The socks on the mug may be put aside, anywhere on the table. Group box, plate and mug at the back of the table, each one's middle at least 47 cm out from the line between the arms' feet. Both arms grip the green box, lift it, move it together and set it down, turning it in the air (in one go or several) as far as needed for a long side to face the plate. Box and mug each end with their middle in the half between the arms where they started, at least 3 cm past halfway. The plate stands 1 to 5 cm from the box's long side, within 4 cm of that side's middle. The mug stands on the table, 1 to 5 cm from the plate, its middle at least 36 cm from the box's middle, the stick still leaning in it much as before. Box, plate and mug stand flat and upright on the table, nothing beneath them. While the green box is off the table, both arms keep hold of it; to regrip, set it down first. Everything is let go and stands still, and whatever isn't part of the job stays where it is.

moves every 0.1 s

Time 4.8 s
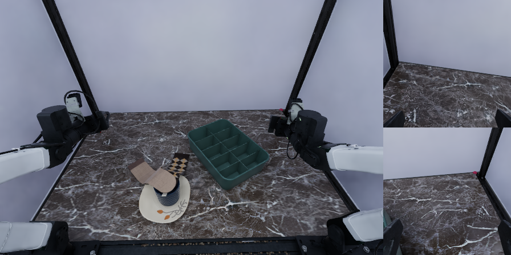C539 R584607398512519597599500487095 L403602396507523597597477499095

L506508496494498499500
L512516492487495497500
L522527486477491495500
L527530483471488493500
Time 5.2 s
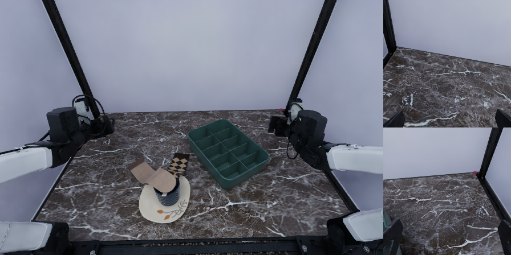C539 R584607398512519597599500487095 L409609394506536593597475503095

L526530481468484492500
L522538478464481493500
L520547474461480493500
L520549471460480494500
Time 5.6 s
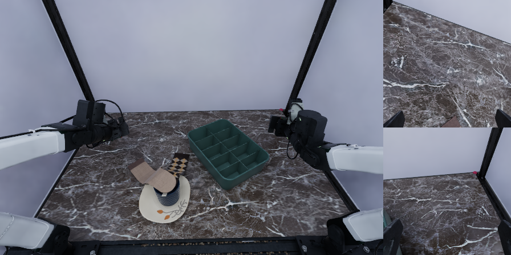C539 R584607398512519597599500487095 L420619390501565576593472523095

L520547469460479494500
L522544468461479494500
L523541466461480494500
L524540465461480494500
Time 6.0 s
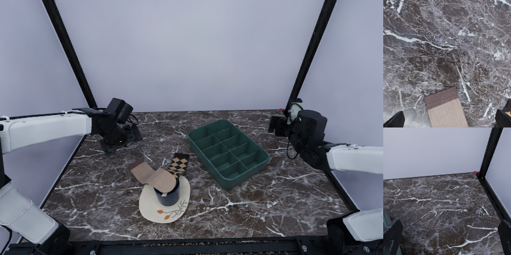C539 R584607398512519597599500487095 L429633384495588547586480546095

L527538464461481493500
L529537463461482492500
L526531464465484493500
L523524467470486494500
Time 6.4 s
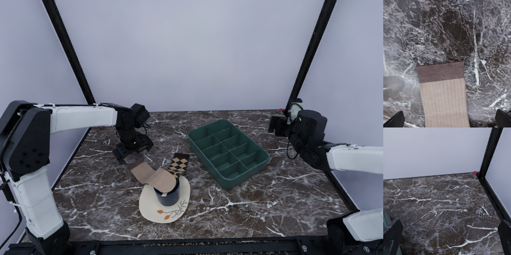C539 R584607398512519597599500487095 L437645378497599514577493564095

L514511474479490496500
L508501481487494498500
L504496486492497499500
L502494490495498500500
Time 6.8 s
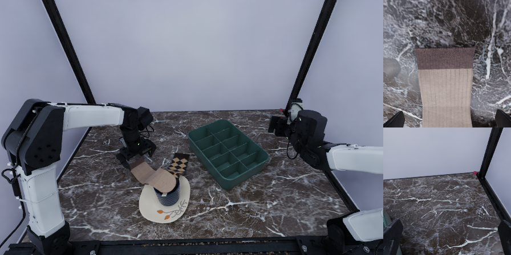C539 R584607398512519597599500487095 L440648374500600503573498568095

L502495492496499500500
L501495492497499500500
L501496494
L501497495
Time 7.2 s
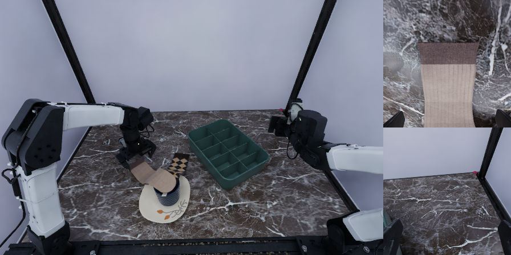C539 R584607398512519597599500487095 L440647373500600500572500569095

L500498498
L500498500
L500498501
L500499501
L500499502
L500499502
L500499502
L500499501
L500499501
hold
L500499501
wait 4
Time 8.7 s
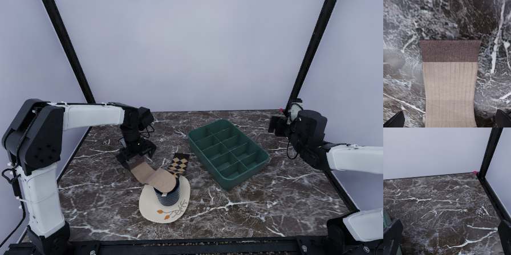C539 R584607398512519597599500487095 L440647372500600499572501569095

hold
hold
hold
hold
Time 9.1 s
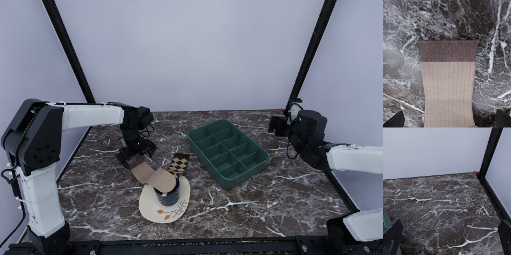C539 R584607398512519597599500487095 L440647373500600500572500569095

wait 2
L500504500
L500507500
L500510500
L499513499499499501500
L498515498
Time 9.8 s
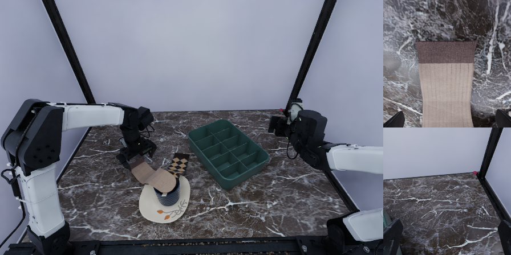C539 R584607398512519597599500487095 L441647373501600501572499569095

L498516498
L499517498498498501500
L499515498497498501500
L499517498497498501500
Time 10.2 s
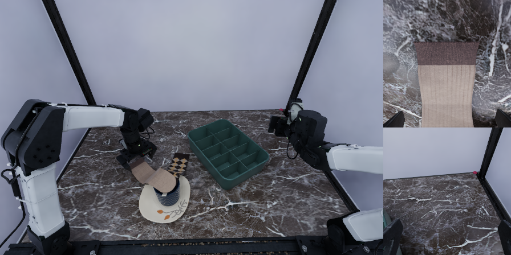C539 R584607398512519597599500487095 L441649373501600502572498570095

L498519498497498502500
L497522497497499502500
L497522496496499502500
L497523496496499502500
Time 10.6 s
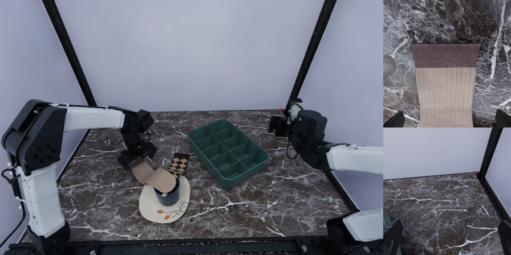C539 R584607398512519597599500487095 L441651373502600502572497570095

L498523497496499502500
L497524497496499502500
L497523496496499502500
L497523496496499502500
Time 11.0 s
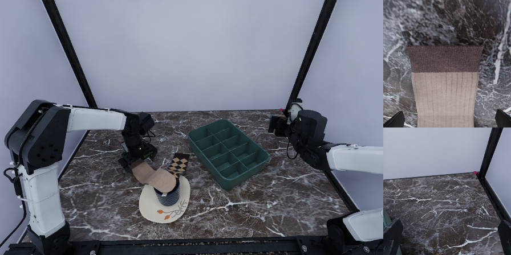C539 R584607398512519597599500487095 L441653373501600502572497570095

L497523496496499502500
L497524497496499502500
L496523496496499502500
L496523496496499502500
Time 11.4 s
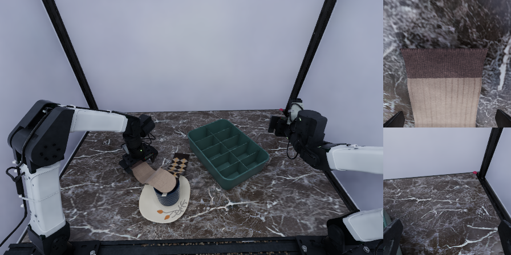C539 R584607398512519597599500487095 L441656373501600502572497570095

L497522496497499502500
L497523496496499502500
L496523495496499502500
L496520495496499503500
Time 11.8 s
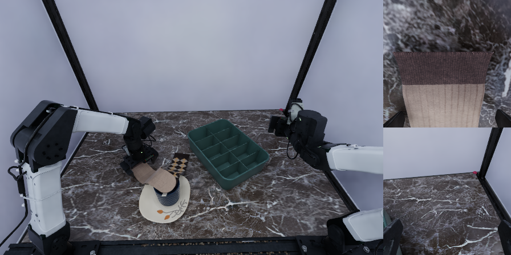C539 R584607398512519597599500487095 L441658374502600502572497570095

L496517495496499503500
L500500500500500500500
hold
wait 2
L500501500500500500460
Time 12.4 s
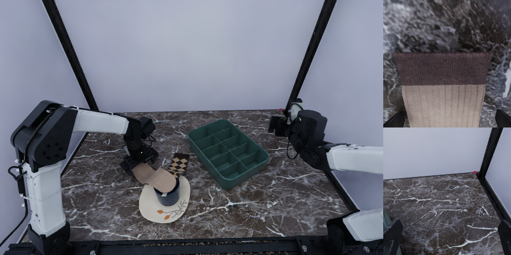C539 R584607398512519597599500487095 L441659374502600502572497570088

L499501500500500500460
L499501500500500500472
L499501500500500500477
L499501499500500501477
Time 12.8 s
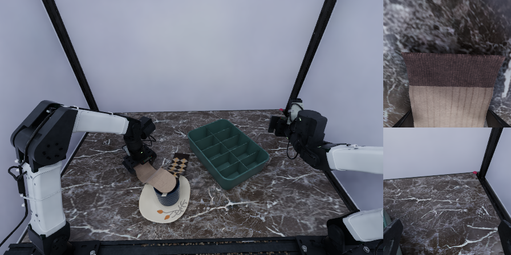C539 R584607398512519597599500487095 L441659374502600503572497570076

L499501499500500501477
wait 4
L500487499
L500474499
L500455501501500499490
L500438504
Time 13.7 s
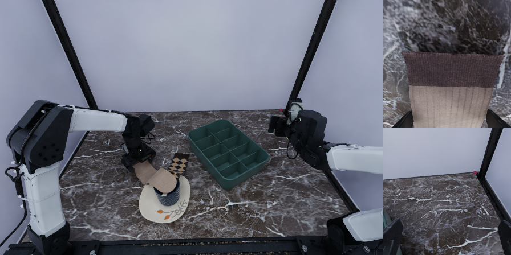C539 R584607398512519597599500487095 L441653374502600503572496570076

L499425505504500498490
L496420502503500498490
L493420498502500499490
L491420497500500500490
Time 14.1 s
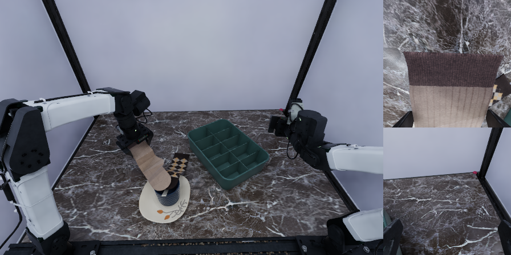C539 R584607398512519597599500487095 L443628377506599511571487569076

L482426495500501500490
L472431493500502501490
L459454489497510503490
L453470488495519504490
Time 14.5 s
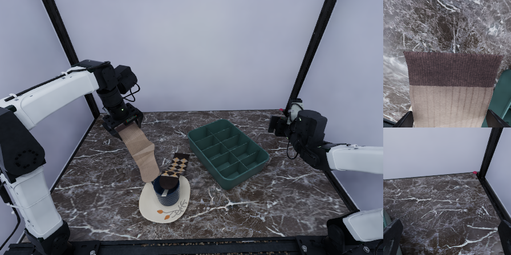C539 R584607398512519597599500487095 L435609378507599514572485567076

L451490487493524505490
L452500489494527505490
L461503491496526503490
L461506491496526503490
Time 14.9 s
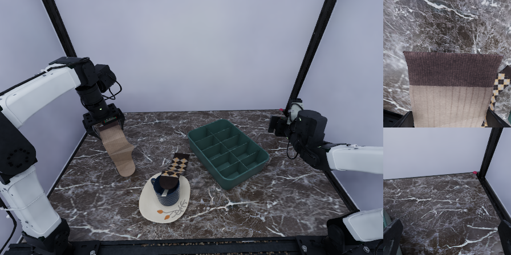C539 R584607398512519597599500487095 L420609376504600508584492553076

L461507492497526502490
L462508493497524502490
L460510494497525502490
L461510496497526502490
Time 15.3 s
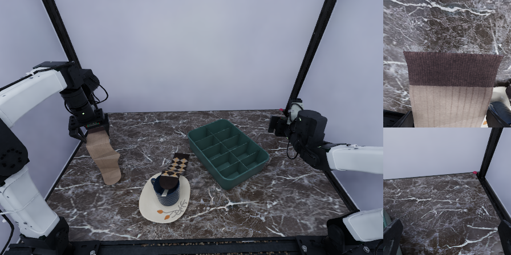C539 R584607398512519597599500487095 L407612373503600503593496536076

L464509497498525502490
L463514499498526502490
L463517501498528503490
L469516503499524503490
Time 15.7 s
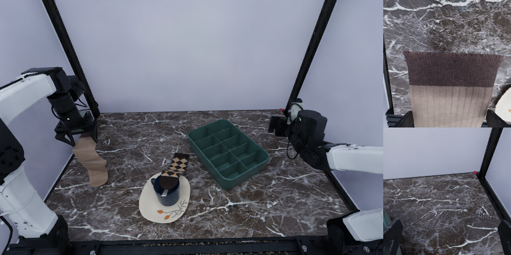C539 R584607398512519597599500487095 L396616371502600499599498517076

L472522508500519502490
L475529511500514502490
L473538513500510501490
L478530513500507501490
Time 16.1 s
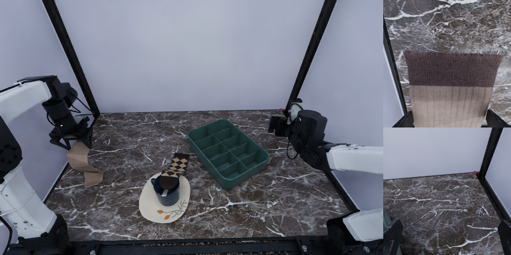C539 R584607398512519597599500487095 L388623371501600498600499505076

L483535517500505501490
L487538520501505501490
L487547520500503501490
L488541517
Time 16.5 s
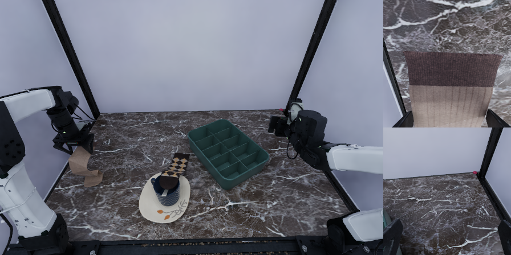C539 R584607398512519597599500487095 L385633375501600498600499502076

L488540518
L489536518
L490536517
L490534514
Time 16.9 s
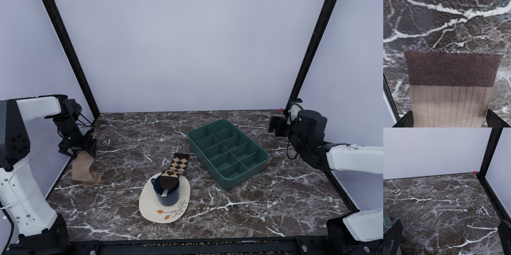C539 R584607398512519597599500487095 L383643378501600498600500502076

L492527511
L493523508
L494521506
L495521504
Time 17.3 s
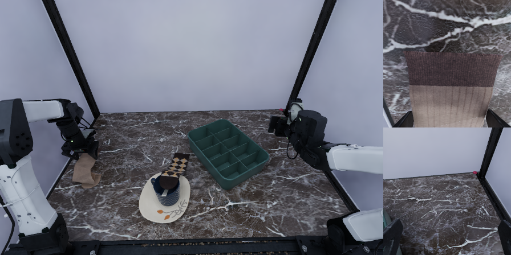C539 R584607398512519597599500487095 L382647380500600500600500502076

L495521503
L495520502
L495519502
L495519501
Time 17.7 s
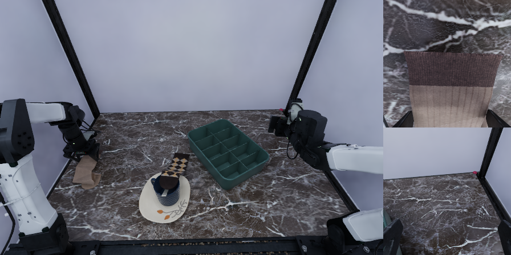C539 R584607398512519597599500487095 L382651381500600500600500502076

L495517501
L496514500
L496511501
L496510500498501500520
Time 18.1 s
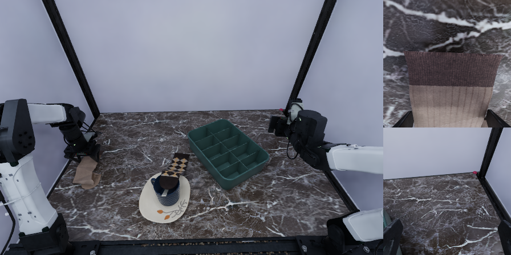C539 R584607398512519597599500487095 L382652381500600501600500502076

L496510500498501500520
L496510499498501500518
L496509499
L498505499
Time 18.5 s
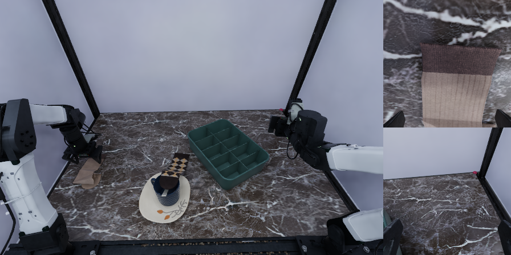C539 R584607398512519597599500487095 L381654381500600499600500501094

hold
hold
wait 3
L501485500
L503470500
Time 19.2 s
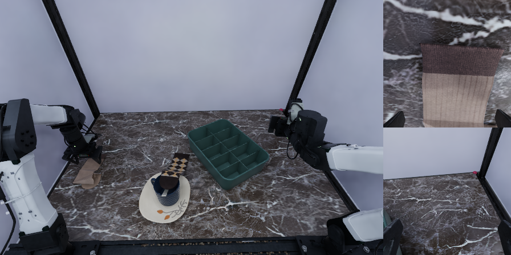C539 R584607398512519597599500487095 L381654380500600498600500501094

L516466502502500500500
L530464504505501500500
L540467502507501500500
L548474502508501499500
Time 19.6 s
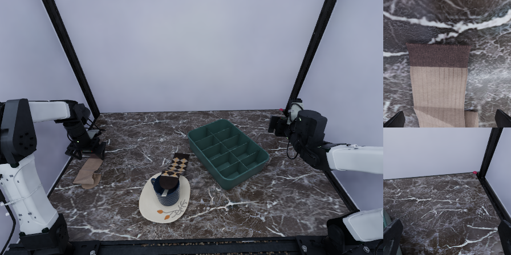C539 R584607398512519597599500487095 L388648382499600501600501497094

L549483500507500499500
L549491498506499498500
L536494500505497498500
L536493503507497498500
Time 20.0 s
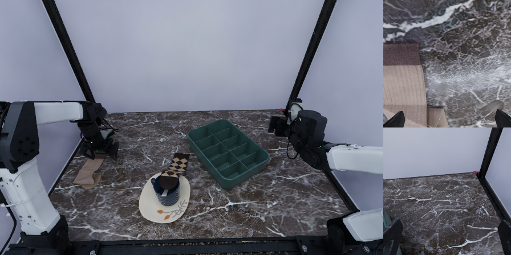C539 R584607398512519597599500487095 L402647380499600502600501493094

L538491505509497498500
L546491505510498498500
L539490505509498498500
L537490506510497498500
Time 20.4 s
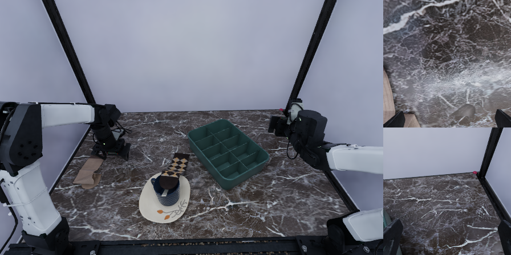C539 R584607398512519597599500487095 L414648380501600507600500491094

L537490507510496498500
L544491506510497498500
L538490506509498498500
L538491506509498498500
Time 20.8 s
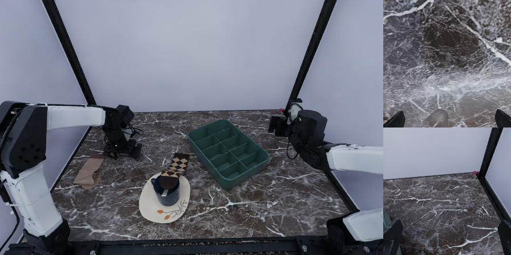C539 R584607398512519597599500487095 L426648380501599512599500490094

L537492507509497498500
L544493508510498498500
L538493507508498498500
L539495509508498498500
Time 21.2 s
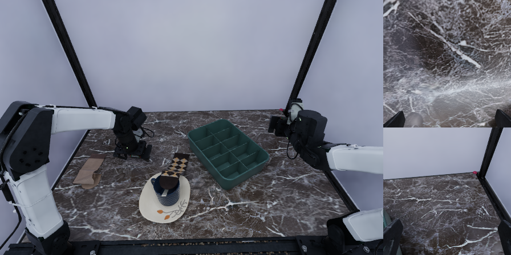C539 R584607398512519597599500487095 L436648379502599517599500488094

L540494512508497498500
L548493513510498498500
L542492511509498497500
L542492511509498497500
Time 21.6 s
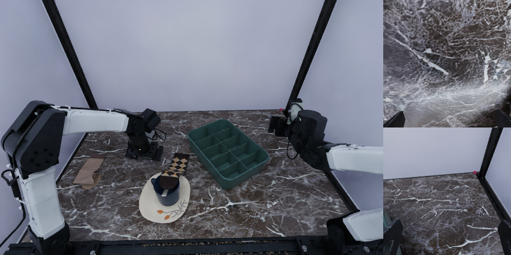C539 R584607398512519597599500487095 L448649379502598521599501485094

L541492512509497497500
L549492513510498497500
L542493510509498497500
L542493509508498497500
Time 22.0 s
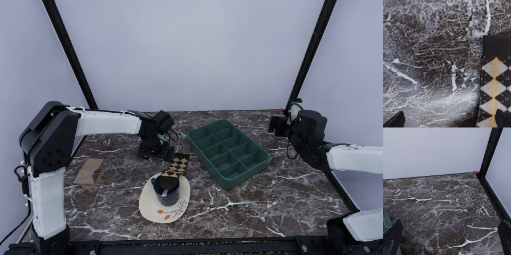C539 R584607398512519597599500487095 L459650380503597525599501484094

L538492510508497497500
L539491511509497497500
L537492507508498497500
L529492506507498497500
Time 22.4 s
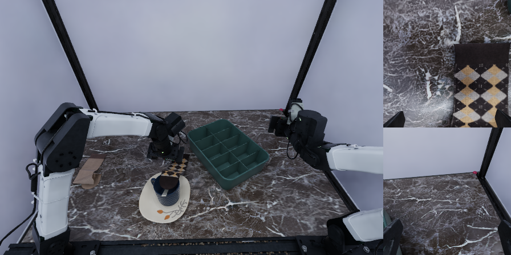C539 R584607398512519597599500487095 L469650380503596529599502483094

L525491509506498497500
L522490509506498497500
L522490508506498497500
L520491505505498498500
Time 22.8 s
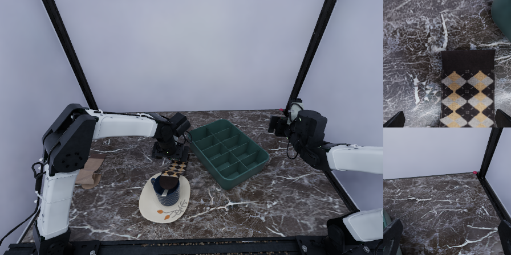C539 R584607398512519597599500487095 L473650381504595532599502483094

L519491505505498498500
L518492506505498498500
L517492505504498498500
L515492504504498498500
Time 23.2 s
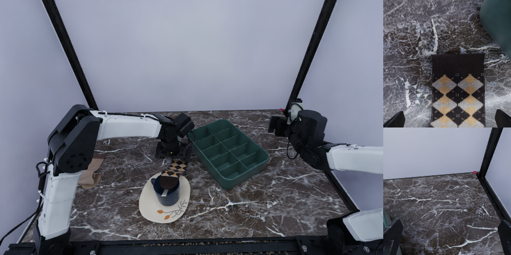C539 R584607398512519597599500487095 L476650382504594533599502483094

L512492504504499498500
L509492503503499498500
L508492503503498498500
L508492504503498498500
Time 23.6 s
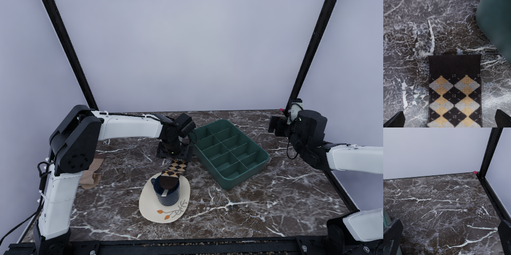C539 R584607398512519597599500487095 L477650382504594534599502483094

L508492503503498498500
L507493503503499498500
L505495502
L502498502
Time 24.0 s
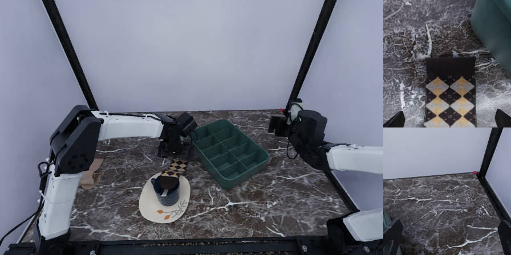C539 R584607398512519597599500487095 L479649382505593535599501484094

L502498502
L501498502
L501499501
L501499501
hold
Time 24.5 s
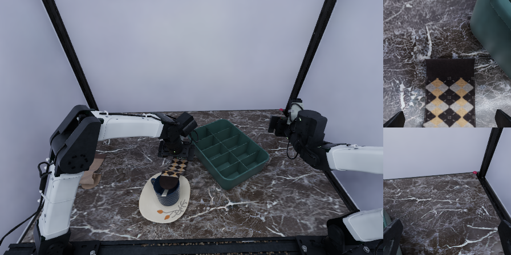C539 R584607398512519597599500487095 L479648383505593536599501485094

hold
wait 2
L500503500
L500505500501501500500
L500509500
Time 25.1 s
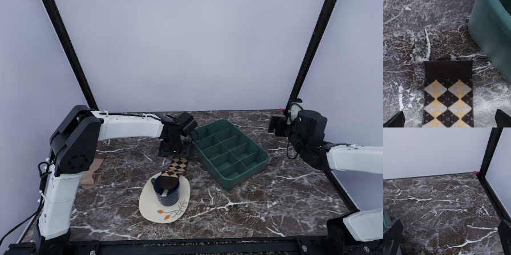C539 R584607398512519597599500487095 L480648383506593537599499485094

L499512499502502501500
L497516498501503501500
L495518496501503502500
L496517497501503502500
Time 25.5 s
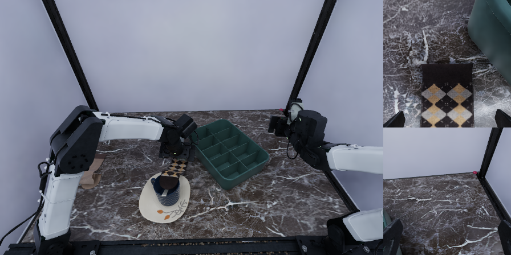C539 R584607398512519597599500487095 L480651384507592539599499484094

L497515498501503502500
L498514498501503502500
L497516497501503502500
L496519495500503503500
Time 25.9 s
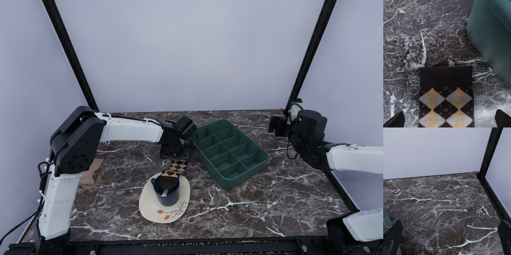C539 R584607398512519597599500487095 L480652385509591541599498484094

L495520495499503503500
L496517495499503503500
L496518495499503503500
L495519495498502503500
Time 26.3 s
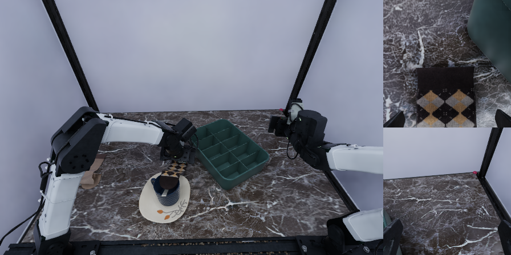C539 R584607398512519597599500487095 L480654385509590542599498483094

L495520494498502503500
L495521494498502503500
L494518494498502503500
L495515494498502503500
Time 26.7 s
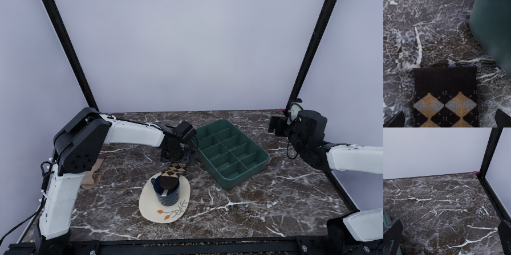C539 R584607398512519597599500487095 L480657385509590542599498483094

L495512494498502503500
L494512494498502503500
L494512494498502503500
L494512494498502503500
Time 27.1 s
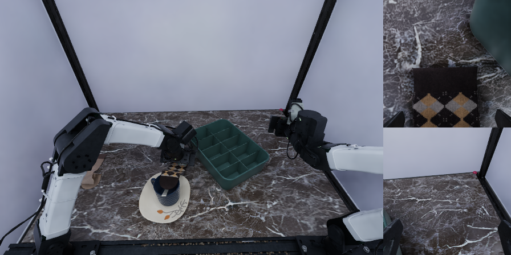C539 R584607398512519597599500487095 L480658384509590542598498483094

L495510494498502503500
L497506497
L498505497
L498505497
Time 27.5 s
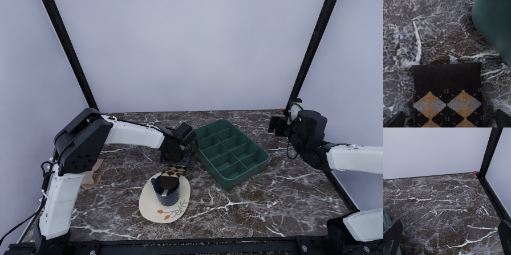C539 R584607398512519597599500487095 L480659384508591542598500481094

L498504498
L500500500500500500500
hold
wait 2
L500500500500500500460
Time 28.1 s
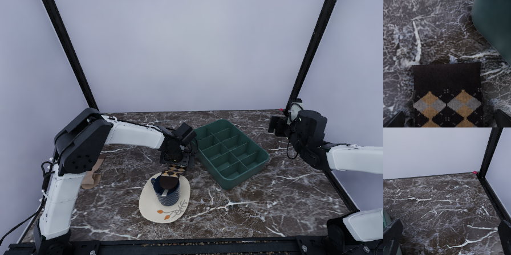C539 R584607398512519597599500487095 L480659384508590542598500481087

L500500500500500500460
L500500500500500500473
L500500499499500500481
L500500499499500500481
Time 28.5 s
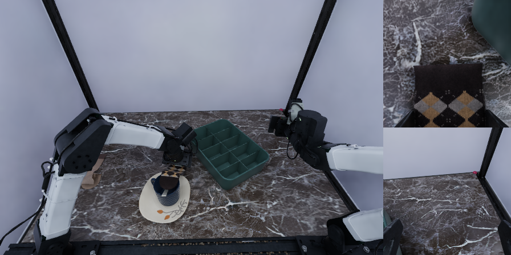C539 R584607398512519597599500487095 L480659384508590542598500481072

L500500499499500500481
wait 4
L500487499
L500474500
L500455501
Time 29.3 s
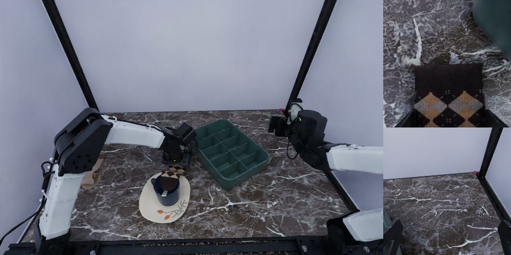C539 R584607398512519597599500487095 L479658383506592540598502480072

L502437505502500498490
L504417508504499496490
L502427507505499496490
L501417507506499495490
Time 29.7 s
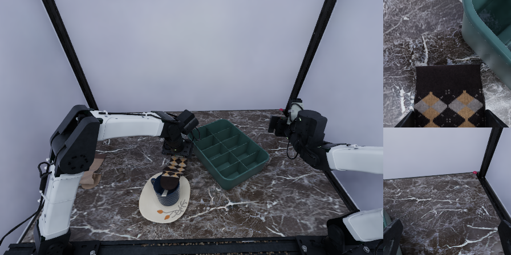C539 R584607398512519597599500487095 L481644384507592539598501480072

L498414506505499496490
L497430505504499497490
L497422505505499497490
L486423502504500498490
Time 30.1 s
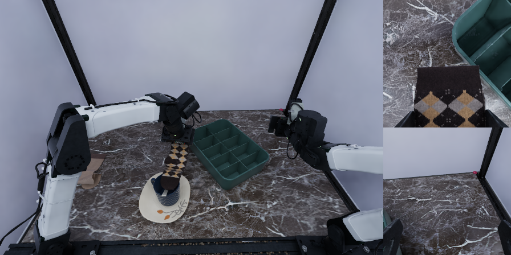C539 R584607398512519597599500487095 L482626386509591541598500480072

L480412504504500498490
L467428504501499499490
L453449502497497501490
L444469499493496503490
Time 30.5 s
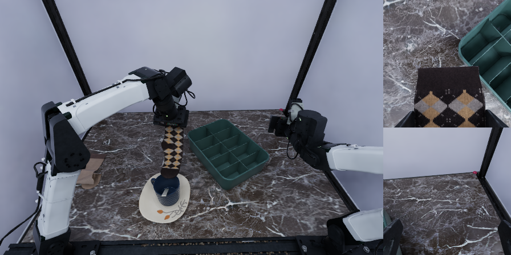C539 R584607398512519597599500487095 L475610388508591540598499482072

L456474497495497501490
L460470496497498498490
L460468496499499496490
L454470496499499496490
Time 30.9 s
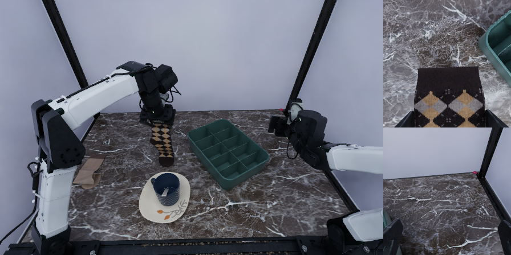C539 R584607398512519597599500487095 L463609388504595531599500486072

L459475496500499497490
L458481495500499498490
L460486493499500498490
L456488492498500499490
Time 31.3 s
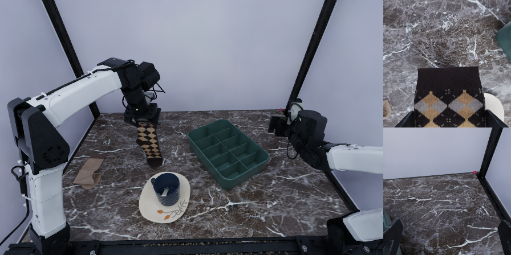C539 R584607398512519597599500487095 L450609386503597525599500488072

L463484495
L461485494500499498490
L461488490499499498490
L456491488497499498490
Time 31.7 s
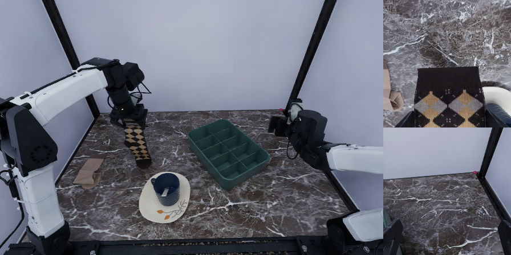C539 R584607398512519597599500487095 L438610385502598520600500491072

L463490490
L463490489499499499490
L464492487499500499490
L459494485498500499490
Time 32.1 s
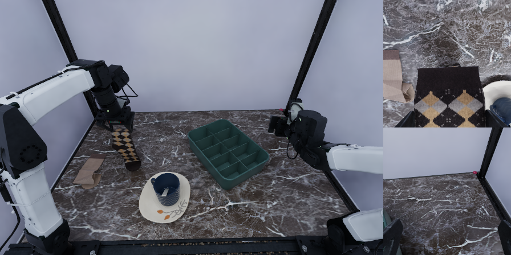C539 R584607398512519597599500487095 L426612382501599514600499494072

L464493487
L463493487499500499490
L464494486499500500490
L459496485498500500490
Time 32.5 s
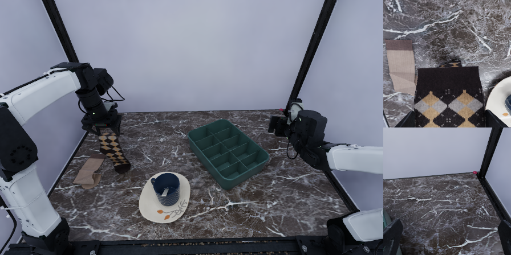C539 R584607398512519597599500487095 L414613379501600509600499497072

L464495487499500500490
L464497487498500500490
L465499487498500500490
L461503485496500500490
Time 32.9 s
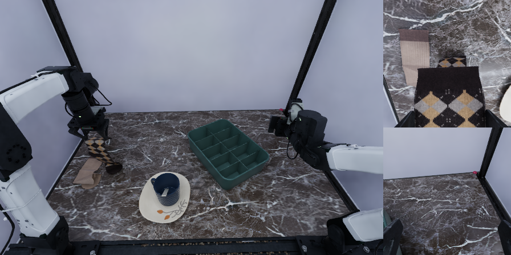C539 R584607398512519597599500487095 L403616377500600503600500500072

L467500487
L470506492499501500490
L473513495500502500490
L470521498500501500490
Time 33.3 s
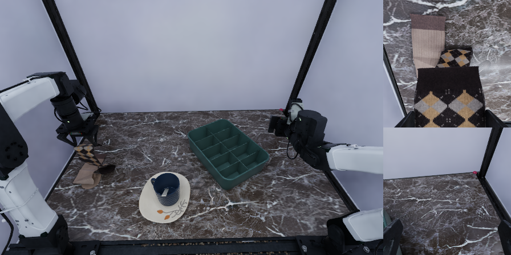C539 R584607398512519597599500487095 L393621373501600496600500502072

L475516503
L480521511504501501490
L486528516504502501490
L487538518503502501490
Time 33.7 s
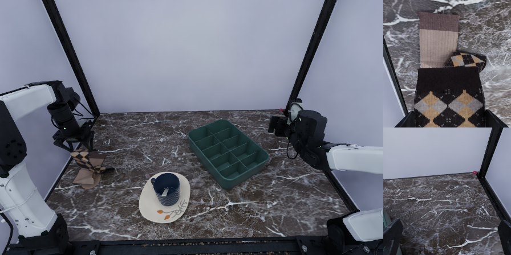C539 R584607398512519597599500487095 L387629374501600495600499502072

L488531516503501501490
L487529518505501501490
L489524518506501501490
L490525517505501501490
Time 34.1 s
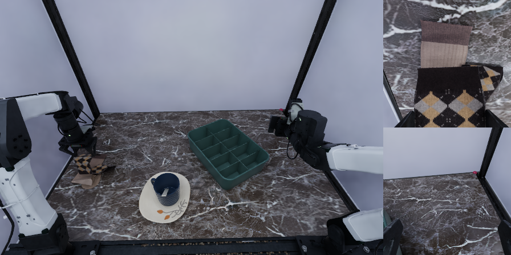C539 R584607398512519597599500487095 L385640378501600496600499501072

L491523515504500501490
L492517512504500501490
L493512509504500501490
L494509507504500501490
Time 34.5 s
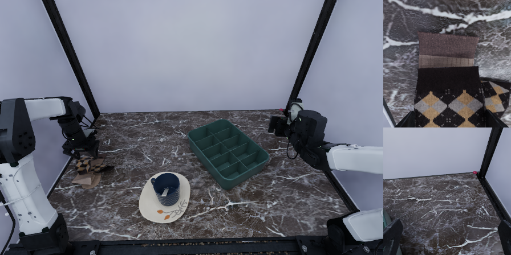C539 R584607398512519597599500487095 L384646380501600496600499501072

L495509505504500501490
L495510504
L495509504
L495508504
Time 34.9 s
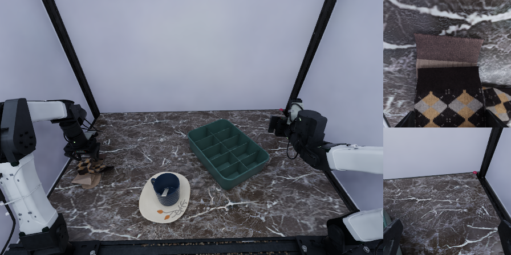C539 R584607398512519597599500487095 L384649380501600496600499501072

L495508504
L495506504
L495503504
L496500503
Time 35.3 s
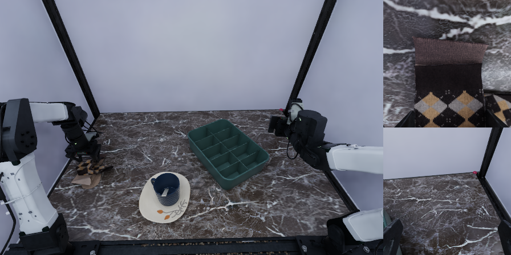C539 R584607398512519597599500487095 L384652380501600497600499501072

L496499502502499501524
L496499501501500501524
L496499501501500501520
L496498501
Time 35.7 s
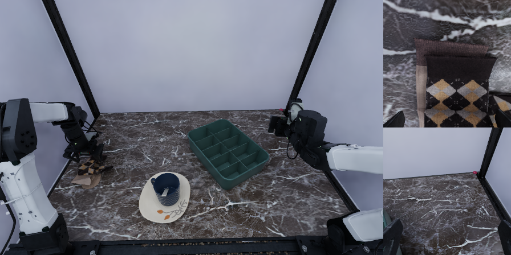C539 R584607398512519597599500487095 L383652381500600498600500501094

L497498501
L498499500
hold
hold
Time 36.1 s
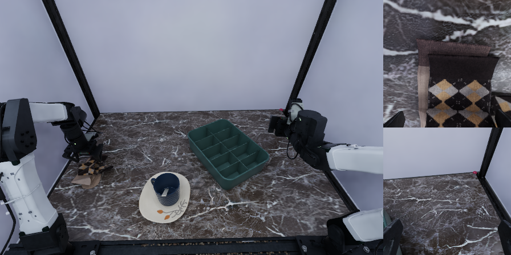C539 R584607398512519597599500487095 L383652381500600498600500501094

L499498500
L500498501
L500498501
L500498501
L500498501
L500498501
L500498501
L500498501
L500498501
L500498501
L500498501
L500498501
L500498501
L500498501
L500498501
L500498501
L500498501
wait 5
L500485501
L501471501
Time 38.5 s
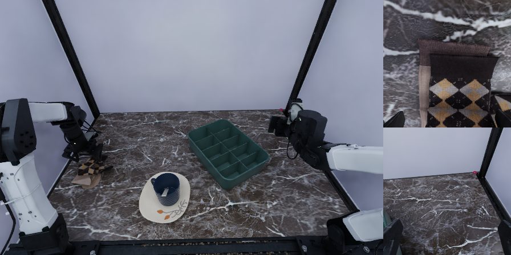C539 R584607398512519597599500487095 L383650381500600499600500501094

L509451497502499500493
L517438491503498499493
L529436480502496499485
L540439475501495499489
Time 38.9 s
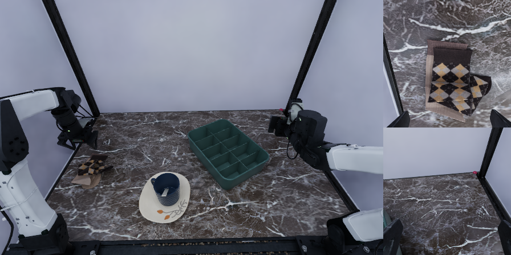C539 R584607398512519597599500487095 L387631382499600508600501502081

L544457472499494498481
L544472472498494498488
L540483473498493499492
L528492480497493499500
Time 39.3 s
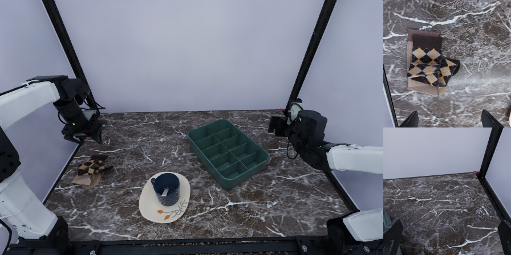C539 R584607398512519597599500487095 L401619375500599512600499503066

L528499480498493499488
L530504478498492500488
L538506475499493500493
L532505482499495500500
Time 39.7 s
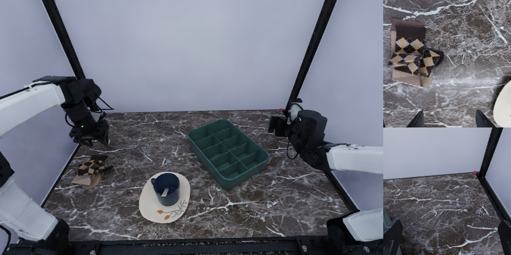C539 R584607398512519597599500487095 L411617369501599513600498505054

L529505484500493500489
L529508485501492501489
L536510482501492501493
L530508486501494501500
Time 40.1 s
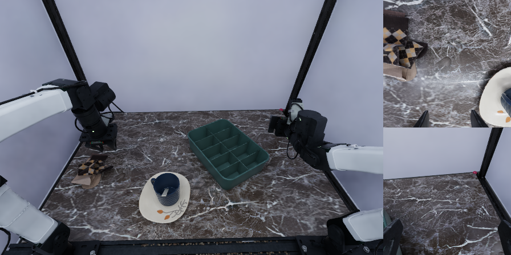C539 R584607398512519597599500487095 L422617364501599515600498507044

L529506488502493501491
L529508488502492501491
L537508484503492502494
L529508487502493501500
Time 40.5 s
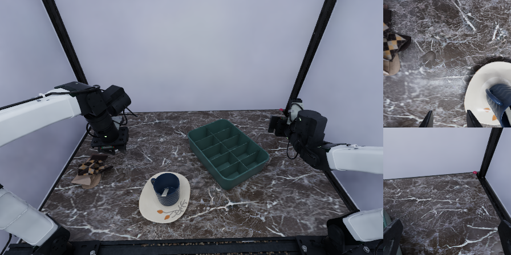C539 R584607398512519597599500487095 L433617359501598518600498509035

L528508488503492501500
L528508489503491501500
L535508485503492502500
L529509488502494502500
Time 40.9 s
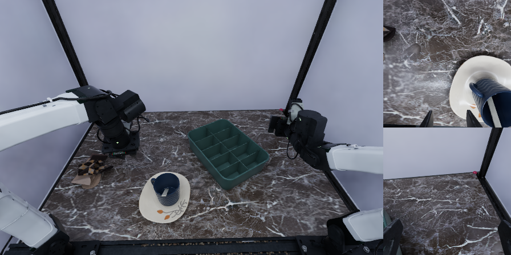C539 R584607398512519597599500487095 L443616354501598521599496512035

L529509491502492502500
L532508493503491503500
L540506490504492502500
L533506492503494502500
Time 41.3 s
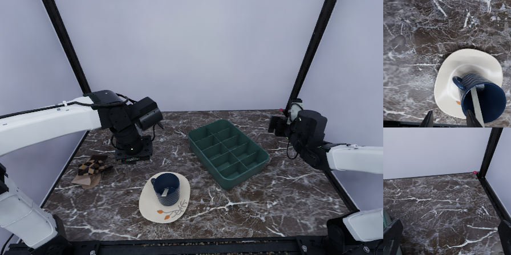C539 R584607398512519597599500487095 L454617349501597524599496515035

L530507492504493502500
L531506492504492503500
L539506488505492503500
L531507489503494504500
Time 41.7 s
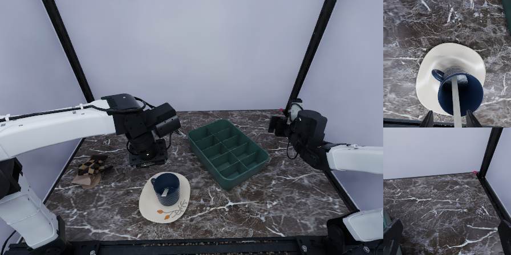C539 R584607398512519597599500487095 L465616345502596528598493517035

L527509489503493504500
L524507491504492505500
L526506491504493505500
L525508489503495505500
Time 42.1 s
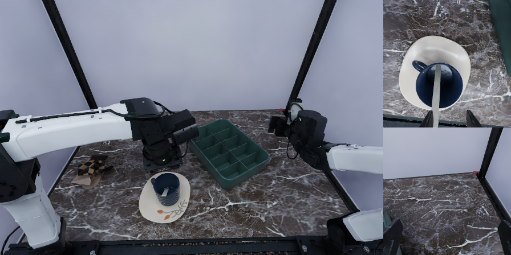C539 R584607398512519597599500487095 L475616342501595531597492521035

L514510493502495505500
L509509496502495505500
L508508497502496505500
L510508496502497505500
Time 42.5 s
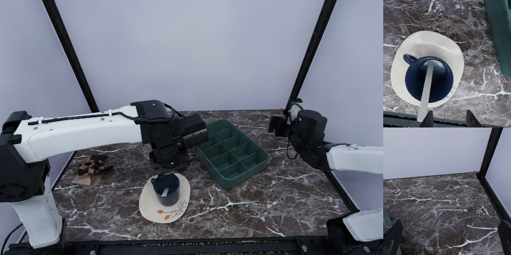C539 R584607398512519597599500487095 L479616340501595532597491524035

L509510496502498506500
L507510496502498506500
L506510497502498506500
L506510497502498506500
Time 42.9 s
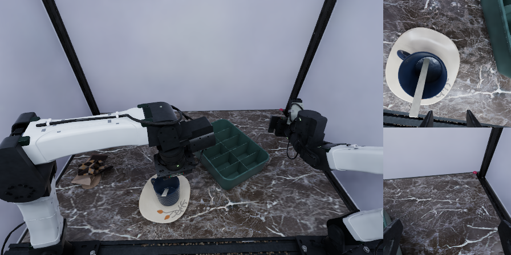C539 R584607398512519597599500487095 L482616339500595533597491524035

L506510498502498506500
L503510499502498506500
L500510500501498506500
L498510500501499506500
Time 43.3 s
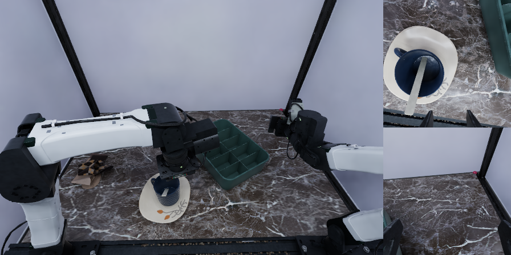C539 R584607398512519597599500487095 L484616338500594533596491525035

L499510500501499506500
L499510501501499506500
L499510501501499506500
L499510500501500505500
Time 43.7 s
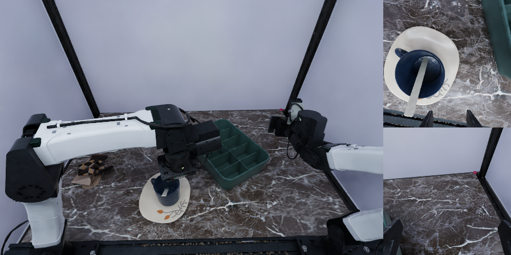C539 R584607398512519597599500487095 L484617338497594533596494526035

L498506500501500503500
L498501500
hold
hold
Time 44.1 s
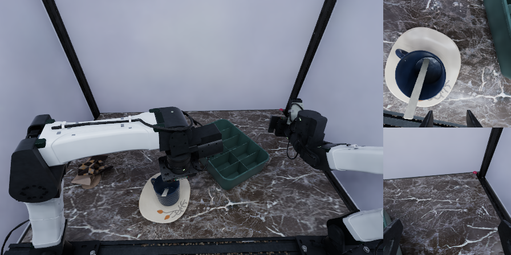C539 R584607398512519597599500487095 L484618338495594534596495526035

hold
hold
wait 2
L497512503
L495522507
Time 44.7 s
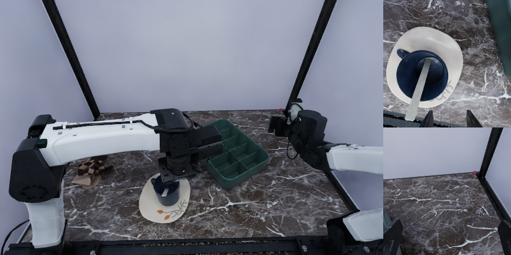C539 R584607398512519597599500487095 L483621338493594534597498526035

L495533513499500499500
L499532518500501496500
L503523520500501494500
L507518518501502492500
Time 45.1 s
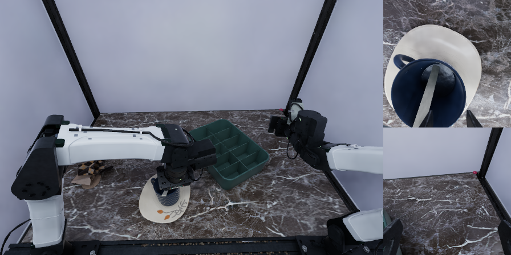C539 R584607398512519597599500487095 L478633341488594532596503527035

L510514514501502492500
L510513512501502493500
L509508510500502493500
L509507510500502494500
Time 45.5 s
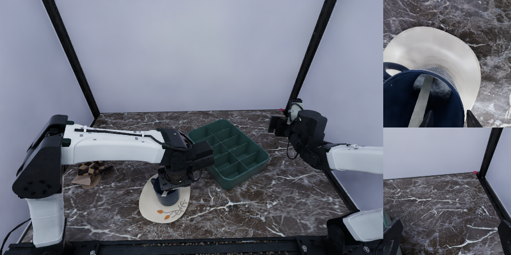C539 R584607398512519597599500487095 L479638343490594533596501526035

L507507509500501495500
L507507508500501495500
L506508507499501496500
L505509507499501497500
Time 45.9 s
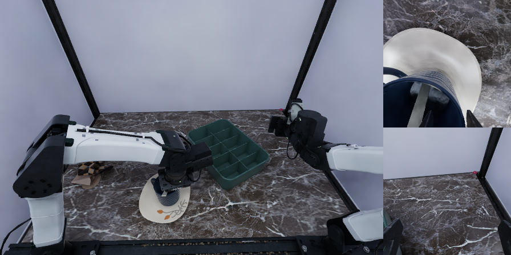C539 R584607398512519597599500487095 L479640345491594534596499526035

L505509507499501497500
L504509506499501497500
L504508504
L505505504
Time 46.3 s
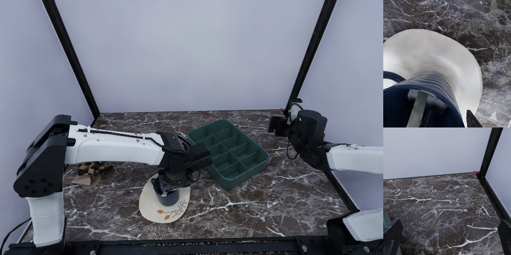C539 R584607398512519597599500487095 L479642345492594534596498527035

L505503504
L505503503
L504503503
L503503502
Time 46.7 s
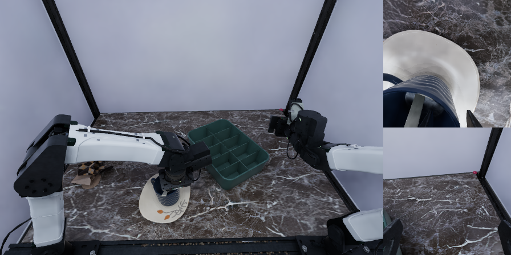C539 R584607398512519597599500487095 L479642346494594534596497526035

L502503501
L502503500
L501503499
L500502499
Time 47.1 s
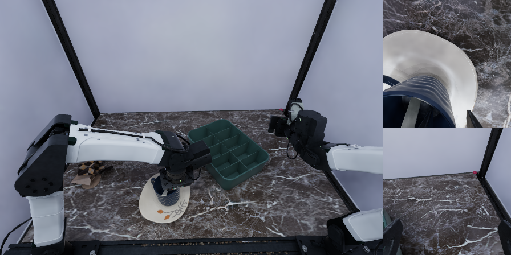C539 R584607398512519597599500487095 L480643346495594533597496526035

hold
hold
hold
hold
L499500500500500501466
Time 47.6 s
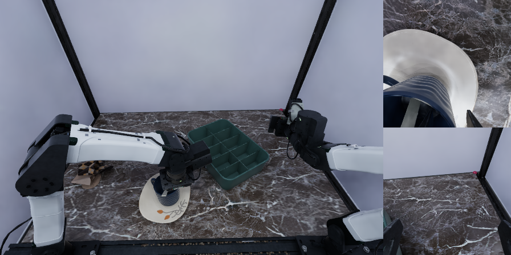C539 R584607398512519597599500487095 L480643346495594533597496526026

L499500500500500501466
L499500500500500501483
L500500500500500500492
L500500500500500500492
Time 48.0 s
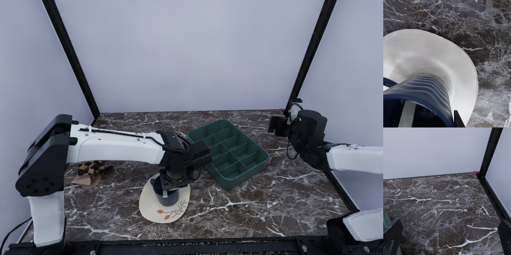C539 R584607398512519597599500487095 L480643346495594533597497525009

L500500501500500500492
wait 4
L500486501
L500471501
L493459511
L487449522
R490500493502495495492 L472458541
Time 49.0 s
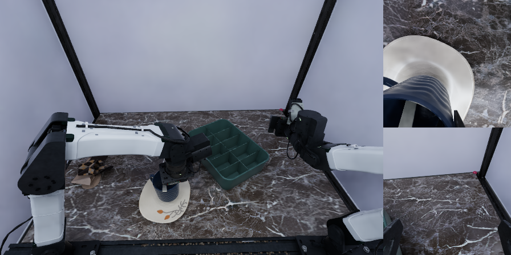C539 R584607398512519597599500487093 L479638350494595530596498526009

R479500485504491491492 L459466554
R463500473506484484482 L454472561503502499492
R451496464509479479487 L454475562504504498492
R449491462512477476479 L458478560505505497492
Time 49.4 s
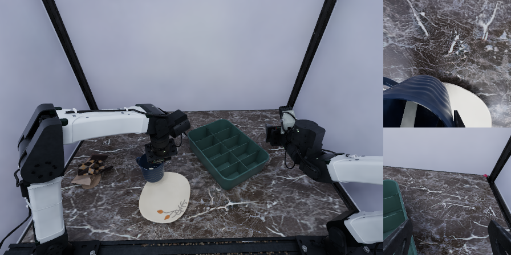C539 R573610390498515599599486504072 L463635368490596528595501531009

R452489464514476474486 L461481560505507497492
R454491465515477473479 L464480562506507496492
R453492464514476473487 L464480565506507496492
R448492462514475473479 L467480568506506496492
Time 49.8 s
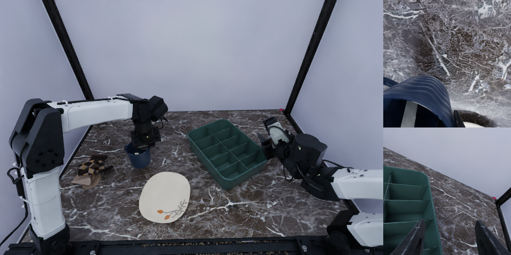C539 R558609378477508597589461524047 L447635385491596526595501531009

R448492461514474473486 L469481572507506497492
R448494461514474473482 L469484572507507497492
R449499460513474472490 L467484571507507498492
R448501459513474471494 L466482570507506498492
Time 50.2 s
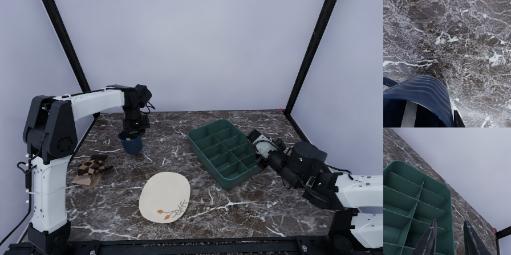C539 R541606367453504588568438539027 L434636406493596527595499530009

R448504459512474471500 L465480570507506499492
R448504460512475470500 L470491558506505499492
R447501461512475471500 L475501546505505499492
R447501462513474472500 L488512526503505500492
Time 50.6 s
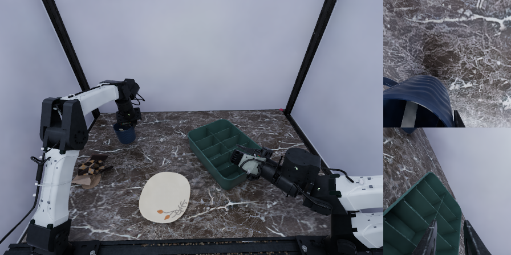C539 R526607354433509574538419545027 L422640422493596527596499529009

R448509463512474471500 L498514517505504499492
R453521465511474470500 L507506514507504499492
R455527466511474469500 L508501514509503498492
R460534468511473470500 L507500511507502498492
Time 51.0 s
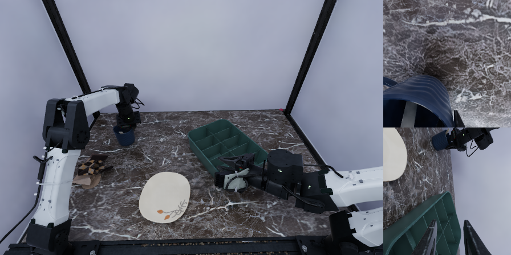C539 R512612344422523558503409541027 L420645424492596528596500528009

R463539469511472471500 L507500507505502498492
R467546471511472472500 L506499505504502498492
R469550472511471473500 L506500505503502498492
R473543475510474478500 L506500505503502498492
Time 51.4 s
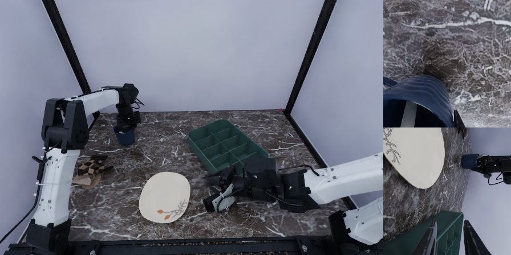C539 R503627337419542541468410529027 L421645425492595530596499527009

R477535478509477482500 L506499505503502498492
R484517483506483490500 L506499505503502498526
R489504488504489495500 L506499505503501498526
R493498492502493498500 L506499505503501498523
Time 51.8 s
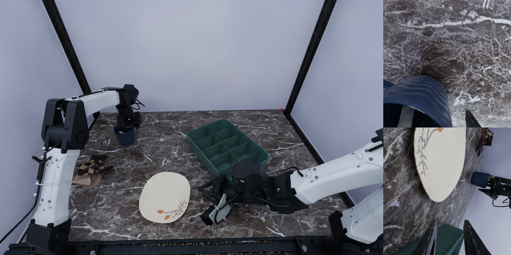C539 R500635334420550533454413519027 L421646425494595530596498526033

R494497494501495499500 L505495505503501499500
R495497494500496500500 L503495503
R495497494500497500500 L502496500
R496498495 L502497499
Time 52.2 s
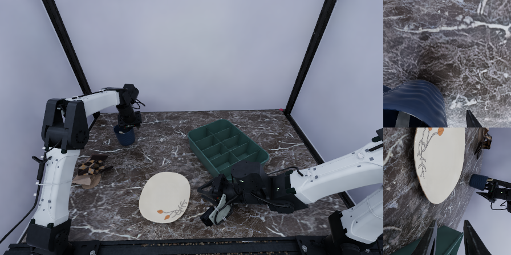C539 R499634333419550531453413517027 L422646426495595532597497526034

R497498497 L502497499
L501497499
L500497499
L499497499
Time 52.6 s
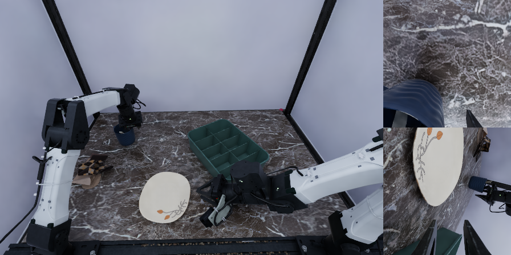C539 R498634332419550530453413516027 L423646426495595532597496525034

L499497499
L499497499
L499497499
L499497499
L499497499
L499497499
L499497500
L499497500
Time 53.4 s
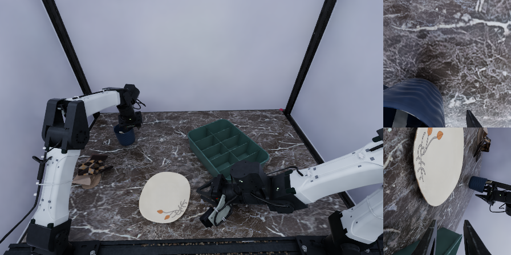C539 R498634332419550530453413516027 L422646426495595532597497525034

L499497500
L499497501
L499497501
L499497501
L499497501
L499497501
hold
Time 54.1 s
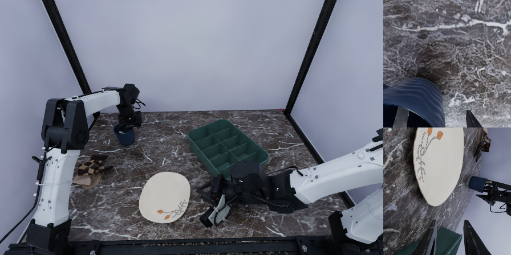C539 R498634332419550530453413516027 L422645426495595532597497525034

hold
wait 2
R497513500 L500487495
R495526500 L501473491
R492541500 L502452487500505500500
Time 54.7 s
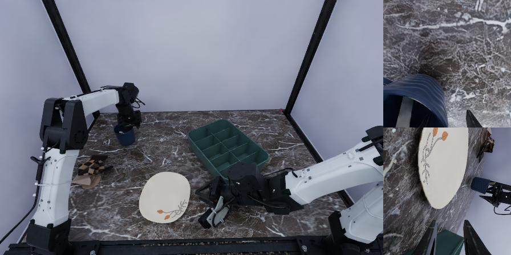C539 R497639332420552529451414517027 L422642424495595531597497525034

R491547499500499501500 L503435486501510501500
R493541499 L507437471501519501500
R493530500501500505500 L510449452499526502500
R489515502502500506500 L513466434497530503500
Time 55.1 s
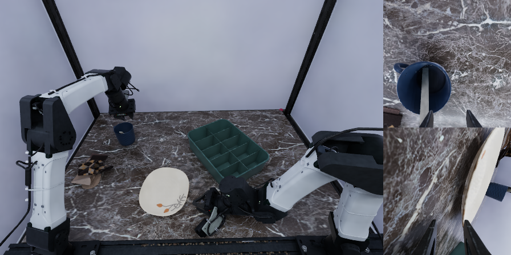C539 R495654332421555529448416517027 L422622416498593536599498511034

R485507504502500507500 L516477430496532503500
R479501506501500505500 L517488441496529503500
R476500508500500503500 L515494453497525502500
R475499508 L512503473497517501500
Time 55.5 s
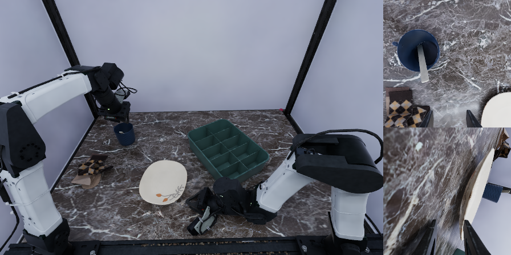C539 R488655335418549530453413516026 L425612398504593536599501485034

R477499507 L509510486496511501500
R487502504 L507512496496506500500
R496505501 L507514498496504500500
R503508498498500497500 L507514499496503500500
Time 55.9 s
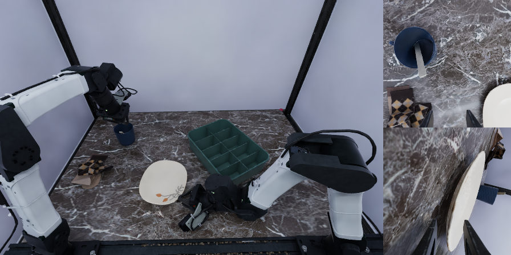C539 R482653337417548530455412515026 L425612396506593535598502480034

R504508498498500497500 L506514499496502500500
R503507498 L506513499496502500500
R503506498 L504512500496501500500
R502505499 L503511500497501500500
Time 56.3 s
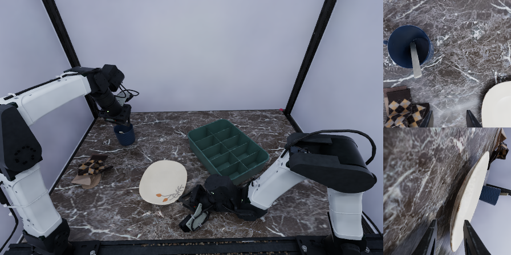C539 R483654336418549530453413516026 L427614395507594533598501478034

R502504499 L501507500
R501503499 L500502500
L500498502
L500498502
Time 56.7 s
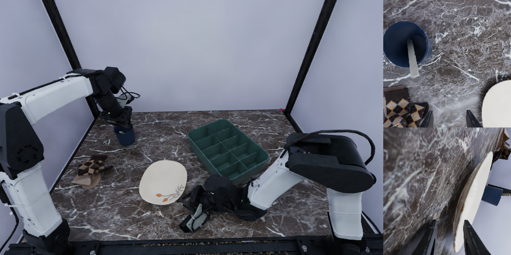C539 R483655336419550529452414516026 L427615395507595531597500478034

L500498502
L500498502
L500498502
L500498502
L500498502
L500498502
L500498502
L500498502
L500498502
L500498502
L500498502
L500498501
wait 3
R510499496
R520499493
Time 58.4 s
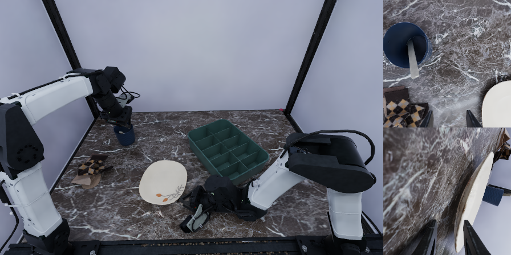C539 R484655336419550529453414517026 L427615395507595532597500478034

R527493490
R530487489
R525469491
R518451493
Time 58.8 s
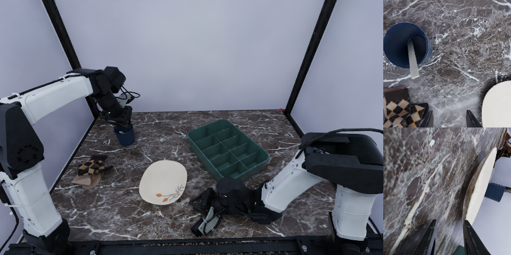C539 R492652333419552529451414517026 L427615395507595532597500478034

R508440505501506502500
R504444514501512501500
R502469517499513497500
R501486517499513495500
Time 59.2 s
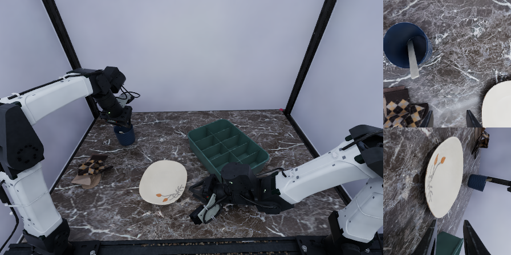C539 R492636335419548534456412520026 L427615395507595532597500478034

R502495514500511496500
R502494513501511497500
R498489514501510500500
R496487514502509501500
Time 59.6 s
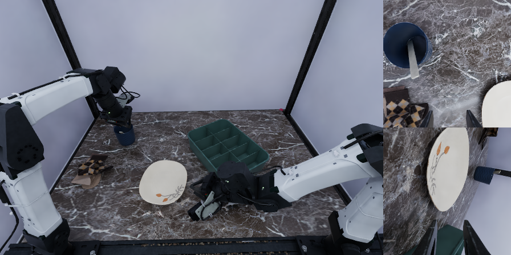C539 R493636338424551539455414524026 L427615395507595532597500478034

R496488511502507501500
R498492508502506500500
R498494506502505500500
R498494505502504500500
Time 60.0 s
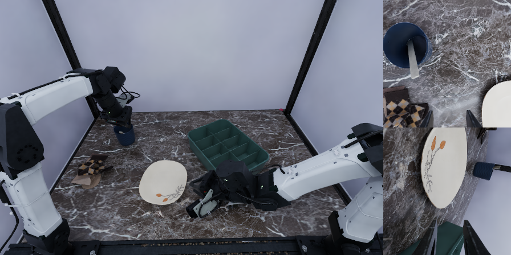C539 R493635339425551542456414525026 L427615395507595532597500478034

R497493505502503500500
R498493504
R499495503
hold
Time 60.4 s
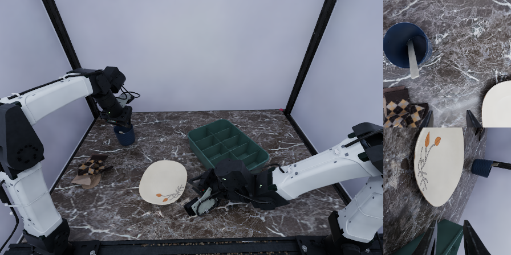C539 R492634340426550545456414525026 L427615395507595532597500478034

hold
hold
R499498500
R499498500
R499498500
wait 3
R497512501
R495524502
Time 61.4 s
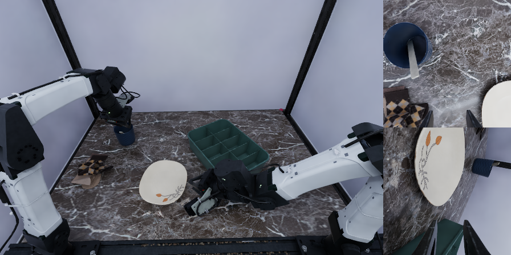C539 R492635341426551545456414525026 L427615395507595532597500478034

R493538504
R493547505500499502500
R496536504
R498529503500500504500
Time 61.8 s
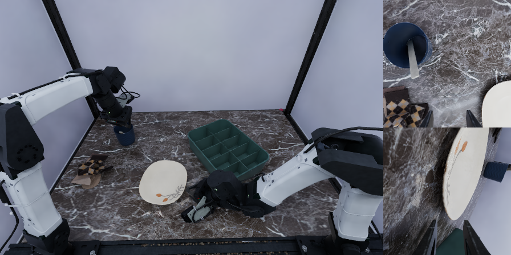C539 R489649341428553544454415526026 L427615395507595532597500478034

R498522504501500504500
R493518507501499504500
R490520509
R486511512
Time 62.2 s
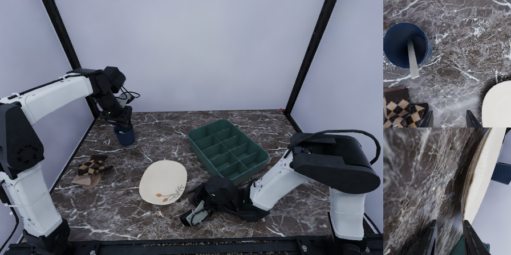C539 R487655342427552545455414526026 L427615395507595532597500478034

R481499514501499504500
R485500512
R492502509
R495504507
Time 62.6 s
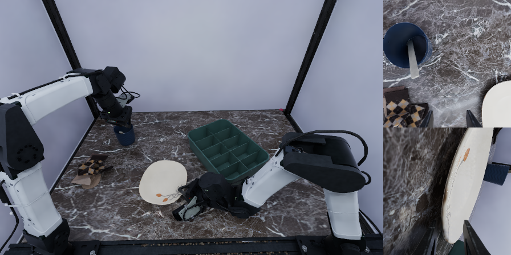C539 R482653345425548545459412525026 L427615395507595532597500478034

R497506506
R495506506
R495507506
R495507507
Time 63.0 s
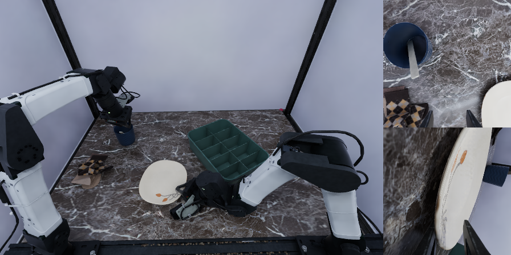C539 R479654346425548545459413525026 L427615395507595532597500478034

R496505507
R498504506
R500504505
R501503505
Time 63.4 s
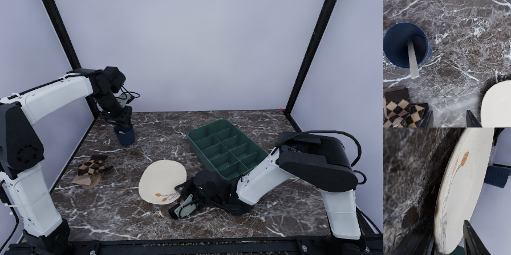C539 R478654347425549545458413526026 L427615395507595532597500478034

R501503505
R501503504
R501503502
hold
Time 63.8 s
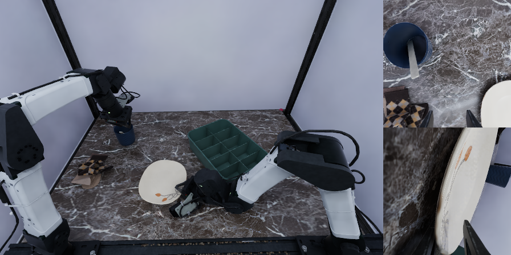C539 R479655349426550545457413525026 L427615395507595532597500478034

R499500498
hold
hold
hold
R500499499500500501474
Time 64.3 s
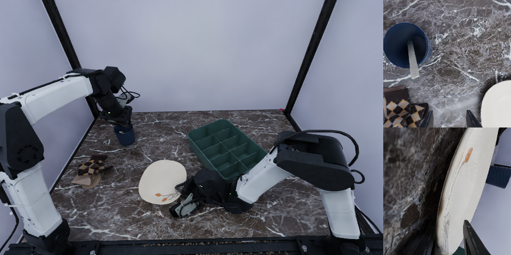C539 R479655348425550544457413525019 L427615395507595532597500478034

R500499499500500500474
R500499499500501500487
R500499499500501500494
R501499500500501500494
R501499502500501500494
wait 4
R500486500
R500473500
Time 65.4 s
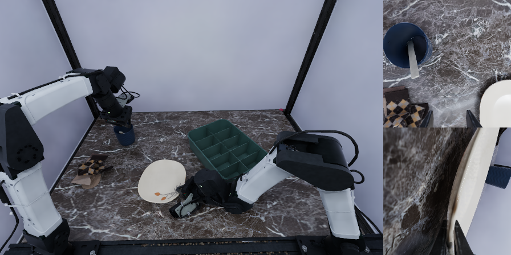C539 R479655348426550544456414525007 L427615395507595532597500478034

R500459501
R499446504
R492447519501505504494
R483448534503509507494
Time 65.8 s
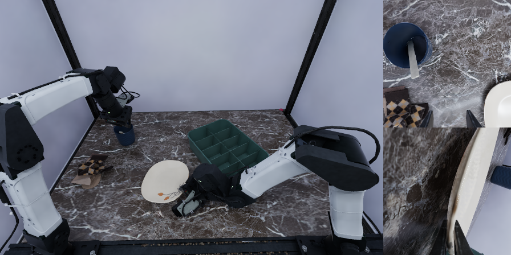C539 R481652348431559542448419529007 L427615395507595532597500478034

R478450541504510510494
R478453551506513512494
R479462556506515511494
R479472558506516510494
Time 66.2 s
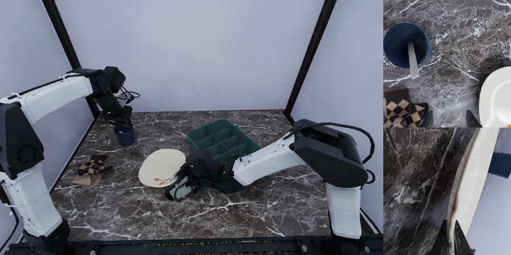C539 R477646359435558549452418533007 L427615395507595532597500478034

R484475545505513509494
R484472546506513509494
R482467548507514510494
R476462557508515511494
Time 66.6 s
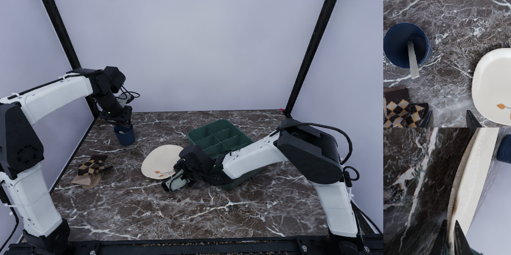C539 R475650369442561554453420539007 L427615395507595532597500478034

R480460549509513512494
R484462551508514511494
R486464552508515510494
R481465558508516510494
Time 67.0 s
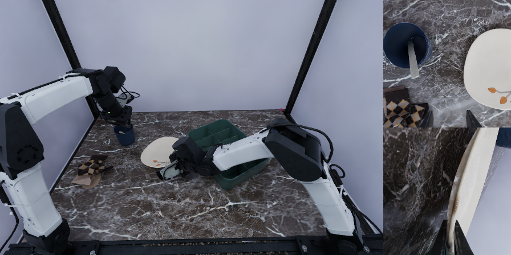C539 R471649381447559560458420542007 L427615395507595532597500478034

R485465548508514510494
R488466547508515510494
R490467544508515509494
R487467545509515510494
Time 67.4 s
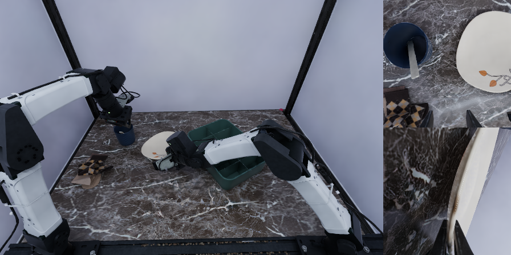C539 R468650391453559566462420546007 L427615395507595532597500478034

R488467542509515510494
R493466536509513509494
R495468530509510509494
R495469526509508509494
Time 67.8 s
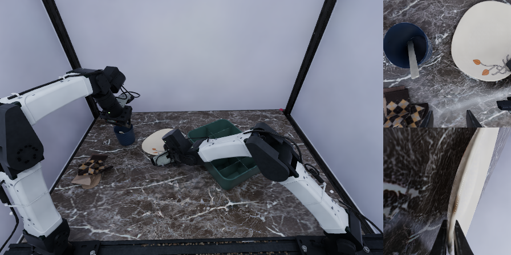C539 R466652397458559569465419548007 L427615395507595532597500478034

R495471523509507509494
R494473523509506509494
R495476522508506509494
R495478522508505508494
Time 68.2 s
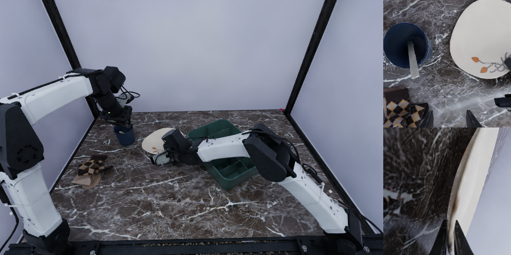C539 R466652398458558570467418547007 L427615395507595532597500478034

R496480522508505508494
R496480520507505508494
R497479518507505507494
R497479516507505507494
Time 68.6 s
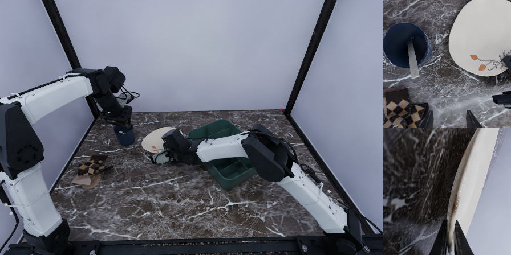C539 R465653400458557571468418547007 L427615395507595532597500477034

R498478515507504507494
R498478515506504507494
R498478515506504507494
R498478515506504506494
R497479513506504506494
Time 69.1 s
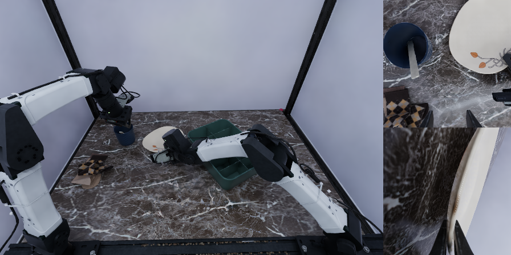C539 R466653401459556572469417547007 L427615395507595532597500477034

R496479510506503506494
R494479506505502506494
R493481502504500505494
R493485500503499504494
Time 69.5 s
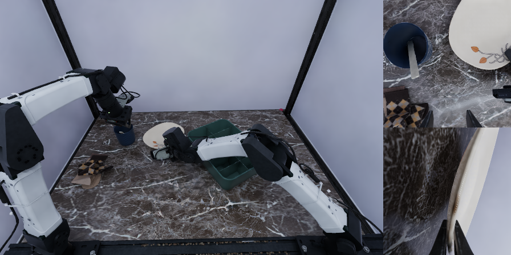C539 R466650404459552575473414544007 L427615395507595532597500477034

R495489499502499503494
R497493498
R499495498
R500496499
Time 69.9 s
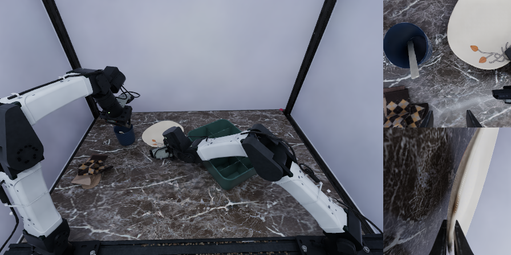C539 R465649404458550576475413543007 L427615395507595532597500477034

R500496499
R500497499
R500497499
R500496499
R500497499
R500497499
R501497499
R501497499
R500497499
R500497499
R496501496
R492505494
R492506494
R492510494
R492513495
R494516496
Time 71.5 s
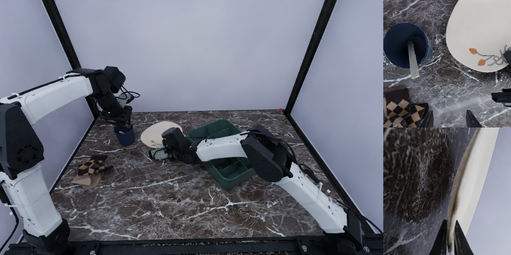C539 R464649403457550576475413543007 L427615395507595532597500477034

R495518498
R496521499
R496525499
R497528498
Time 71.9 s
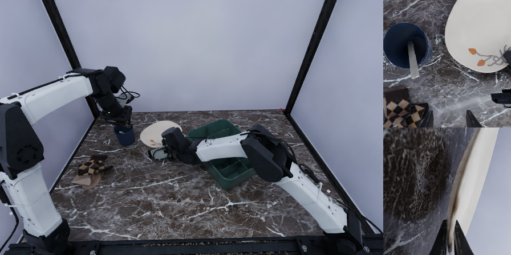C539 R463648403457548576476413542007 L427615395507595532597500477034

R497529498
R498530498498501498494
R499531497498501497494
R499532497498501497494
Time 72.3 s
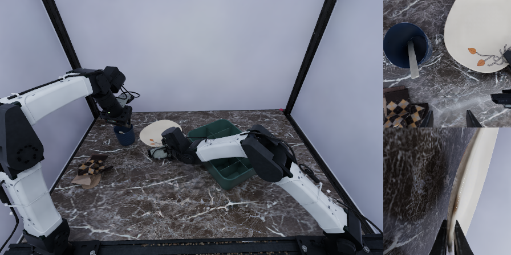C539 R463647403456548576477412542007 L427615395507595532597500477034

R499532497498501497520
R499530497498501497520
R500526497497500496517
R503529495495499494500
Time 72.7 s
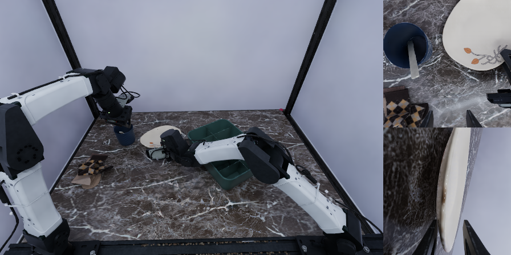C539 R461648404456544578480410539026 L427615395507595532597500477034

R506529495494499493500
R507524496495499493500
R506517496496499494500
R505511497497499496500
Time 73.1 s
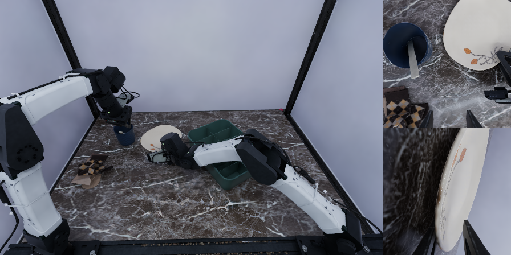C539 R462653403457547577477412542026 L427615395507595532597500477034

R504507498497499497500
R503505498
R502504498
R501504497
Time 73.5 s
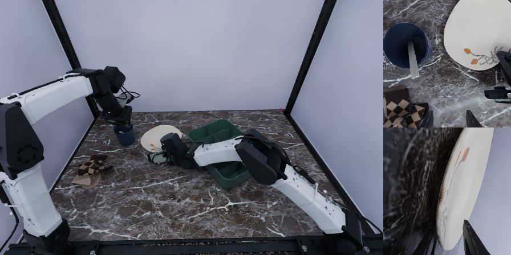C539 R462654403458549577476413542026 L427615395507595532597500477034

R501503497
R501502498
hold
hold
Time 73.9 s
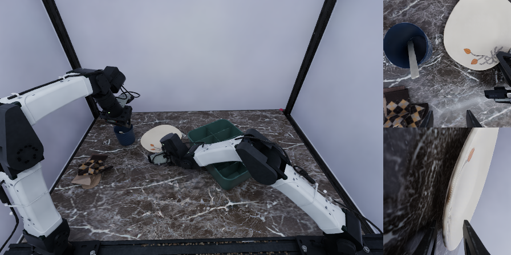C539 R462655402458550576475413543026 L427615395507595532597500477034

hold
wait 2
R506498489
R512498479
R514486473
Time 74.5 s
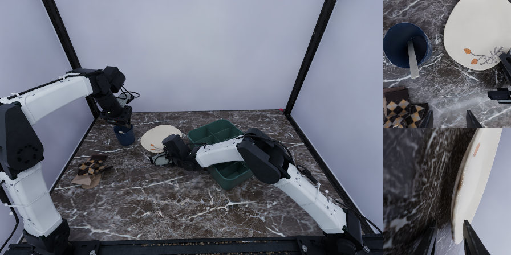C539 R466655400458551575474414544025 L427615395507595532597500477034

R513477472
R510454477502501502507
R511434483503501503507
R522425494497510507508 L513502495501502500500
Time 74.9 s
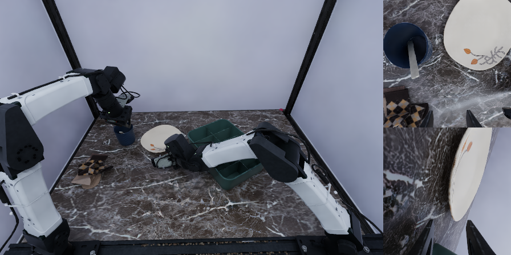C539 R469645392457552574473415545033 L427615395507595532597500477034

R533428501490518511500 L525503490502505499500
R549448506482525512505 L546505482504510498500
R561466509477528512500 L559507476505512497500
R570482514474531512505 L566507474506513497506
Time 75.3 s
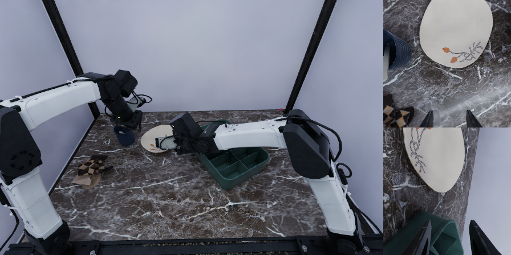C539 R480627393464558573494420560039 L442616389513593533594500465035

R572488515473531513500 L568508476507512497506
R570494511473530515505 L566508478507511497506
R568497507473529516500 L565509479508510497500
R567499505474529517500 L565509479508510496500
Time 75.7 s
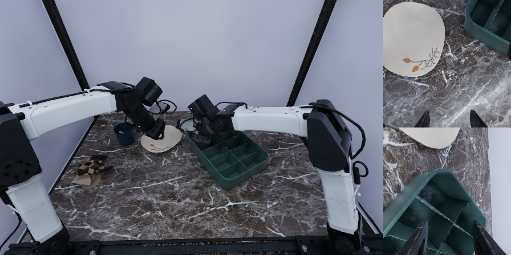C539 R502624399477571566525439575044 L464616380522590537586500449042

R569502504473528517500 L566512479507510497500
R570506502473528516500 L567516480506511498500
R570510500471527516500 L568520481506511499500
R568511499471526515500 L570518482506511498500
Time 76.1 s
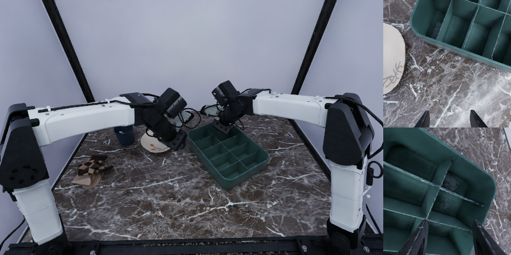C539 R524623404482582554556463574044 L485620371530588537577501436042

R565510497471526516500 L572511483508511496500
R563507497472525516500 L573506483508511495500
R561500499473525517500 L573507483508511495500
R551495501477522516500 L573510482508512496500
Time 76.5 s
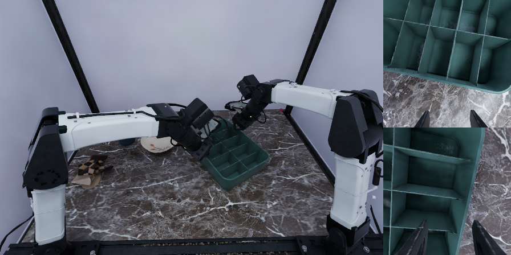C539 R546625407483591537579490560044 L507621363540584538567502426042

R542496500480518515500 L572512481508512497500
R521504494484510510500 L571512480508513498500
R506511491487504506500 L571511480508513498500
R495514492491500503500 L560511483508512498500
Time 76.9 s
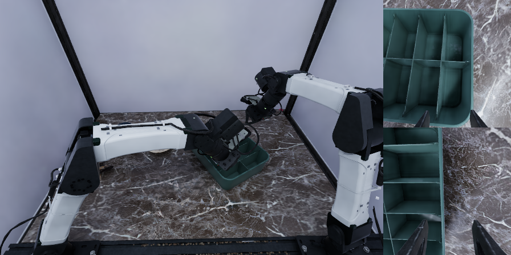C539 R556622408478593530587505548044 L530622355549579537556504417042

R493513495493498501500 L548512486507510500500
R494511497495498501500 L527513494505506501500
R495510498495498500500 L514510500503503502500
R496509499496499500500 L503511503502501503500
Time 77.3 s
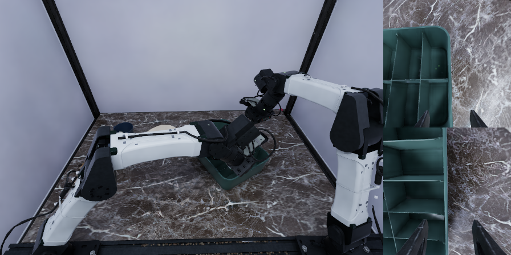C539 R555624407477594526587507548044 L539622352553577536550506414042

R497505499 L502510504
R498501499 L501513503501500503500
R499498499 L501513503501500503500
R500498500 L501512503
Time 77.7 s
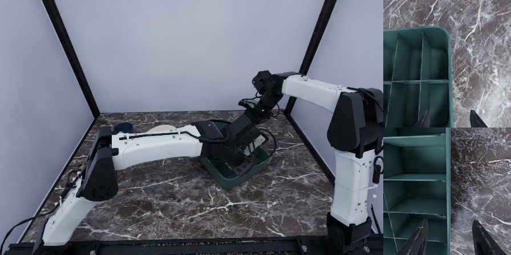C539 R555626406477594524587508549044 L539624353552577537550508414042

R500498501 L500509502
R500498501 L500503502
R500498501
R500498501 L500498501
L500498500
L500498500
L500498500
L500498500
L500498500
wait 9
R497513502 L504510504
R492526505 L509522507500499499500
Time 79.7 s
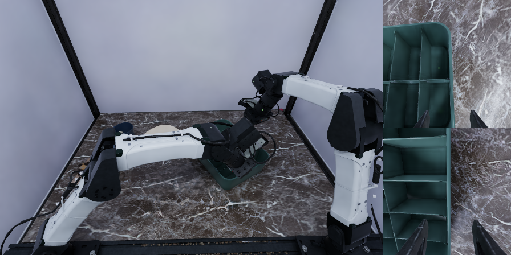C539 R554625407477594525587508549044 L539626353551578537549509414042

R493527505 L509522506
R494536504 L510532505
R496540505 L507536505
R497542505 L506537505
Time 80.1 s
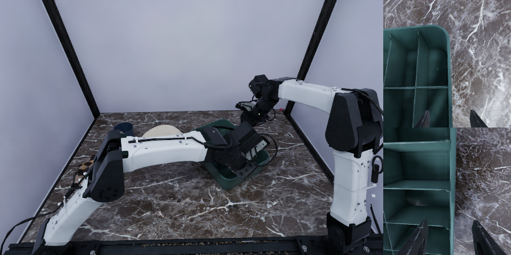C539 R552631408476594526587508549044 L542629354553576538550508414042

R497538504499500499500 L504537504
R498533503 L502535504
R500528502 L500532503
R501526502 L499530503
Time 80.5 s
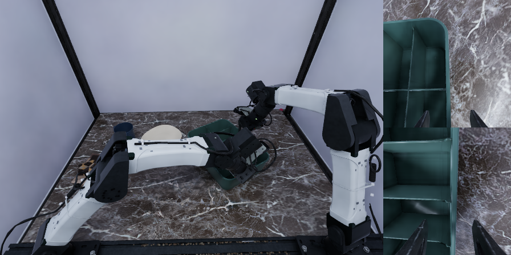C539 R551637408476594526586508549044 L543635354553576538550509414042

R502527500 L499529503
R502527500 L499528502
R502528499 L499529502
R502527499 L498530502
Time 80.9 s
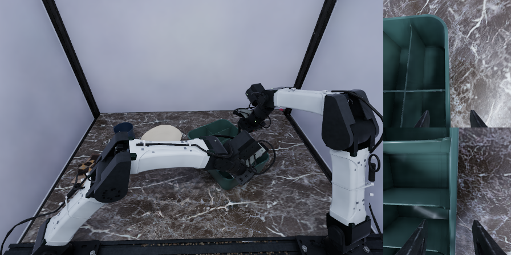C539 R551640409476593527586508550044 L543637354553576538550508414042

R502525498 L498527502
R503521498 L497525502
R503519498 L498522502
R503518497 L497521502
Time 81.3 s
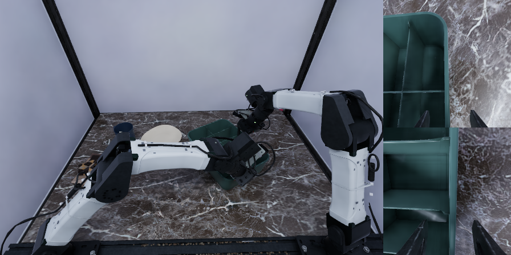C539 R551641409476593527586508550044 L543638355553576538550508414042

R503518497498500498500 L497521502
R503518497497500498500 L497521501499499503500
R503516497498500498500 L497520501
R502510499 L497514500
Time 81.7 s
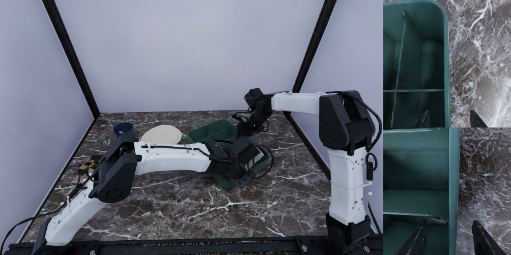C539 R551645408477594525587509549044 L543643355551577538550509414042

R502504499 L499505500
R501499501 L500497501
R500498501 L501495501
R500498500 L501495501
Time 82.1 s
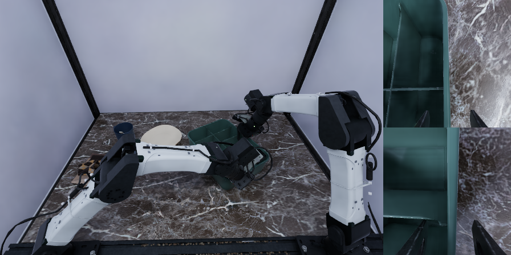C539 R551646408477594525587508549044 L542644355551578537550509414042

R500498500 L500496500
R500498500 L500496500
R500498500 L500496500
R500498500 L500496500
R500498500 L500496500
R500498500 L500496500
R500498500 L500496500
L500496500
L500497500
L500497500
L500497500
L500497500
L500497500
L500497500
R500498500500500500460 L500497500500500499460
R500498500500500500460 L500497500500500499460
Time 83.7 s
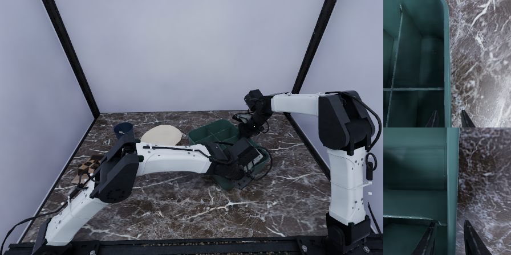C539 R551646408477594525587508549016 L542644355550578538550509414015

R500498500500500500473 L500497500500500499476
L501498499
L501498499
L501497499
L501497499
L501498499
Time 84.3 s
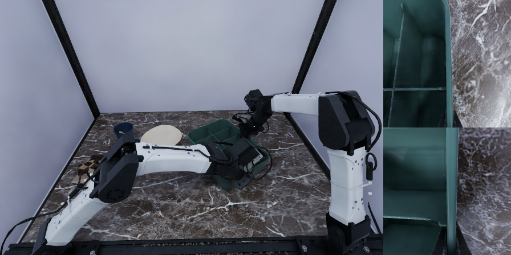C539 R551646408477594525587509549005 L542644355550577538550510414005

L501498499
L501498499
L501498500
L501498500
L500498500
hold
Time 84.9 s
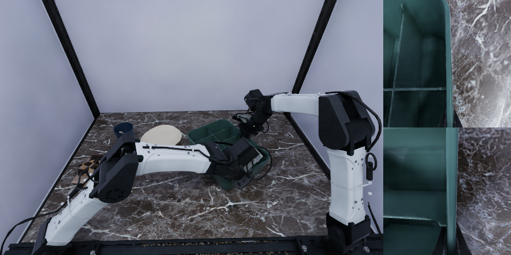C539 R551646408477594525587509549005 L542644355551577538550509414005

hold
hold
hold
R501489500 L500488500
R501478500 L500476501
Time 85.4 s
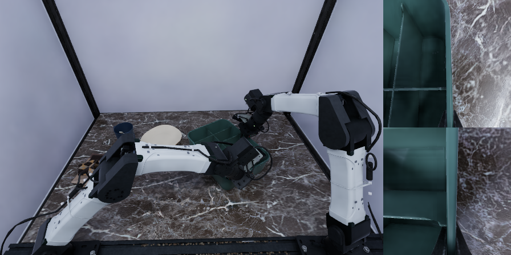C539 R551645408477594524587509549005 L542643355551577538550508414005

R499468504 L498468504
R497462509501501501496 L495463509501501501496
R496466513502507502496 L483469515501507502496
R495476514502512502496 L473478519501513503496
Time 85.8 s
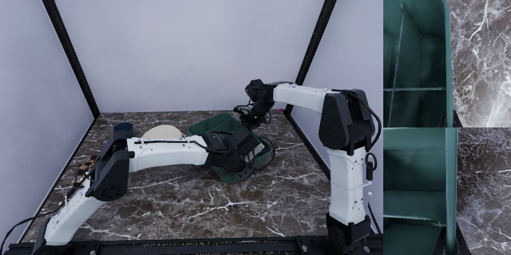C539 R551635409478595524588508548004 L542633356554575537549507413005

R494491516501517502496 L463491525501518504496
R493499520501519501496 L460500529501520504496
R495505519500516500496 L468507527502516504496
R495508520500517499496 L470510529502516504496
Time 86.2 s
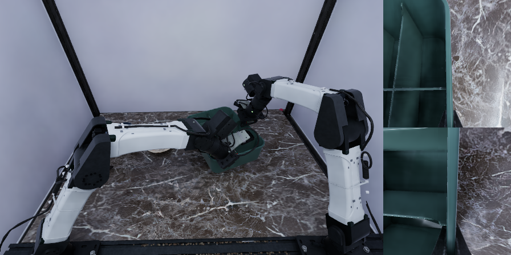C539 R549631414481594528594509534004 L531629363560576527534506406005

R496508519500517499496 L469510530502517503496
R495507517500516499496 L471509527502515503496
R493506517500517500496 L468508529502517503496
R492507516500518499496 L467508531502517503496
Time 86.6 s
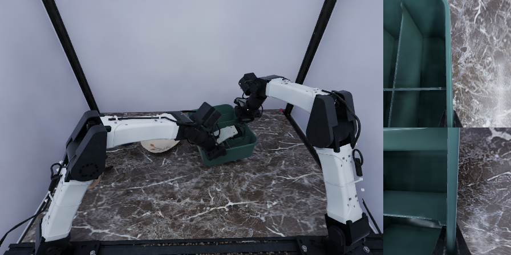C539 R549632419486594531598508520004 L524630371563575518521506402005

R492507514500516500496 L469507528502515503496
R491511511499516500496 L469510526502515504496
R491514508499516500496 L471512523501515504496
R493513506499513500496 L478511518501512503496
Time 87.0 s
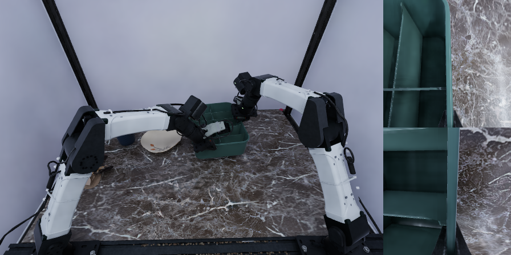C539 R546632422490594533599508507004 L515631378565575509507506400005

R496520507499509500496 L485519515501508503496
R499525507499506499496 L494525512502505503496
R500529509500504499496 L497529512502503503496
R500529509500503498496 L498530512502502502496
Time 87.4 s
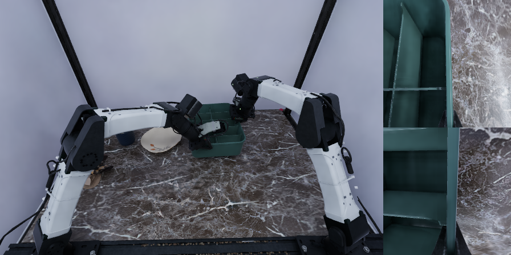C539 R545634422490594533600509503004 L512632379565576507504506400005

R501532508500503498496 L499533511502502502496
R502532507500503498496 L500533510502502502496
R503532506500503498496 L500532509502502502496
R503530506500503498496 L501530509502502502496
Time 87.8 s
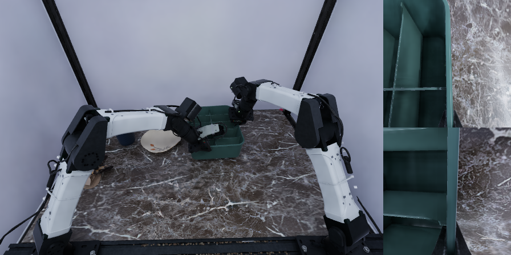C539 R544638422491594533600509503004 L512636380565576507504506400005

R503528506500503498496 L501529509502502502496
R503528506500503498496 L501529509502502502496
R503529506500503498496 L501530509502502502496
R503527506500503498496 L501528508502502502496
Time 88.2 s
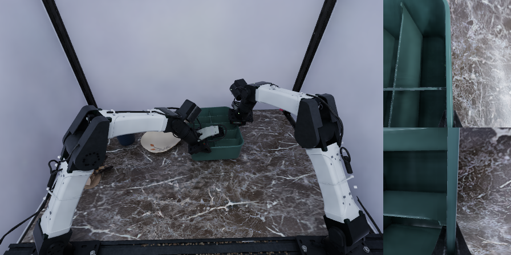C539 R544640422491594533600509503004 L512638380565576507503506400005

R503525506500503498496 L501525508502502502496
R503522505500503498496 L501523508502502502496
R503521505500503498496 L501522508502502502496
R503521505500503498496 L501522508502502502496
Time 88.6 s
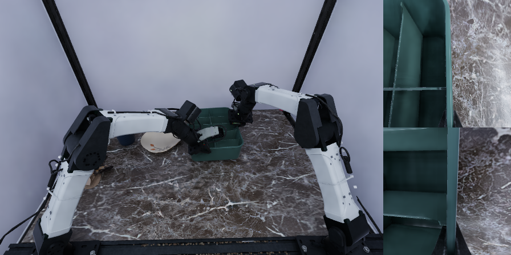C539 R544641423491594533600509503004 L511639380564576507503506400005

R503521505500503498496 L501522508502502502496
R503519504500502499540 L501519506502501502540
R502512502500502499540 L501512504501501501540
R501508498498501500533 L501505499500501501532
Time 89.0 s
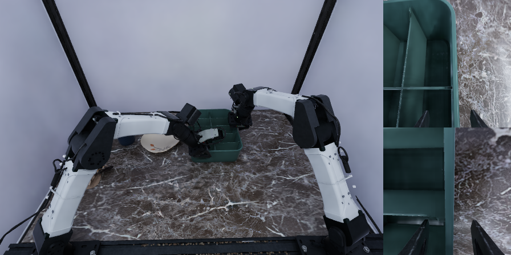C539 R546645424494594534600506501043 L512643383564576509503509400044

R499502499 L501504495
R497500499 L500504494
R497498499 L500503495
R497497499 L499502496
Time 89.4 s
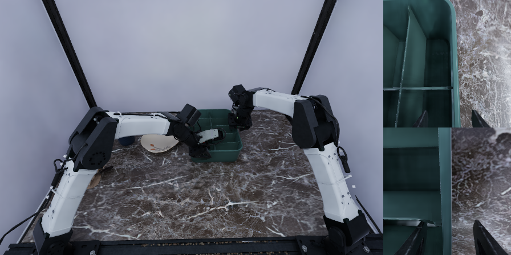C539 R546646424495594533600506500046 L512644383564576509503509400045

R497498499 L499501496
R498498500 L499500497
R498497500 L500499498
R499498500 L500499498
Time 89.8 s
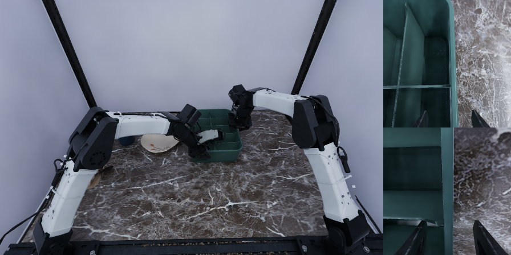C539 R545646424494594533600506500046 L511644383563577508503508400045

R499497500
R500498500
hold
hold
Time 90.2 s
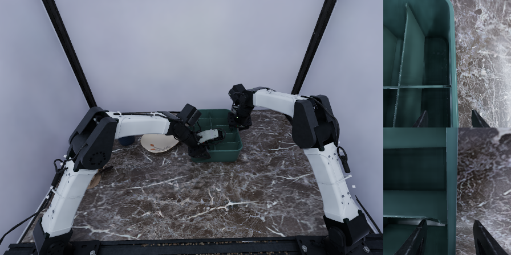C539 R545646424493594533600507501046 L511644383563577508503508400045

hold
hold
hold
hold
R500492500 L500485499
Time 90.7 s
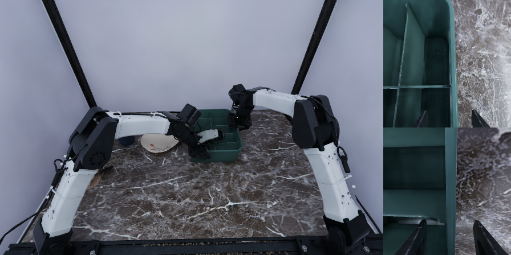C539 R545646424493594533600507501046 L511644383563577508503508400045

R500483500 L500469499
R500471499 L486457488
R501464497 L472448478
R504466491 L460454469
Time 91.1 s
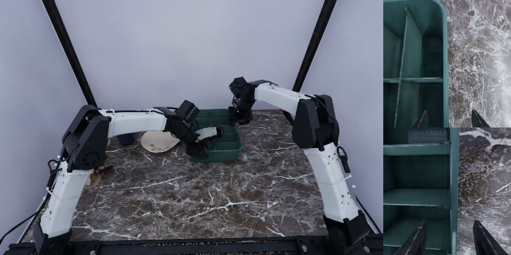C539 R545637425492593535600508501046 L507638379561579506502506400045

R507471485 L458458469
R509475480497500498500 L461467473502500497500
R508475483 L470482480
R507466484 L470487482
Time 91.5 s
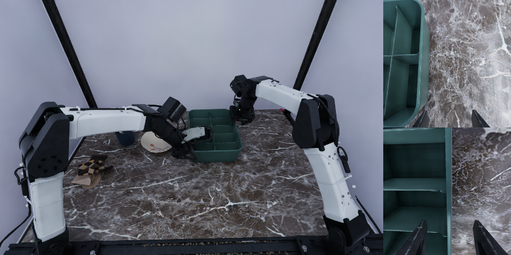C539 R546635421494595530600506500046 L496629369561579506502506400045

R507458483504500501500 L469485483501500497500
R508454481504500501500 L464482478502500496500
R508461482504500501500 L472478484503500495500
R508468481 L473477483503500495500
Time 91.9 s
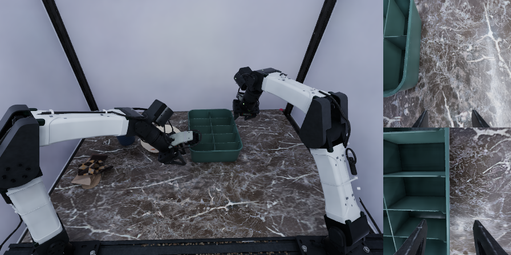C539 R548625418493594533600507501046 L486627362561579507502506400045

R508477480 L475481483502500496500
R507480481 L472488481
R506480482 L474488483
R505480485 L479490486
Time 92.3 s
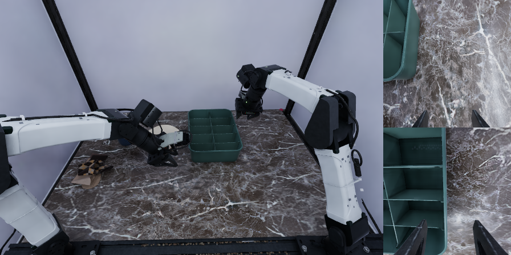C539 R549621415493594533600507501046 L479623357563578508503508400045

R505481486 L482493488
R504483486 L484495489
R504484487 L485496490
R504484487 L486495490
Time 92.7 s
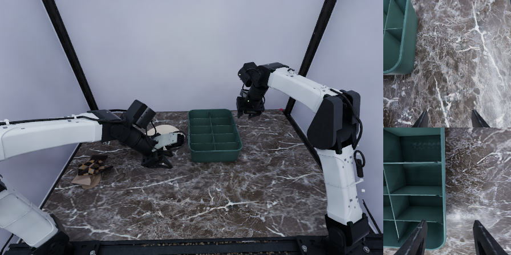C539 R550619414493594532600507500046 L476622354563577508503508400045

R503485488 L487495491
R503485488 L488496491
R503485488 L488497492
R503486489 L489497492
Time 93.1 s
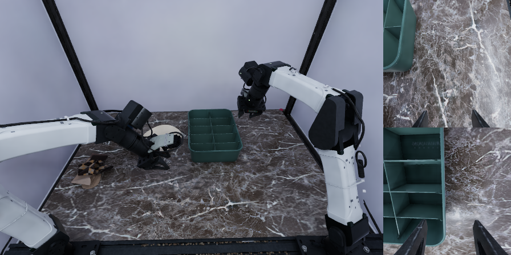C539 R550618413493594532600507500046 L473621352563577508503508400045

R503487490 L491498494
R502488491 L493498495
R502489491 L494498497
R502489492 L495499497
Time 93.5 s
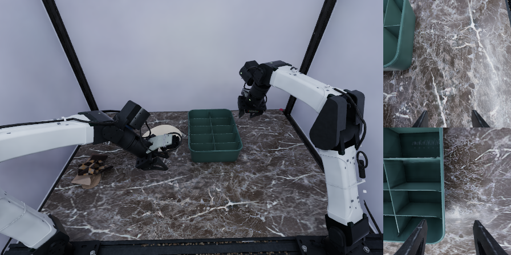C539 R551617412493595532600507500046 L473621352563577508503508400045

R501489493 L495499497
R500492496 L495498497
R499498498 L496498498
R499504499 L498498498
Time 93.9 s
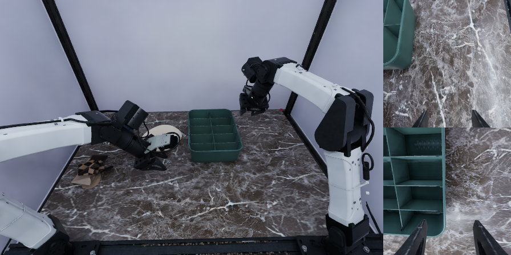C539 R551613410492594534600508501046 L471620351563577508503508400045

R500506500
R500505501
R500504501
R501503502
R500503502
R500503502
R500503502
R500503502
R500503502
R500503502
R500503501
R500502501
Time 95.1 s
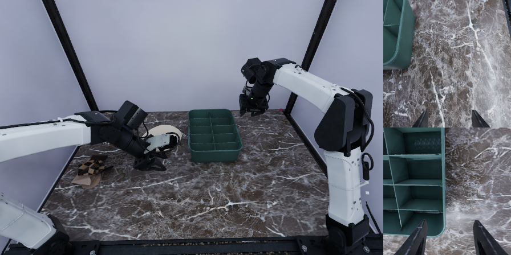C539 R551614410493594533600508501046 L471620351564577507503508400045

R500501501
R500501501
hold
hold
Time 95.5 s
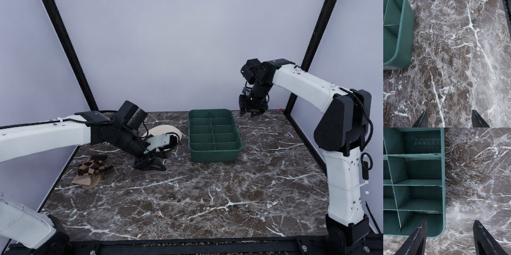C539 R551615410493594533600507501046 L471620351564577507503508400045

hold
hold
hold
hold
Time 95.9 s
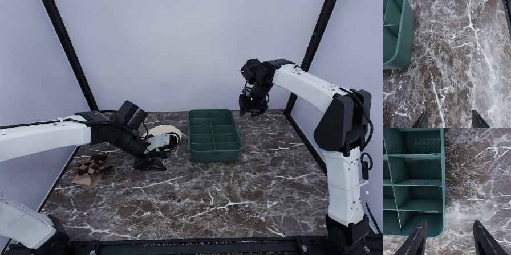C539 R551615410493594533600507501046 L471620351564577507503508400045

hold
hold
hold
hold
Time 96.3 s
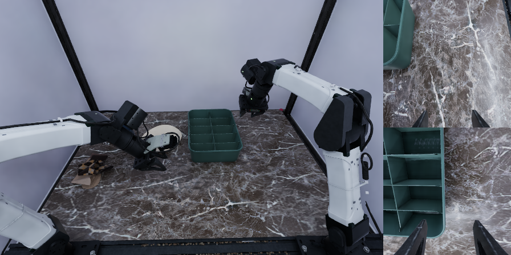C539 R551615410493594533600507501046 L471620351564577507503508400045

hold
hold
hold
hold
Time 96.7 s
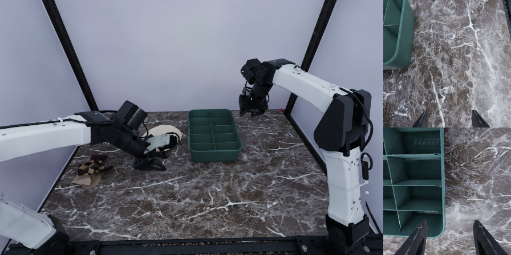C539 R551615410493594533600507501046 L471620351564577507503508400045

done
